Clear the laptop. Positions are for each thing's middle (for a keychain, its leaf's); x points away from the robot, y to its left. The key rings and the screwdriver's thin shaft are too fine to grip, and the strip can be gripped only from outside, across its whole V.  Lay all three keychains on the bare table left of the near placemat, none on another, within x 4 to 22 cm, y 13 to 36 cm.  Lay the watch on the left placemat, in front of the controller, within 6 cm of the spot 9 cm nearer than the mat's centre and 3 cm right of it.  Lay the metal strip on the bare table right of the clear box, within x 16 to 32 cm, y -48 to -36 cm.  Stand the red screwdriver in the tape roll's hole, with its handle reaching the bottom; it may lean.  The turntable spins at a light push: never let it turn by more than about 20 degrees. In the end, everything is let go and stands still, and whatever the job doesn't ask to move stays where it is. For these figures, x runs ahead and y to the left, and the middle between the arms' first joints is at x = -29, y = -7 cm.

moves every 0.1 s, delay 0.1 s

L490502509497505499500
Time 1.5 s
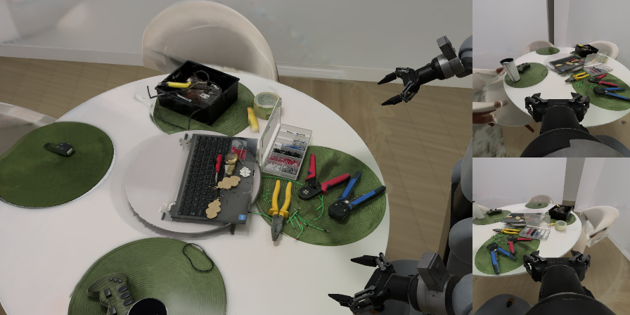C546 R611723532419558508510499600102e745685475 L555721373434557549560500580102e690674317

L481504518495509498500
L467505529492515498490
L459508536489519497490e390494442
L454507538488521497486e368462439
L456511536487521496491
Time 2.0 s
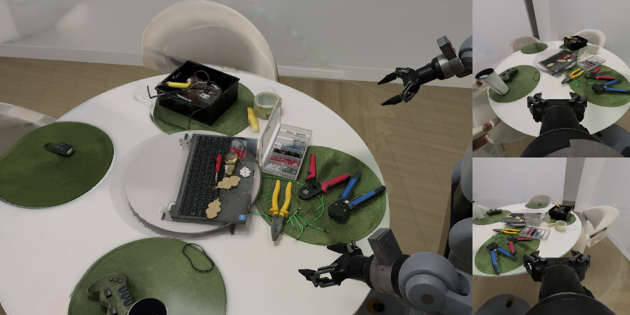C546 R611723532419558508510499600102e745685475 L541723387450566556578506562092e656675300

L454513534487520496487
L452512533487520496491e384460512
L450512531486520497488e398478532
L446513538485523495492e396489550
L434511543482527496488e387491569
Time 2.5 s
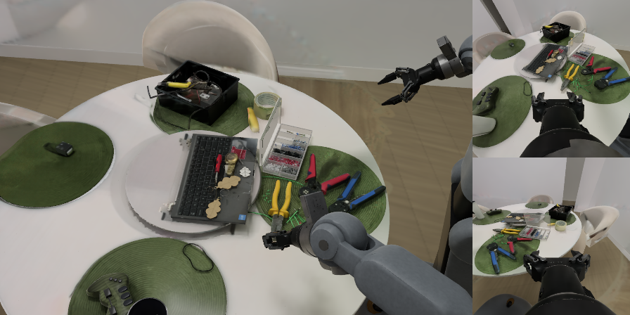C546 R611723532419558508510499600102e745685475 L524728406472578557594509534074e603659298

L424511548478531496491e380493591
L417509551476533496488e379486611
L413505551475533497492e387475627
L417508543476530498491e408467634
L429515533479525498494e437468637
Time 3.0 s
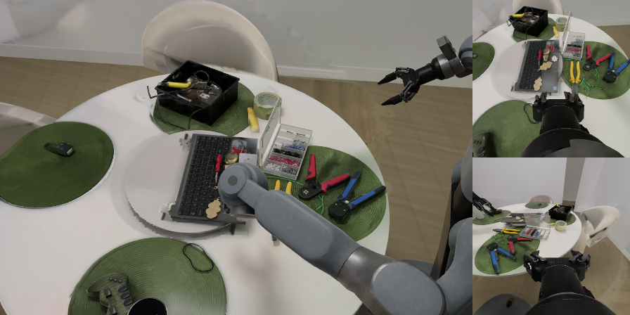C546 R611723532419558508510499600102e745685475 L502735429500589545599505490058e567661330

L450521515484517498500e466479610
L467521505488512498500e485487589
L482511496494503499500
L491505490498498499500
L496500494
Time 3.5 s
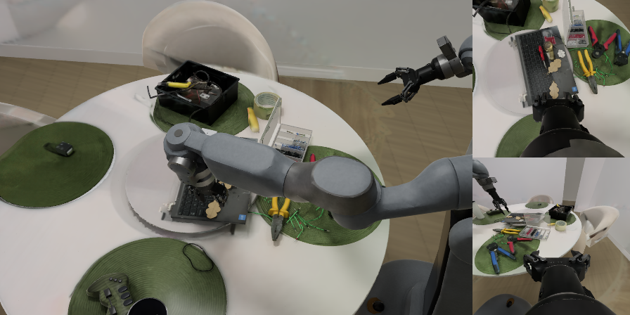C546 R611723532419558508510499600102e745685475 L485742437512596526594498465053e552653372

hold
L501498502
hold
hold
hold
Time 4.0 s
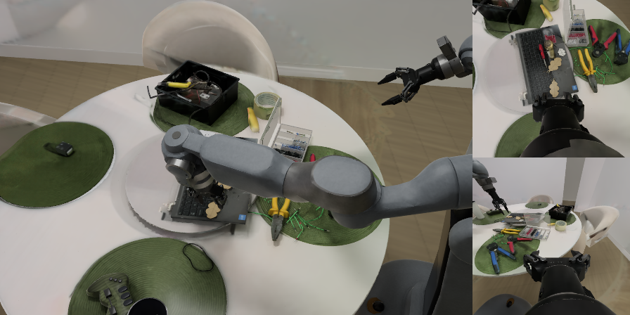C546 R611723532419558508510499600102e745685475 L485742436512596526594498465053e552653373

hold
L500507503
L501514507500502500500
L503517509
L502515505
L500513501
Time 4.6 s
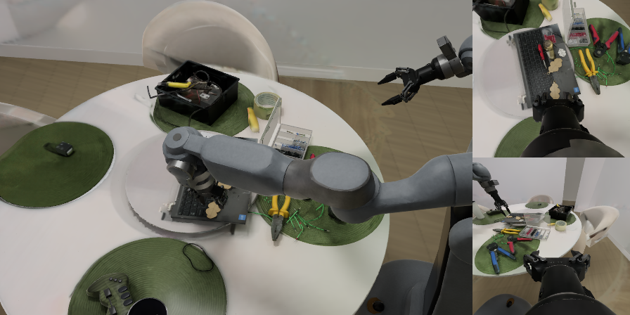C546 R611723532419558508510499600102e745685475 L485746439513596526593497464053e552654377

L501512501
L501508501
L501504501
L500502501
L500502501
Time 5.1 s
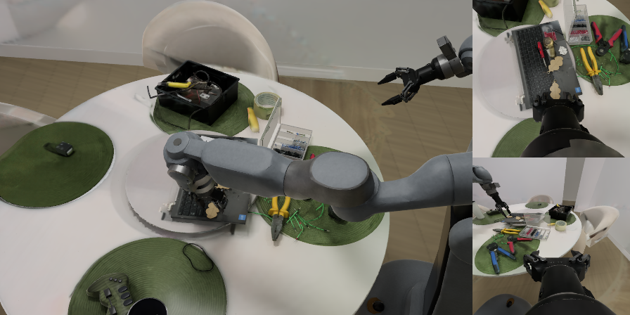C546 R611723532419558508510499600102e745685475 L485749439513596526593497464053e553656379

L501502501
L501502501
L501502500
hold
hold
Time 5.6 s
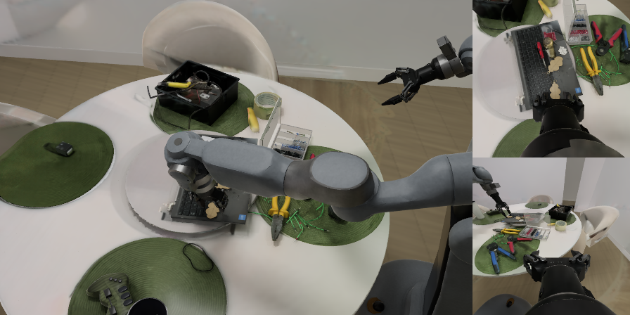C546 R611723532419558508510499600102e745685475 L486749439512596525593497464053e553656379

hold
L500500500500500500460
L500500500500500500460
L500500500500500500460
L500500500500500500465
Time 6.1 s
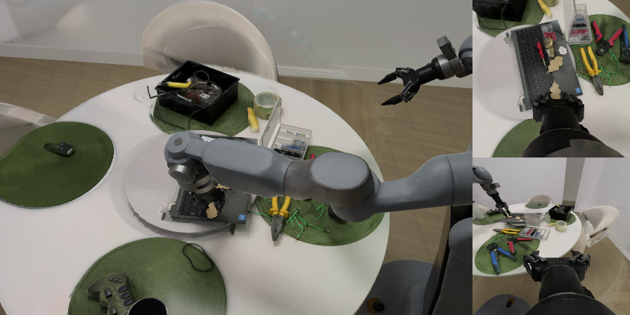C546 R611723532419558508510499600102e745685475 L486749439512596525593498464037e553656379

L500500500500500500465
L500500500500500500465
L499491499
L499483498
L498480499
L499482501
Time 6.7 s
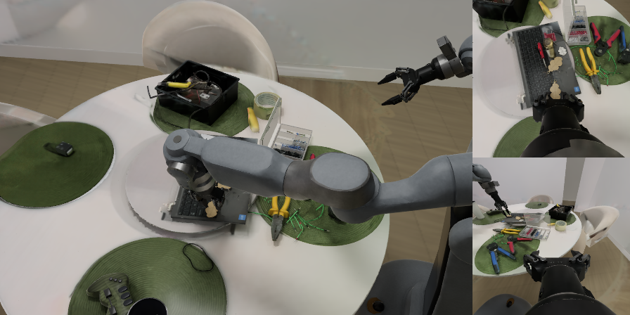C546 R611723532419558508510499600102e745685475 L485746438512596525593497464037e552655377

L501490501
L500495501
L500498501
L501498502
L501498502
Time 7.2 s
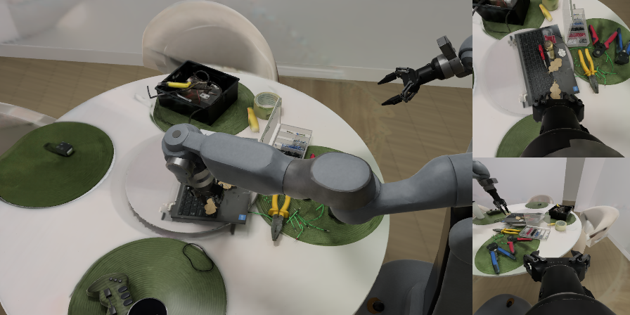C546 R611723532419558508510499600102e745685475 L485743438512596525593498464037e552653375

L501498502
L500498502
L500499502
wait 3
L509500489500504501490
L518499478500508501490
L528501462500513500490
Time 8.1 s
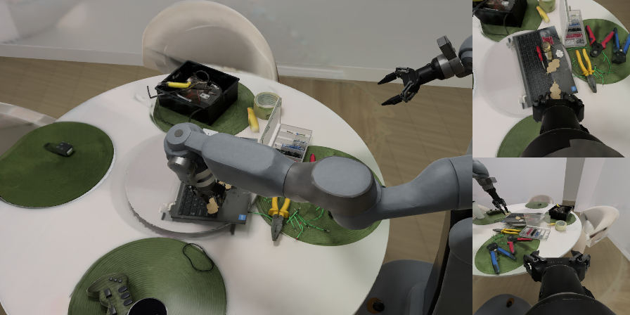C546 R611723532419558508510499600102e745685475 L487742435513596525592498461037e552653369

L538501457500517500490
L542501453500518501490
L543500454500519501490e515487443
L543502455500518500490e517484449
L540502454500517501490
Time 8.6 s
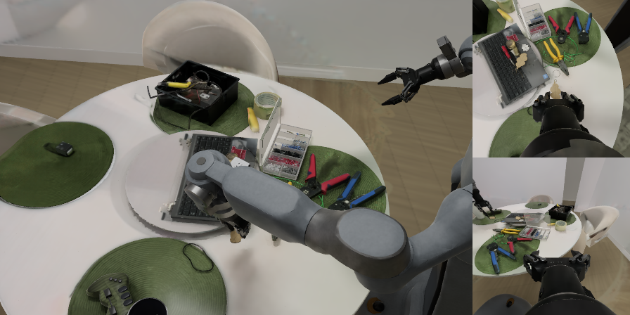C546 R611723532419558508510499600102e745685475 L505742412518596521577499437037e558651340

L537516458500519501490
L535529463500522500490
L525540477499519499490
L511542487500514500490
L505531496500507500490
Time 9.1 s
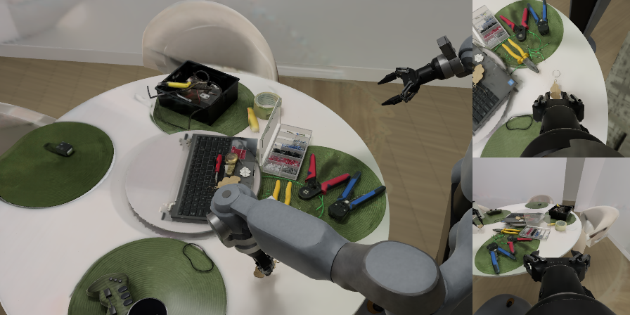C546 R611723532419558508510499600102e745685475 L519753394523596515552500415037e565650326

L503520496e497499505
L500508499500501500514e497495503
L500502499500501500514
L499500499500500500512
hold
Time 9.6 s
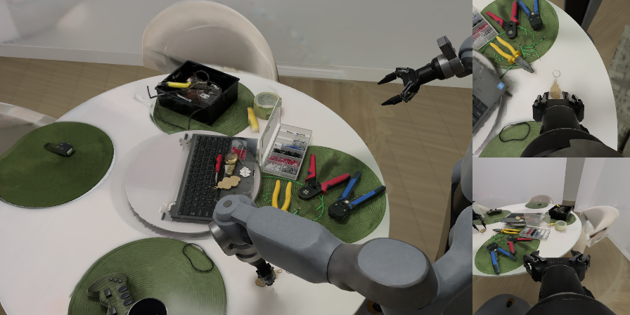C546 R611723532419558508510499600102e745685475 L521760394524596513548500412048e564651328

hold
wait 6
L499485502499499501500
L499471504
L493460518498498505500
L488459530496497507500
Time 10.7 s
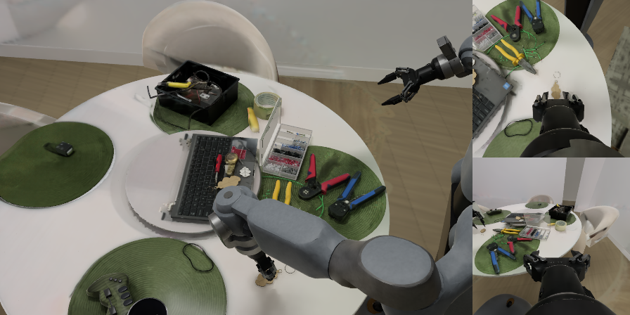C546 R611723532419558508510499600102e745685475 L520753395522597512550499413050e563649329

L485469548496499506500
L481482555497499505500
L479489555497497505500e478489551
L476490552496496505500e480486554
L475490553495497506500
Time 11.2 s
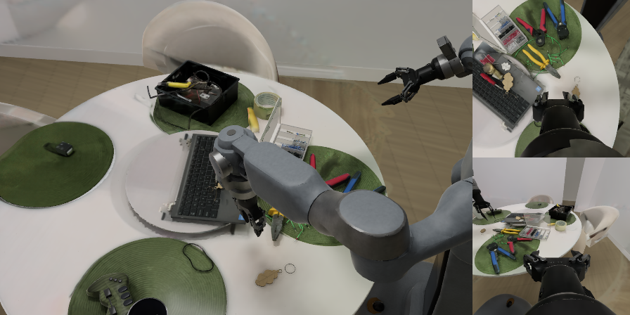C546 R611723532419558508510499600102e745685475 L511741420512599507553499415050e555644347

L477492552495496506500
L476492552496496505505
L475492552496496505505
L475501549496496506500e504497571
L476510546496495506500e512503575
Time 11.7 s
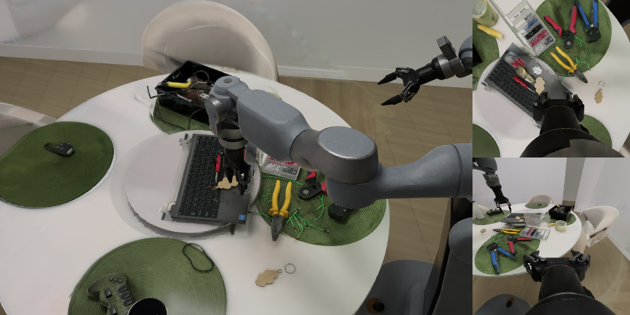C546 R611723532419558508510499600102e745685475 L500737450502600500557499418054e551642379

L481516528496496505500
L487517515497496503500
L491512500498497501500
L496504498
L497501496
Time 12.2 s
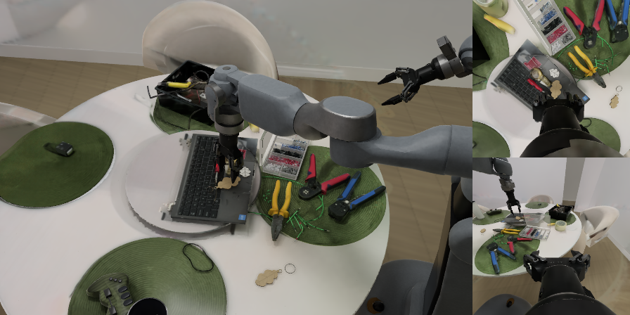C546 R611723532419558508510499600102e745685475 L494743463497600496560499420054e556645402

L499501498
hold
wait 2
L500506499500507500500
L500510498500514500500
L501512497500513500500
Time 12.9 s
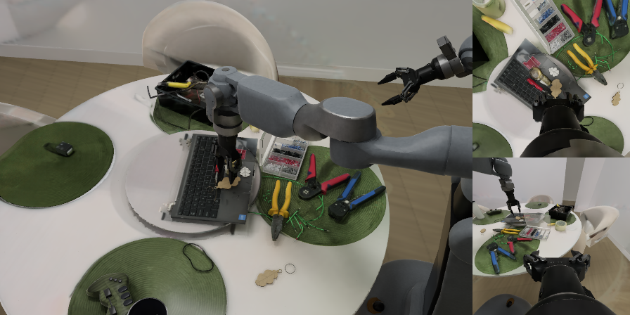C546 R611723532419558508510499600102e745685475 L494744462496600496555499416054e556645402

L500511499500509500500
L500512500500505500500
L500513500
L501508500
L501502500
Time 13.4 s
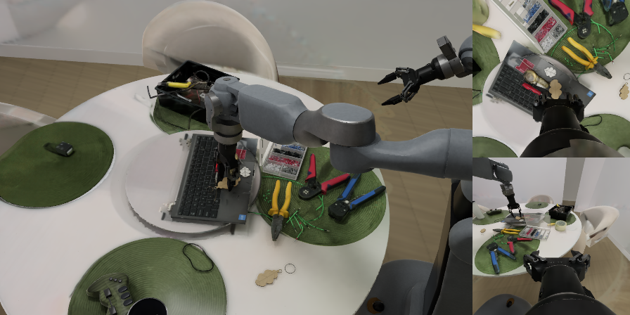C546 R611723532419558508510499600102e745685475 L494750461496600497545499411054e556648401

hold
hold
hold
L500500500500499500460
L500500500500499500460
L500501500500500500460
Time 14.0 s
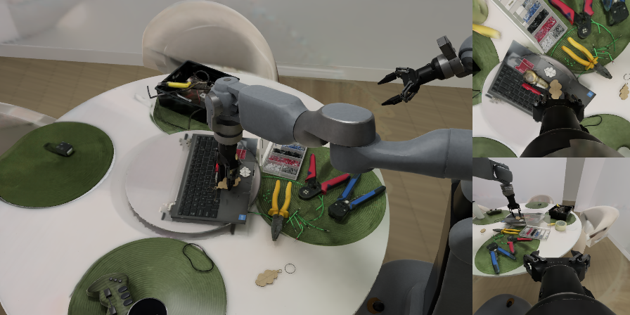C546 R611723532419558508510499600102e745685475 L494750461496600497545499411043e556648401

L500501500500500500460
L500501500500500500460
L500501500500500500460
L501492500
L501483501
L499479501
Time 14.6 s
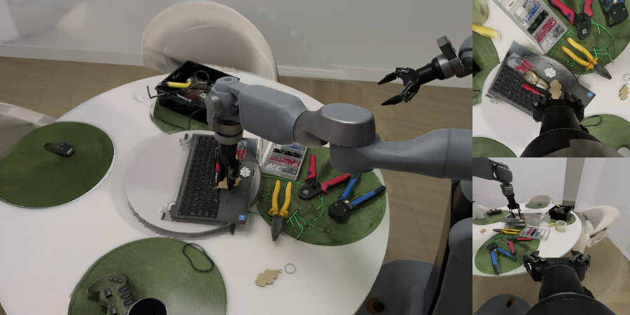C546 R611723532419558508510499600102e745685475 L494749461496600496545499411043e556647401

L499481501
L500490500
L500495500
L500497500
L500497500
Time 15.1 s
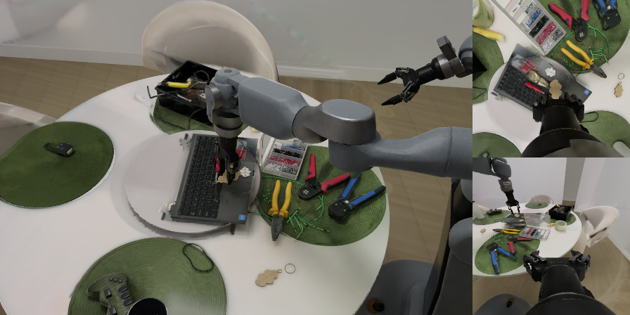C546 R611723532419558508510499600102e745685475 L494744462496600497545499411043e555644399

L499497500
L499497500
L499498500
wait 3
L506499487500498500490
L512499473500496500490
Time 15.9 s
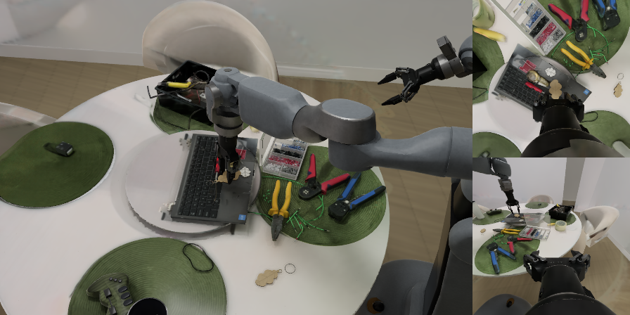C546 R611723532419558508510499600102e745685475 L494743461496600496546499411043e554644396

L521500457500494500490
L530501451500494500490
L535501447500494500490
L535501447500494500490
L535500447500494500490e508486439
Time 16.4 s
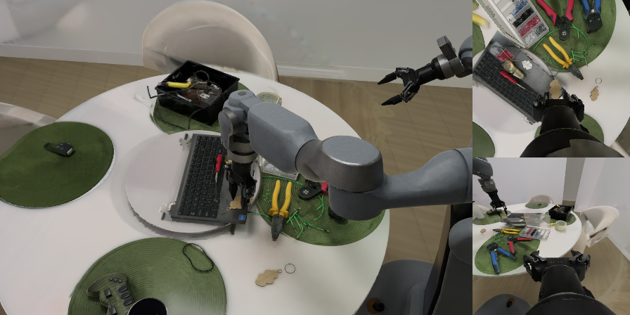C546 R611723532419558508510499600102e745685475 L504742435495600496559499419043e551639365

L534500446500493500490e512486441
L534500445500493500490
L534501445500493500490
L533502445500493500490
L532502445500493500490
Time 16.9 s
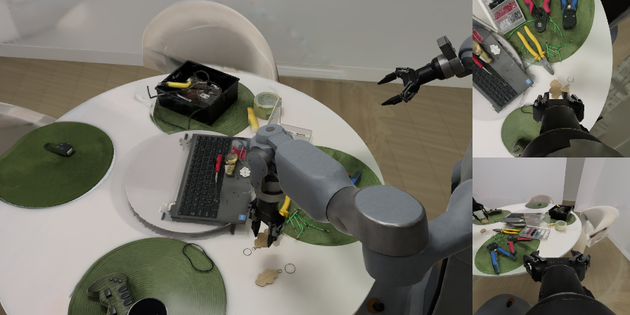C546 R611723532419558508510499600102e745685475 L519742405496600495572499430043e558634335

L530514448500492500490
L528525453500490500490
L521539469500491499490
L512545485500493500490
L505534494500496500490
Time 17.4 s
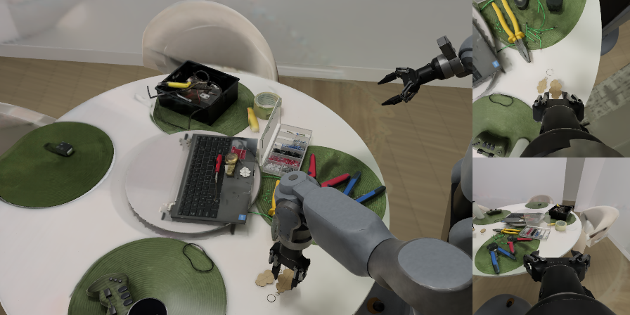C546 R611723532419558508510499600102e745685475 L530753383496600495582500443043e570636317

L503522496
L500510500500500500514
L502504501500500500514
L501501501500500500512
hold
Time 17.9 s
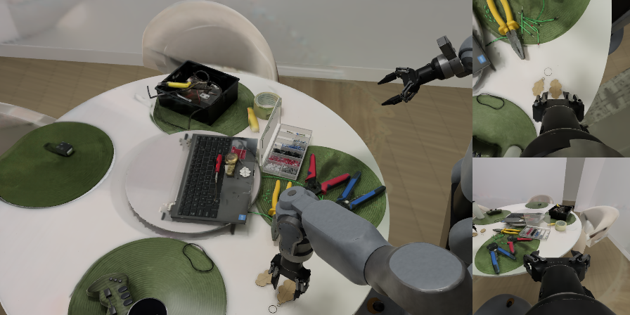C546 R611723532419558508510499600102e745685475 L531761382496600494584500446054e569640317

hold
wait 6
L499485502501499499500
L499470503502498499500
L490459519505495499500
L487458534508492497500
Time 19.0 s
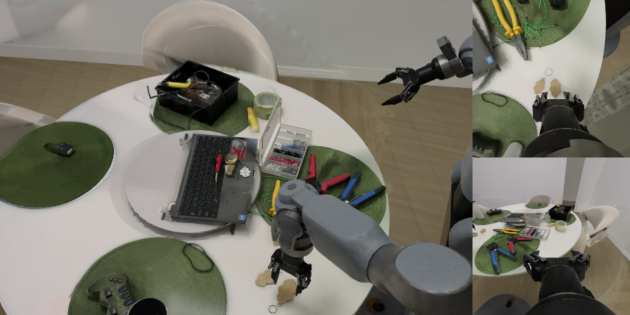C546 R611723532419558508510499600102e745685475 L532754384498600496585500448056e570638317

L478470549508492498500
L475484554507493499500
L476491557506494498496e478513535
L474493555506492498500e480514535
L475493557507492498495
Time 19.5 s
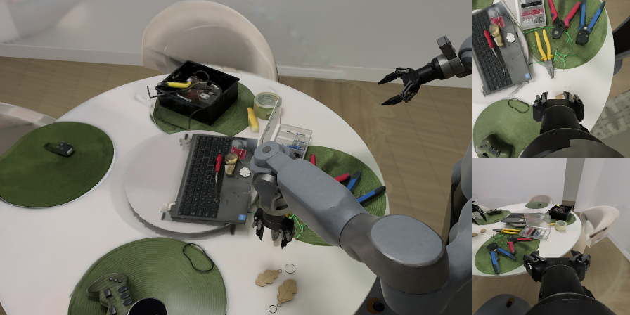C546 R611723532419558508510499600102e745685475 L523743411503600509591501459054e562639329

L474493555507492498500
L474492555507492497500
L473492555507492498500
L473492556507491498500
L474493556507491497500
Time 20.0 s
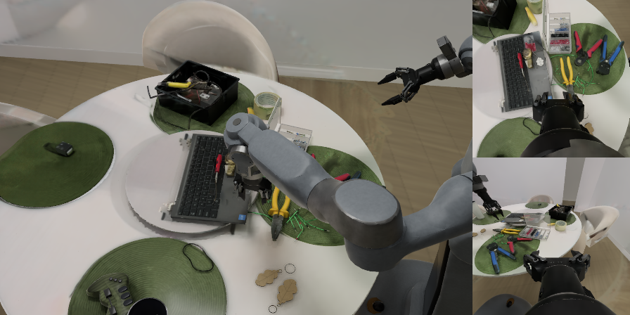C546 R611723532419558508510499600102e745685475 L512739441506597523596501471051e554644350

L474494555506492498500
L473494554506492498500
L475502553507492497495
L475511550507491497495
L480518531505492498500
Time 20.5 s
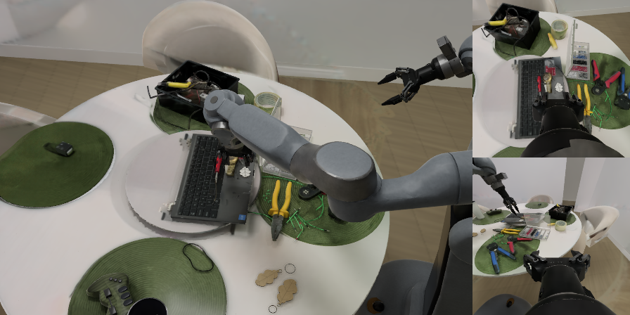C546 R611723532419558508510499600102e745685475 L501738471507593536598499483048e551649375

L485518517504494498500
L490510504502496499500
L496503500
L498498500
L498498499
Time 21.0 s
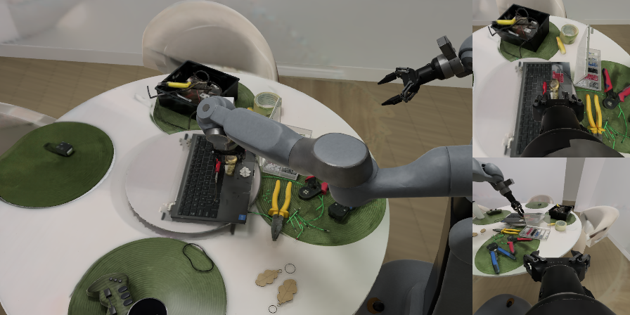C546 R611723532419558508510499600102e745685475 L497744479507591540599498489046e553654386

L498498499
L498498499
L499499499
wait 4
L499505503
L499510505
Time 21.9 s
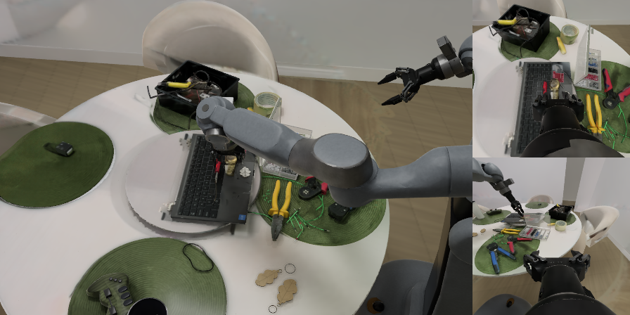C546 R611723532419558508510499600102e745685475 L497743478506591540599498490046e553654386

L501513506
L502514503
L501509501
L501505500
L501502500
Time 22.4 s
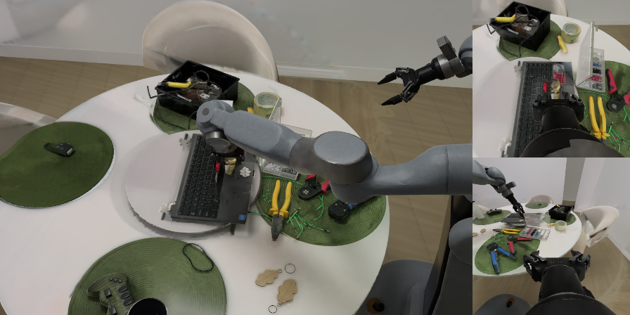C546 R611723532419558508510499600102e745685475 L496747480506591541599497490046e554656390

L501502500
L501502500
L501502500
L501502500
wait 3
L500500500500501500460
L500500500500501500460
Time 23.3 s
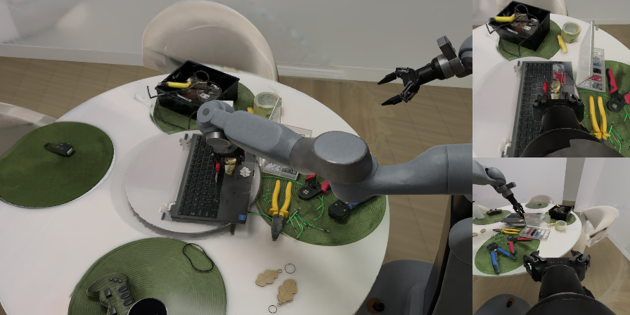C546 R611723532419558508510499600102e745685475 L497748480506591540599498489041e555656390

L500500500500500500466
L500500500500500500466
L500500500500500500466
L500491498
L499483496
L498479498
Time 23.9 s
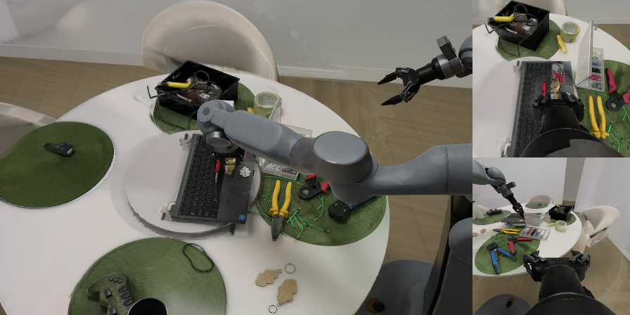C546 R611723532419558508510499600102e745685475 L497747480507591540599497489036e554655389

L499481500
L501489501
L500494501
L500497501
L500497501
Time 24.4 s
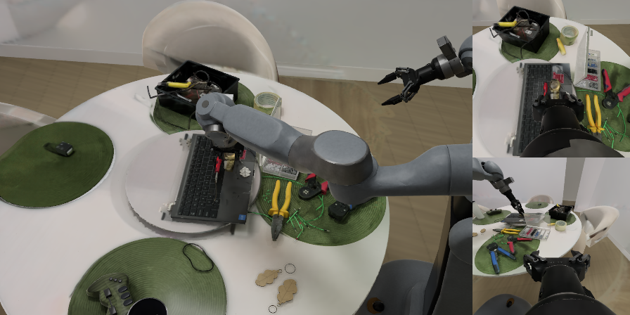C546 R611723532419558508510499600102e745685475 L497741479507591540599498489036e553653387

L500497501
L499497501
L499498501
L499498501
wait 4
L498500487500496500490
L494500473500493500490
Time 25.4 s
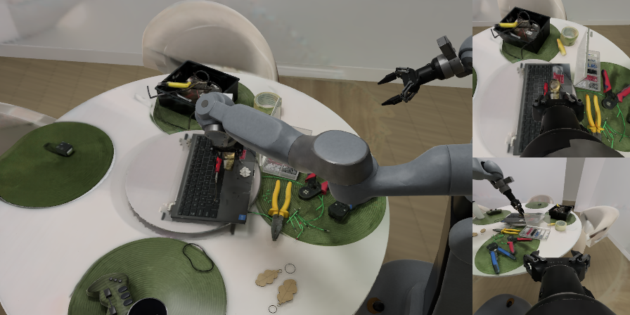C546 R611723532419558508510499600102e745685475 L496740478506591541600498491036e553653381

L489502451499488500490
L490502443499485500490
L491500440500485501490
L492500441500485501490
L490501437498486501490
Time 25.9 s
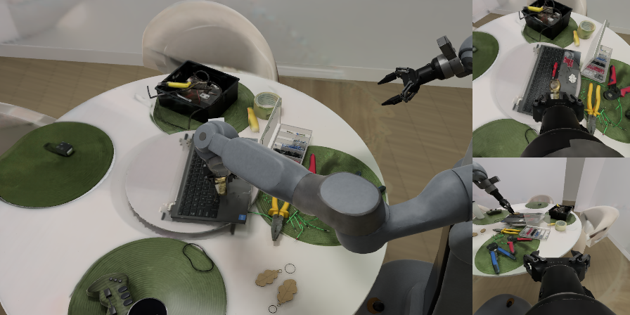C546 R611723532419558508510499600102e745685475 L490740453496591542599497516036e553651358

L488502434498485501490
L488503435499484500490
L489502435498485500490
L488501436498485501490e514480466
L488501436499484501490
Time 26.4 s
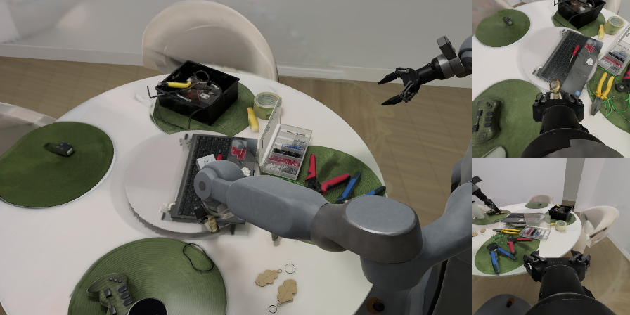C546 R611723532419558508510499600102e745685475 L483740420483591538590498543036e558638336

L488503435499484500490
L488503435499484500490e516492473
L488515440499483500490
L489528444499480500490
L496542463499482500490
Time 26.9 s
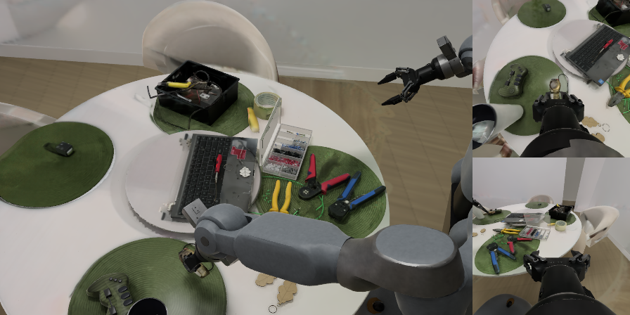C546 R611723532419558508510499600102e745685475 L475743389472591530572499569036e565635323

L498545481499486500490
L501534495499493500490
L500521497
L499508497500499500514e496496506
L500504498500499500514e496494505
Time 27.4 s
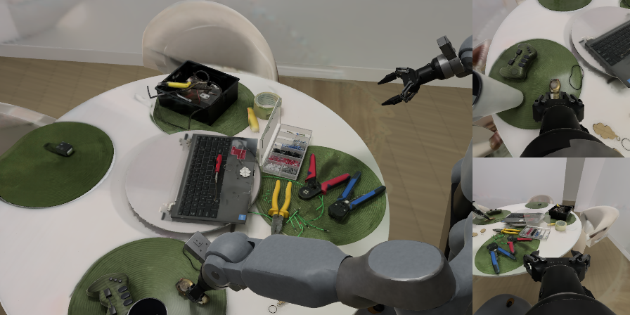C546 R611723532419558508510499600102e745685475 L475759382467591525560500580036e566642323

L499501497499500500512
L501503497
L502502498
L502502497
L502502498
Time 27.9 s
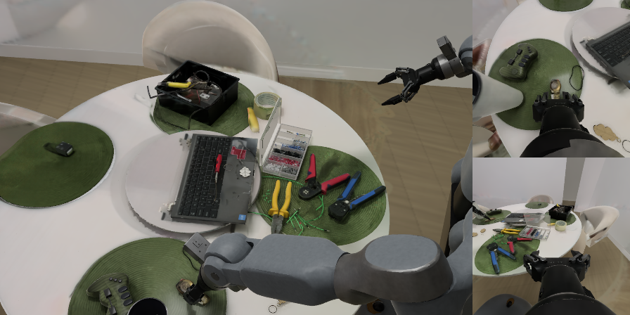C546 R611723532419558508510499600102e745685475 L474759382467591525559500580048e565640324

L501501498
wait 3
L501484501
L501467504500501500500
L506460526500503500500
L515464546500504499500
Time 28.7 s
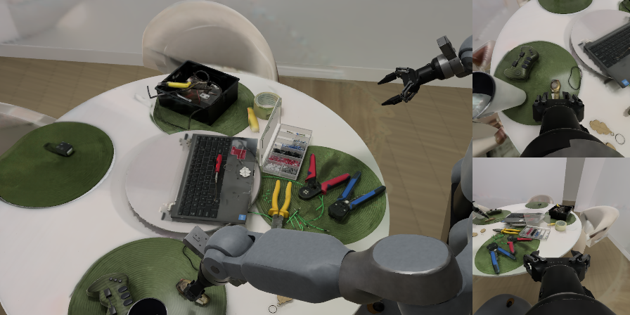C546 R611723532419558508510499600102e745685475 L475751382468592523560501580048e565637323

L523476563500505498500e486475521
L524487565499505499500e483480528
L526494564499505499500
L525493563500504499500
L525492565500504498500
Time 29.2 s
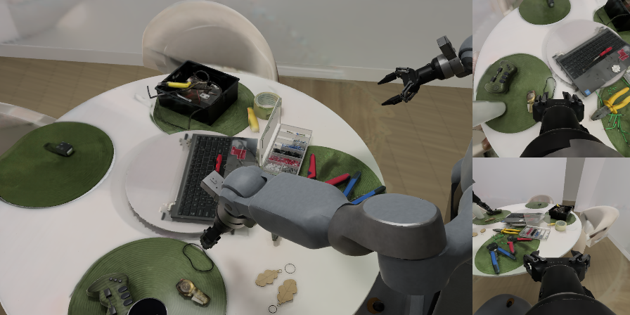C546 R611723532419558508510499600102e745685475 L485742412471593524564500577048e559629333

L526492565500505498500e484490539
L524492563499505499500
L522492561499504499500
L523492563500503499500
L522493563500503499500
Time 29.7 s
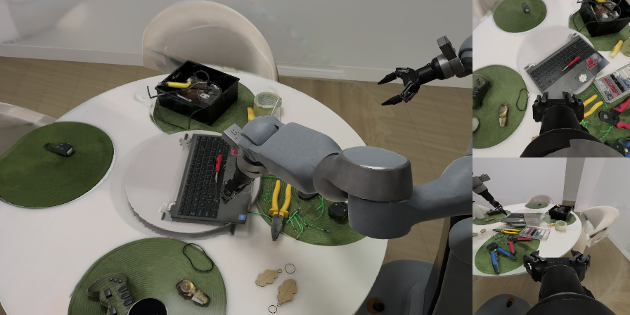C546 R611723532419558508510499600102e745685475 L498738444476594524569499572048e553626353

L522502561500504499500e493498552
L521510559499504499500e496501555
L513516540
L506519524500501499500
L501512509e501500515
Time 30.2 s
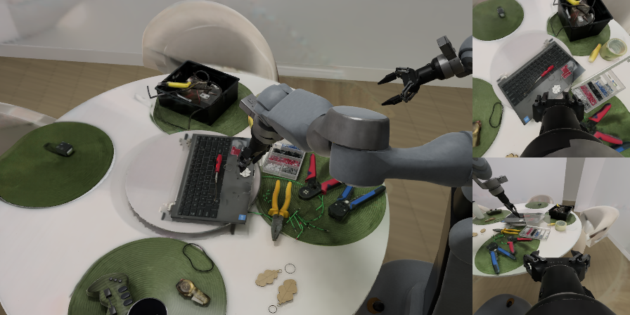C546 R611723532419558508510499600102e745685475 L508741470479595525574499568048e550626375

L500503504e501494509
L498498502
L499499502
L501500502
L501500502
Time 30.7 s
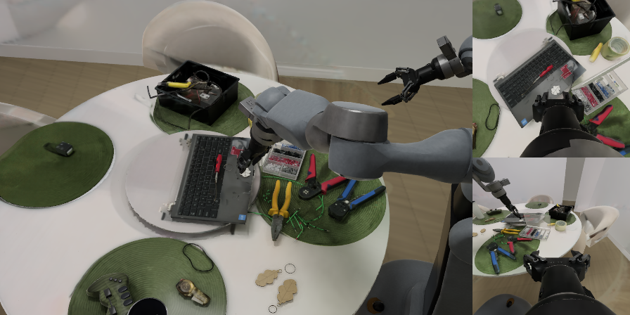C546 R611723532419558508510499600102e745685475 L508743471479595525574499568048e550627378

L501500502
hold
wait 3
L499508502
L497515503
L498518501
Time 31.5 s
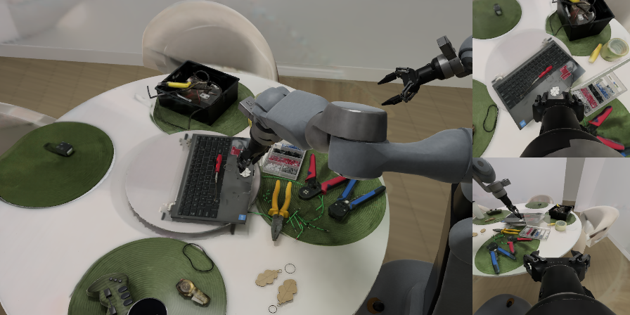C546 R611723532419558508510499600102e745685475 L508745473479595525574498568048e550627379

L497514501e502498513
L498507501e502494511
L497501499
L500500500500500500500
L500500500
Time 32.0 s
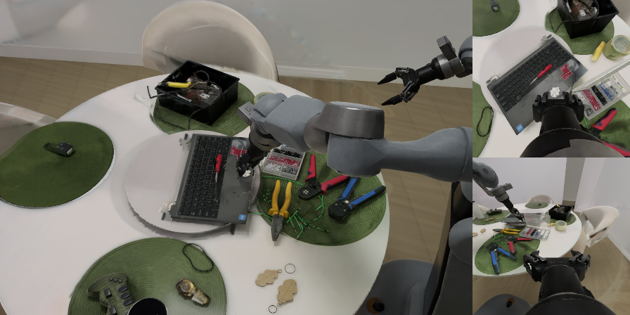C546 R611723532419558508510499600102e745685475 L508749473480594526573498568048e550629382

hold
L498499499
hold
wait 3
L499501498499500501493
L498502497498500502493
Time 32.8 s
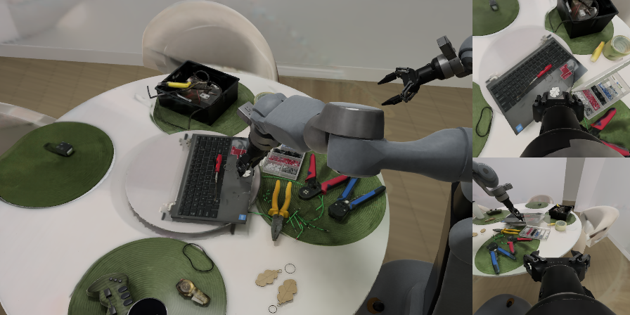C546 R611723532419558508510499600102e745685475 L508749474480595526573497568048e550629382

L499502498499500502495
Le501494505
Le501494505
hold
L502500501
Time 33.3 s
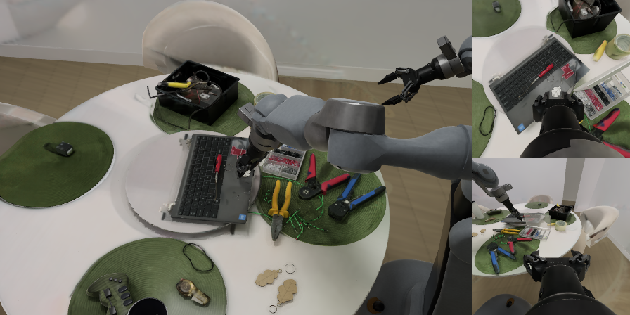C546 R611723532419558508510499600102e745685475 L507749472478594524573500568042e551628383

L502500502
hold
hold
hold
hold
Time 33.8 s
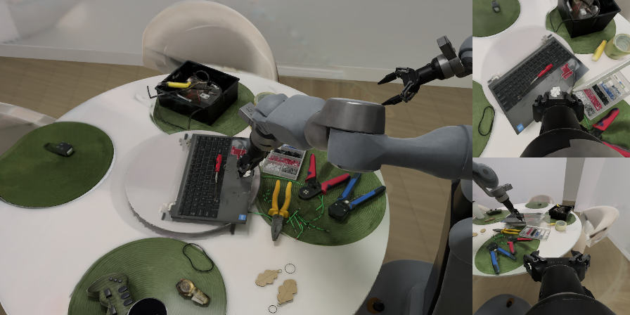C546 R611723532419558508510499600102e745685475 L507749473478594525573499568042e551628383

L500500500500500500460
L500500500500500500460
L500500500500500500470
L500500500500500500470
L500500500500500500470
L501491499
L501483498
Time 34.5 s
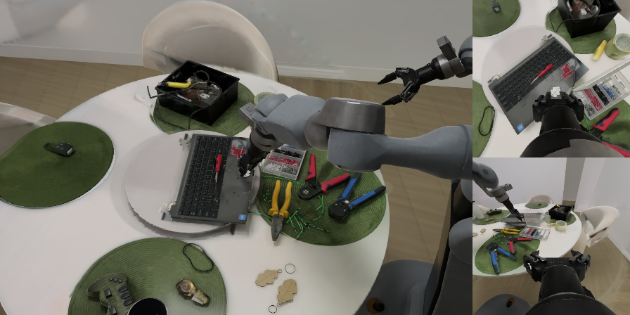C546 R611723532419558508510499600102e745685475 L507749473478594525573499568032e551627383

L501482497
L502485497e502483500
L502493498e502487503
L500497499
L502502499
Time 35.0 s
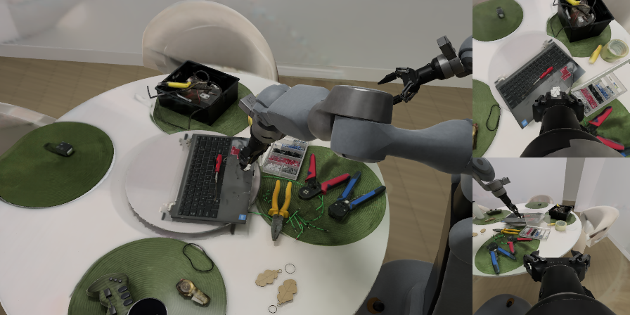C546 R611723532419558508510499600102e745685475 L508742472478594525573499568032e551620382

hold
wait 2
L501500485500501500490
L501500470500502500490
L501500449499504500490
L504500440500505499490e504481454
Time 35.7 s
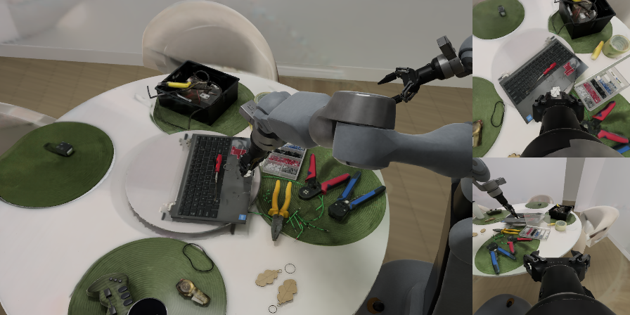C546 R611723532419558508510499600102e745685475 L508742464478594525575500566032e551618375

L506500435500505499490e508480450
L506500434499506500490
L507500435500506500490
L507500435500505499490
L507500435500505499490
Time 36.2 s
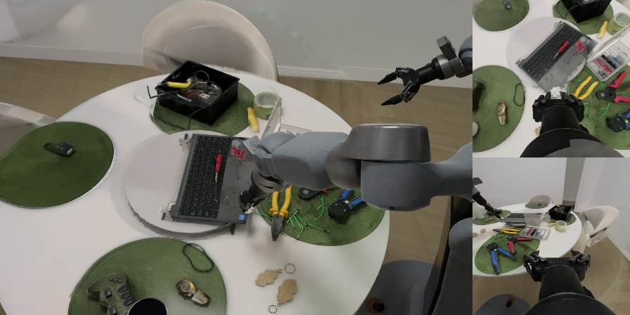C546 R611723532419558508510499600102e745685475 L509742430480594527581500558032e556611349

L505499436500505500490
L505499435501504500490e524489459
L505499436501505500490e525490462
L504500434500505500490
L503501434500504499490
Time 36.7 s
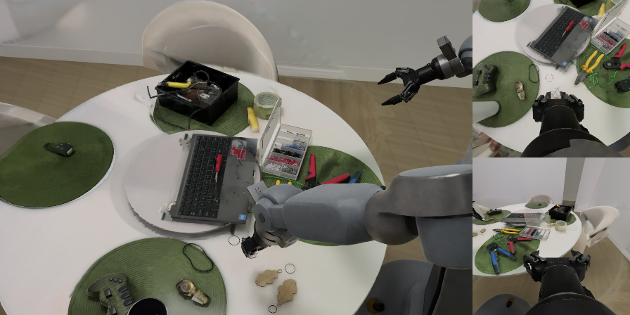C546 R611723532419558508510499600102e745685475 L511741397483594529587500549032e567608327

L502512439500505500490
L499523442500505501490
L501537461500504500490
L499546479499503500490
L501535492e489522505
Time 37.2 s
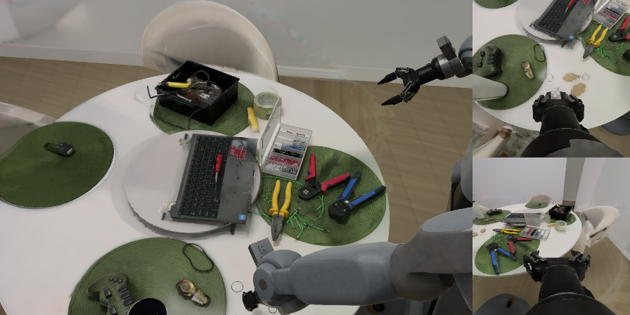C546 R611723532419558508510499600102e745685475 L512753371486594531591500541032e574612316

L498520496e495516500
L496507499501500500514
L498502498500501500514
L498499500500500501511
hold
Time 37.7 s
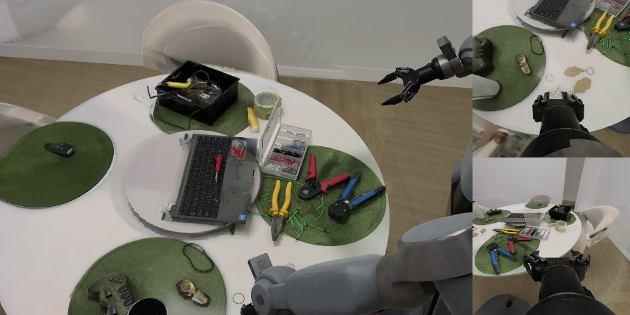C546 R611723532419558508510499600102e745685475 L512760370487594531592500539043e571618317

hold
hold
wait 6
L501487499
L502473498
L506460495
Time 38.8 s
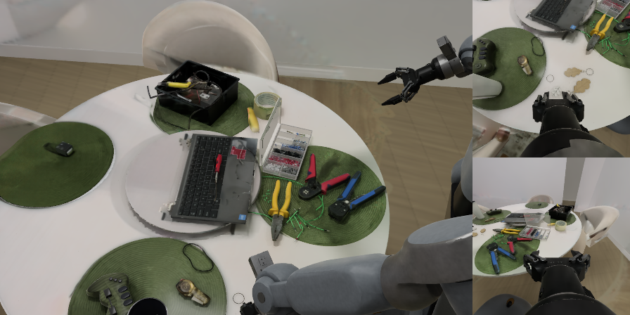C546 R611723532419558508510499600102e745685475 L512757369486594531592501539044e574616315

L512454491
L511464493e531496474
L509476497e521500483
L507490499
L503497500
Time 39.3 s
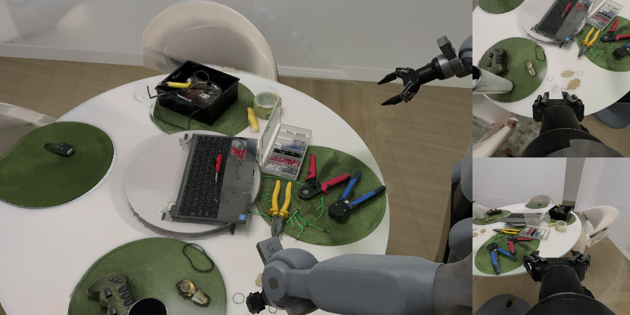C546 R611723532419558508510499600102e745685475 L515739366486594531592501539044e586612305

L503502499
L502501499
L502501499
L502501499
hold
hold
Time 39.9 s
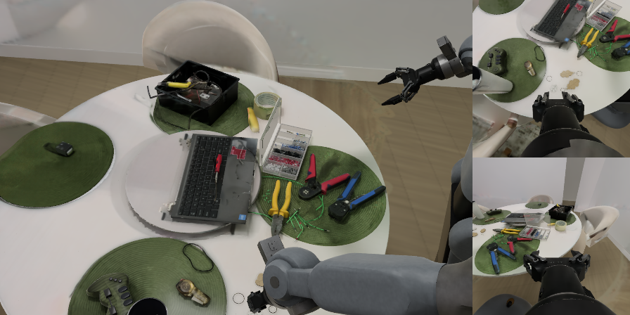C546 R611723532419558508510499600102e745685476 L516739366486594531592501539044e587612304

hold
R486499495500500498500
R472498489500499496500
R451492479500497494500e499465618
R441492476500497492500e482432672
R438503467500495486500e440416695
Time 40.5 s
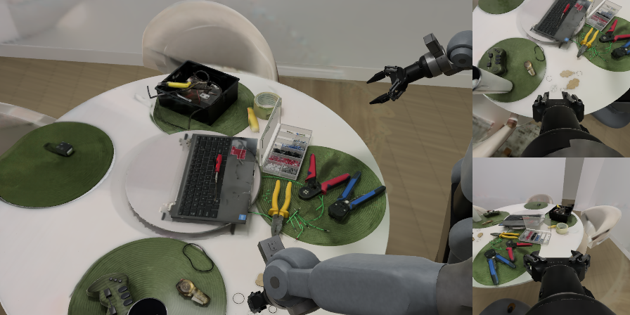C546 R598720530420560509511500599102e740685494 L516739366486594531592501539044e587612304

R434509462500495483500e398436673
R433509466502496481495e369455639
R435508476505496481495e359463601
R433505484506498481495e355465573
R426504488507499481500e347457556
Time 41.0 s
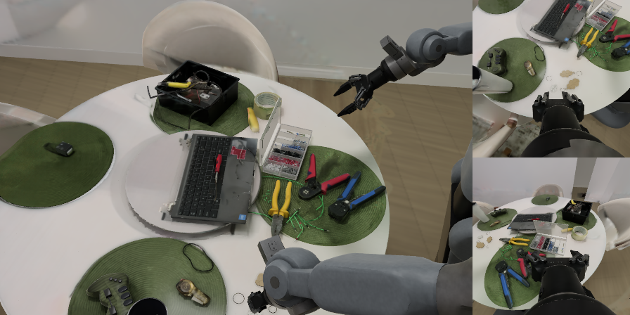C546 R571720512429570499504506600098e708670547 L516739366486594531592501539044e587612304

R417502489508499480500e337448542
R408501489509498479500e330437528
R401498488511497479500e327424512
R396495490512497480500e330410495
R395490492513497482500e341398476
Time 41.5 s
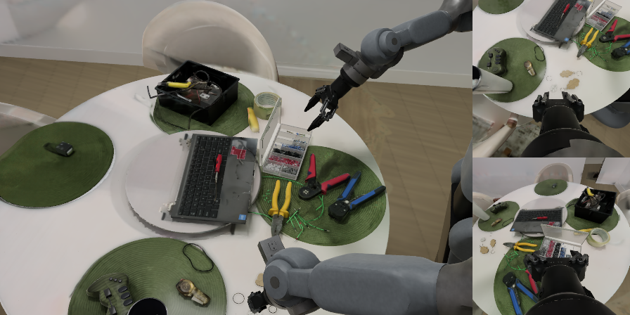C546 R547725498444582492501510599097e664662555 L516739366486594531592501539044e587612304

R398488496512499484500e360390457
R407494499510500488495e385397438
R423504502508500492495
R460535505504501492500
R479550508503501494500e466503458
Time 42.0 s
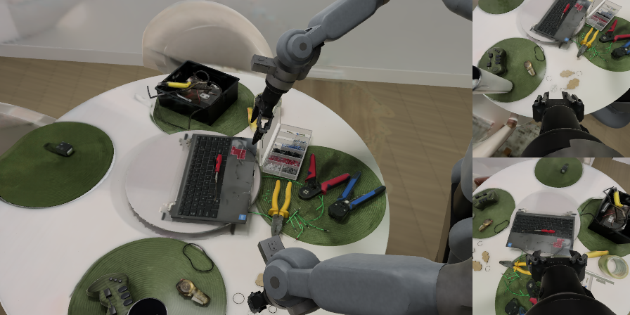C546 R509728489465594497498502600093e609626534 L516739366486594531592501539044e587612304

R495548508501501495500e480512475
R499534506502500497500
R498514504
R500506501
hold
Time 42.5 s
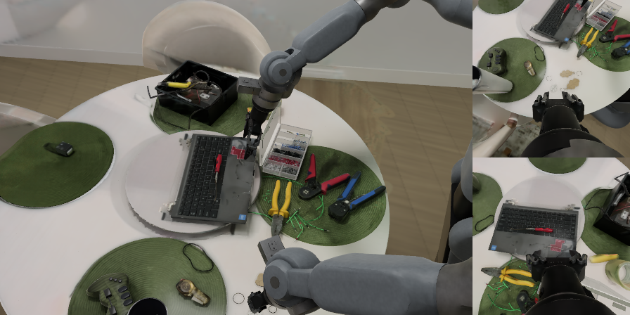C546 R505744491471596499498500600093e600629523 L516739366486594531592501539044e587612304

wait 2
R499508498
R497516496
R499518497
R500516499
R500508501e497500495
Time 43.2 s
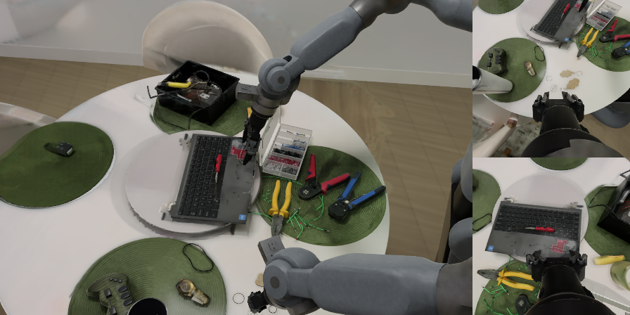C546 R505749490471596499498500600093e599632521 L516739366486594531592501539044e587612304

R500503500e497497496
R499499502
R498498501
R499498501
R499498501
hold
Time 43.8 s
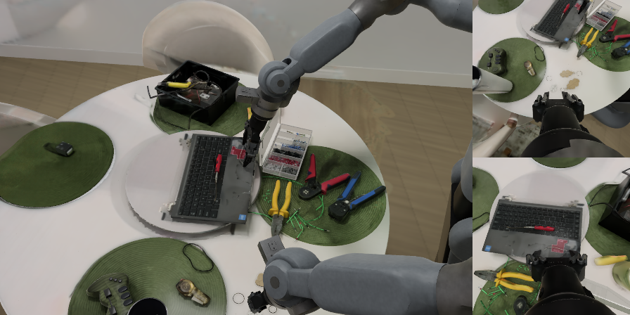C546 R505750490471596499498500600093e598632520 L516739366486594531592501539044e587612304

hold
R500500500499500500460
R500500500499500500460
R500500502500500500460
R501501500500500499460
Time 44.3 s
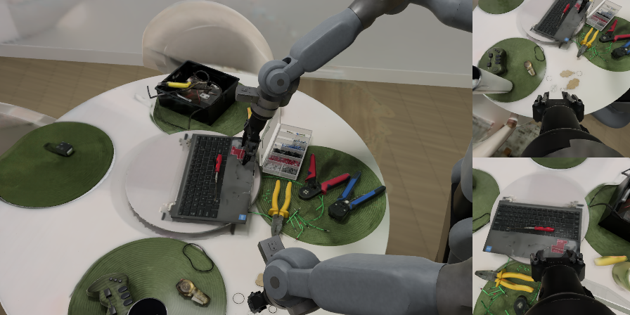C546 R505750490471596499498501600076e599632521 L516739366486594531592501539044e587612304

R501501500500500499460
R500501499500500500460
R501493499
R501484499
R499479500
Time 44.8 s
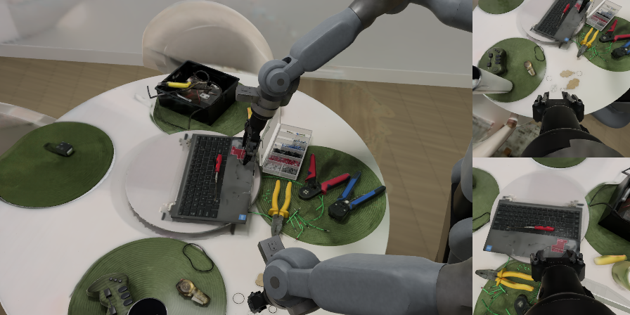C546 R505749490472596499498500600076e599631521 L516739366486594531592501539044e587612304

R498481500
R499490500
R499495500e499493498
R500498500e499494497
R499498500
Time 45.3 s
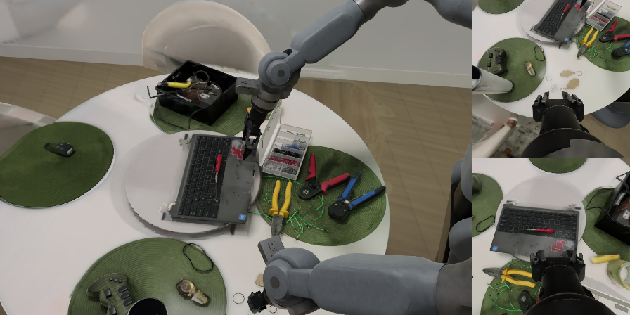C546 R505744490471596499498501600076e599627521 L516739366486594531592501539044e587612304

hold
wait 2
R497481500500500502490
R494465500500500503490
R499449511500499505490
R508444521501498506490
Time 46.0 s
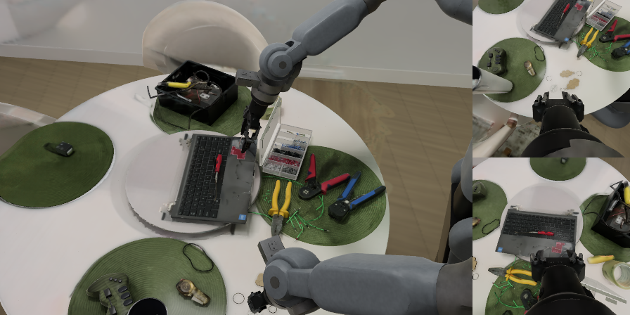C546 R504734490469595499498500600076e602621524 L516739366486594531592501539044e587612304

R526464538501497503490
R541486546500494500490
R551502553500494498490
R550502553500495498490e545483532
R549501550499495499490e545484527
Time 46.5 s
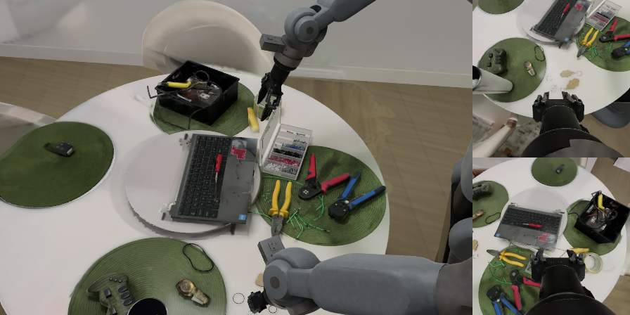C546 R520722511466594497488499599076e621610541 L516739366486594531592501539044e587612304

R549500553500495499490
R550505553500495499490
R548508551500495499490
R543525545500494498490
R537540540499494498490e514507508
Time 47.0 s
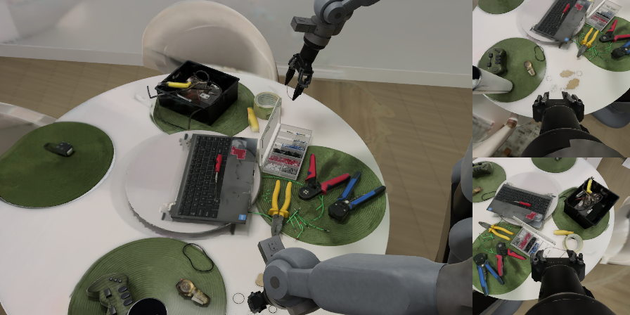C546 R543725536468594493476499597076e642607553 L516739366486594531592501539044e587612304

R528557529499495498490e494515503
R521567524501495498490
R515566514501495498490
R513560511500496498490
R508541508500497498490
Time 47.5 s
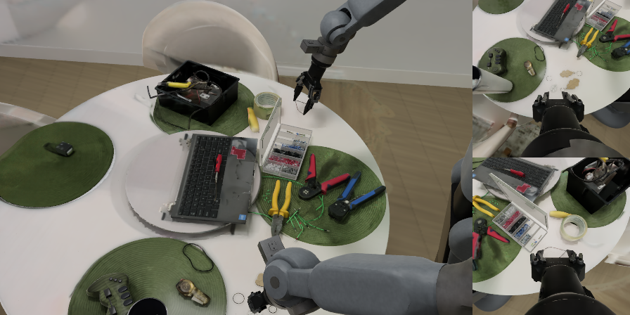C546 R553752547470595489466500594076e640616555 L516739366486594531592501539044e587612304

R505526506
R500511503501500500514
R501504501500500500514
R500501500500500500511
hold
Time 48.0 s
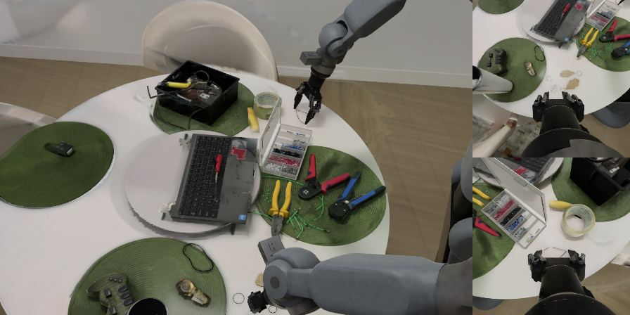C546 R555761549471595489464500593087e636622554 L516739366486594531592501539044e587612304

hold
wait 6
R499483499501497501500
R498467498502495501500
R494447496503491502492
R493438493504487503492
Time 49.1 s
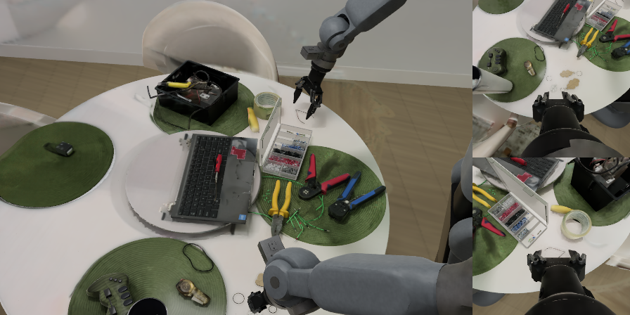C546 R554753548471595489459498591088e638617554 L516739366486594531592501539044e587612304

R488435488505485504486
R487437484505483503490
R477449472506482503485e498474489
R467459463507482504490e486480485
R461477451506482503487
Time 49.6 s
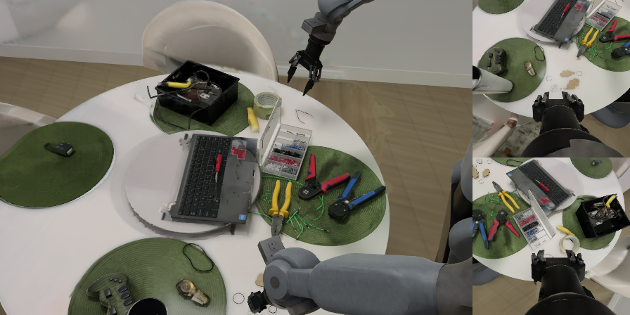C546 R546724540469595490435486575068e641601550 L516739366486594531592501539044e587612304

R457488450506483503491
R458497450505484503488
R459500451505485503491
R458501451505485503488
R456500450505484502492e462513472
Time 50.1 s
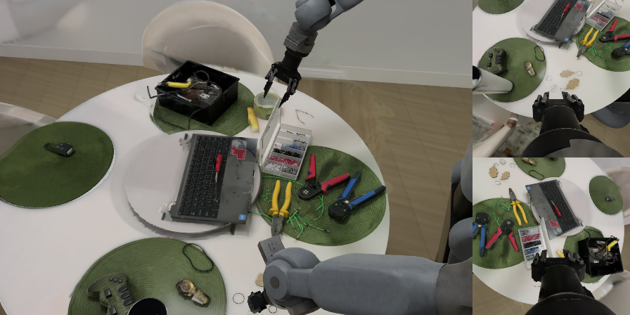C546 R525720515467594490417476551051e622599537 L516739366486594531592501539044e587612304

R457500451505485502488e464517472
R455500450505486503492
R456500450505485503488
R456499451505485503492e468524467
R458511457505487503489e470537471
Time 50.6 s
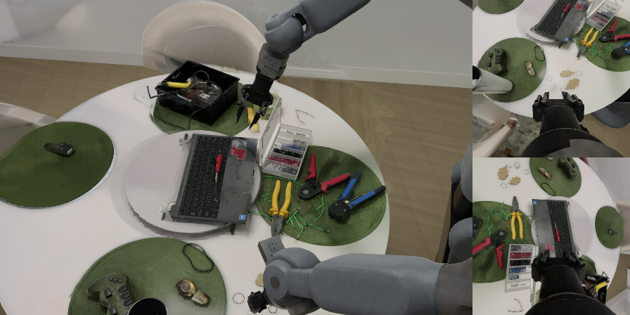C546 R503720489465593490408468523034e604606520 L516739366486594531592501539044e587612304

R460524458503489503493
R474544474502494501495
R484555490
R493548503e494550497
R496533502e499541503
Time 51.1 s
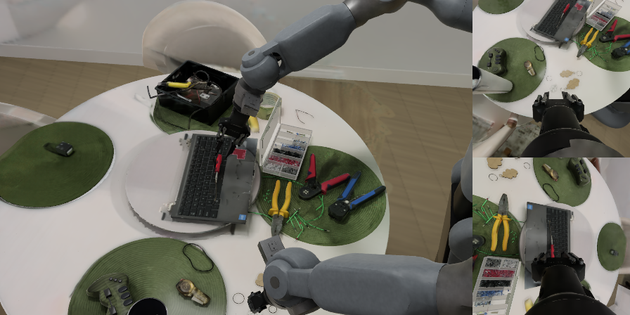C546 R489737475464593490407465508025e592625506 L516739366486594531592501539044e587612304

R496513498497501500500
R499504501
R499499501
hold
hold
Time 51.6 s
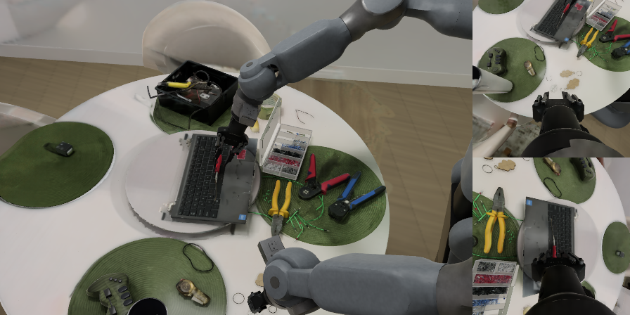C546 R488743475464593489407465509025e592635507 L516739366486594531592501539044e587612304

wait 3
R498506501
R497512500
R498515498
R498514497
R498508497
R500503497
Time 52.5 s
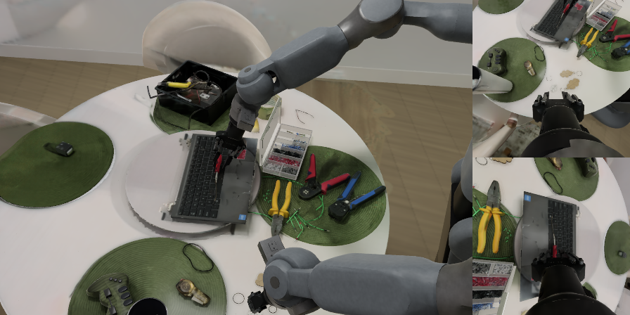C546 R486748475464593490407465509025e592640505 L516739366486594531592501539044e587612304

R500501498
hold
hold
R501501498
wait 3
R500502499500500500486
R500503499500500500486
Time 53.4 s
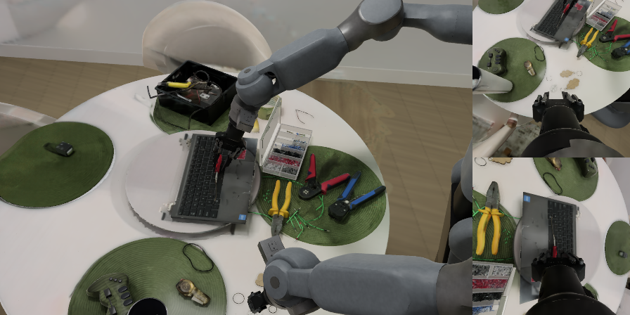C546 R486749475464593489407465509023e592642505 L516739366486594531592501539044e587612304

R500502500500500500480
R500501501500500500486
R500501501500500500491
R500501501500500500491
R500501501500500500491
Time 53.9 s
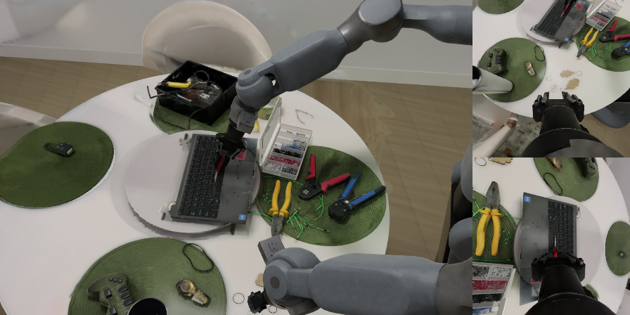C546 R486749474464593489407465509010e592642505 L516739366486594531592501539044e587612304

R502492502
R503483502
R501479502
R499479502e504496512
R500488501e504501509
R499495498
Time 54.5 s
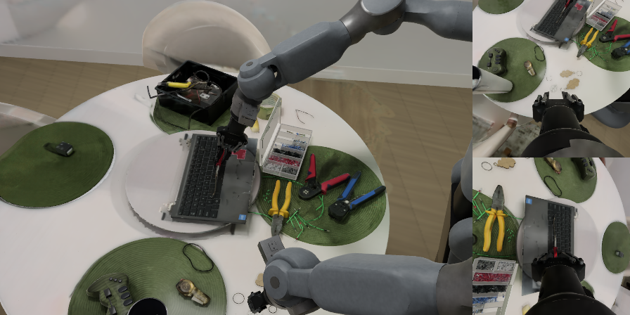C546 R487743475464593490407465509010e593639509 L516739366486594531592501539044e587612304

hold
hold
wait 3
R505488510496503501491
R510478519491506501491
R515469539486509502491
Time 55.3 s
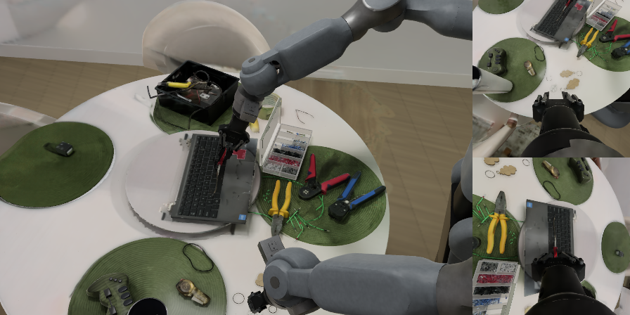C546 R489740476464592486407465513010e596639515 L516739366486594531592501539044e587612304

R519467546483510502491
R522475554482511502491e549509561
R522481556482511503491e551518553
R524492556481511502491
R524497558482511502491
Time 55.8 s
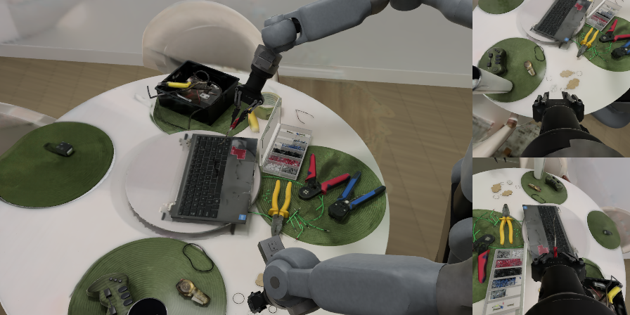C546 R499727501456583466413470540010e616640541 L516739366486594531592501539044e587612304

R523499560482511502491
R523499563482512501491
R523502565483512501491e535524516
R523505564484511502491e531526511
R524513560483512502491
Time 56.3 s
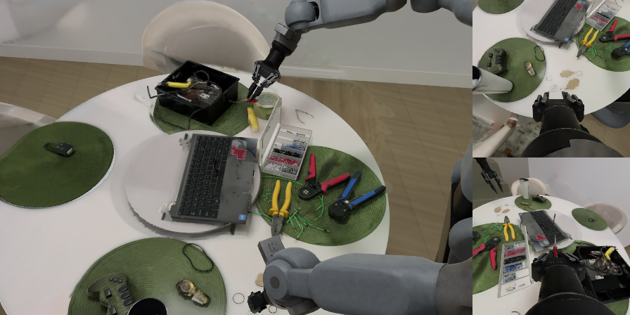C546 R510726529446567450423485562010e635649553 L516739366486594531592501539044e587612304

R524520558483513501491
R519522543487510500491
R513520530492507500491
R505509513496503501491
R501504504
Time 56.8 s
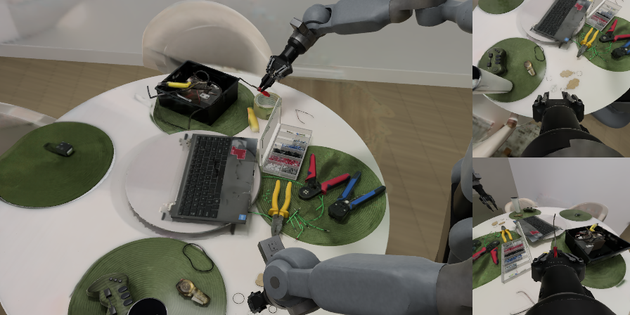C546 R519733549436553445434500575010e641659553 L516739366486594531592501539044e587612304

hold
hold
hold
hold
R502510502
R505520504
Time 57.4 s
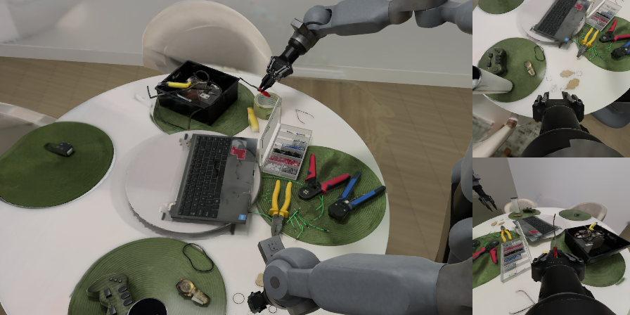C546 R519734550436553445435500576010e640660552 L516739366486594531592501539044e587612304

R507528506
R507528507
R506524506
R505521506
R503515505
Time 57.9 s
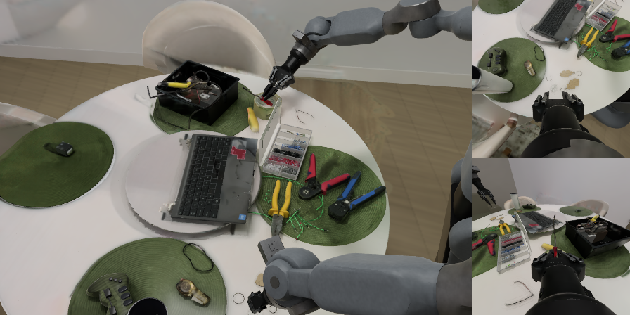C546 R522745552436553444434500575010e636666548 L516739366486594531592501539044e587612304

R502512504
R502506503500501499517
R501503501500501499517
R501500501500500500514
R501501501
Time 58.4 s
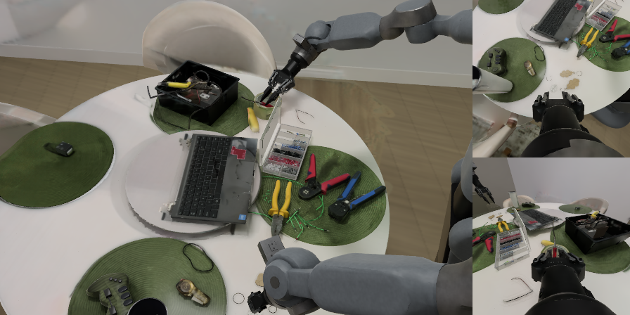C546 R523749553436553445435500576024e634668546 L516739366486594531592501539044e587612304

hold
hold
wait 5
R506492505
R512485510
R518477517
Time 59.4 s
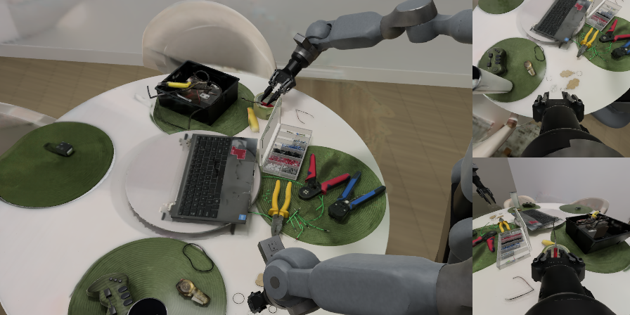C546 R524748554436553444435501576026e636667547 L516739366486594531592501539044e587612304

R520474518
R524468521
R529463524
R523468521
R515477514
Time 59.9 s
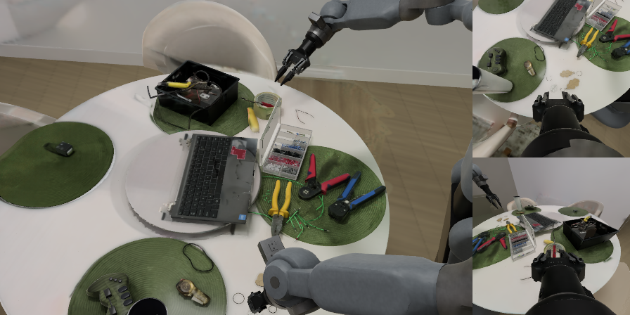C546 R536734565436553445435501576026e649659556 L516739366486594531592501539044e587612304

R506489503
R502495501
hold
hold
R500498501
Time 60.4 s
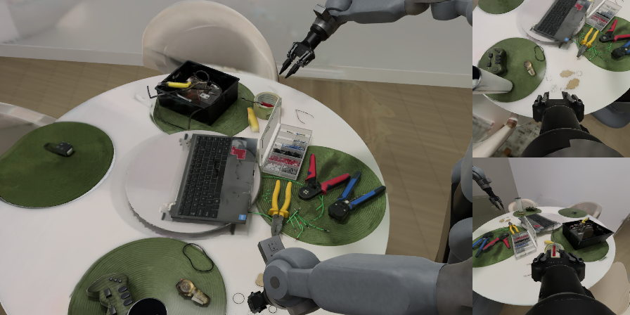C546 R539730567436553445435500576026e653657558 L516739366486594531592501539044e587612304

R500498501
hold
hold
hold
hold
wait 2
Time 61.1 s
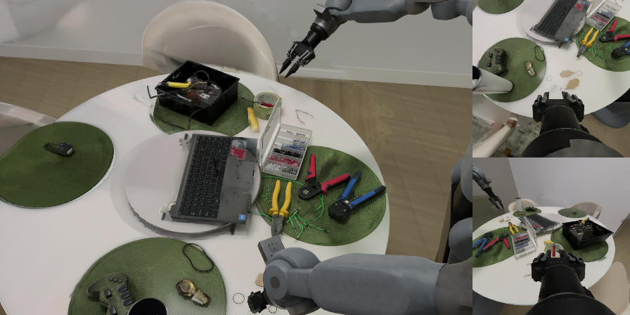C546 R539730567436553445435500576026e653656558 L516739366486594531592501539044e587612304

hold
hold
hold
hold
hold
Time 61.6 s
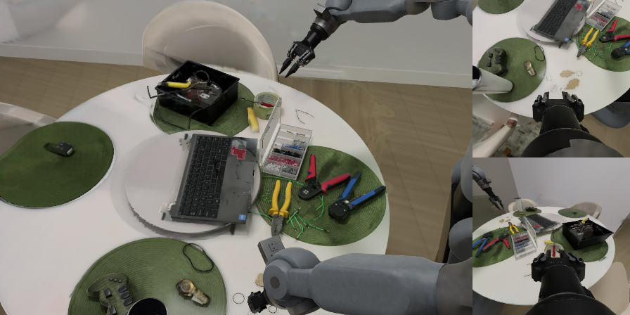C546 R539729567436553445435500576026e653656558 L516739366486594531592501539044e587612304

hold
hold
hold
hold
hold
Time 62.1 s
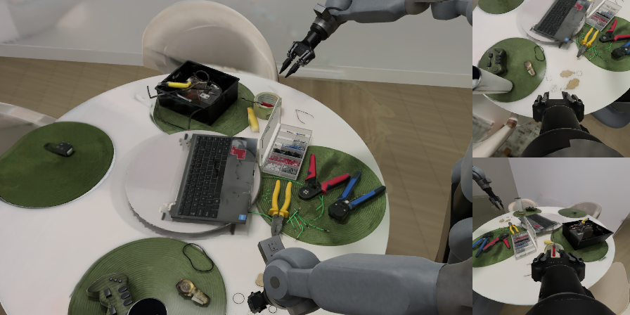C546 R539729567436553445435500576026e653656558 L516739366486594531592501539044e587612304

done
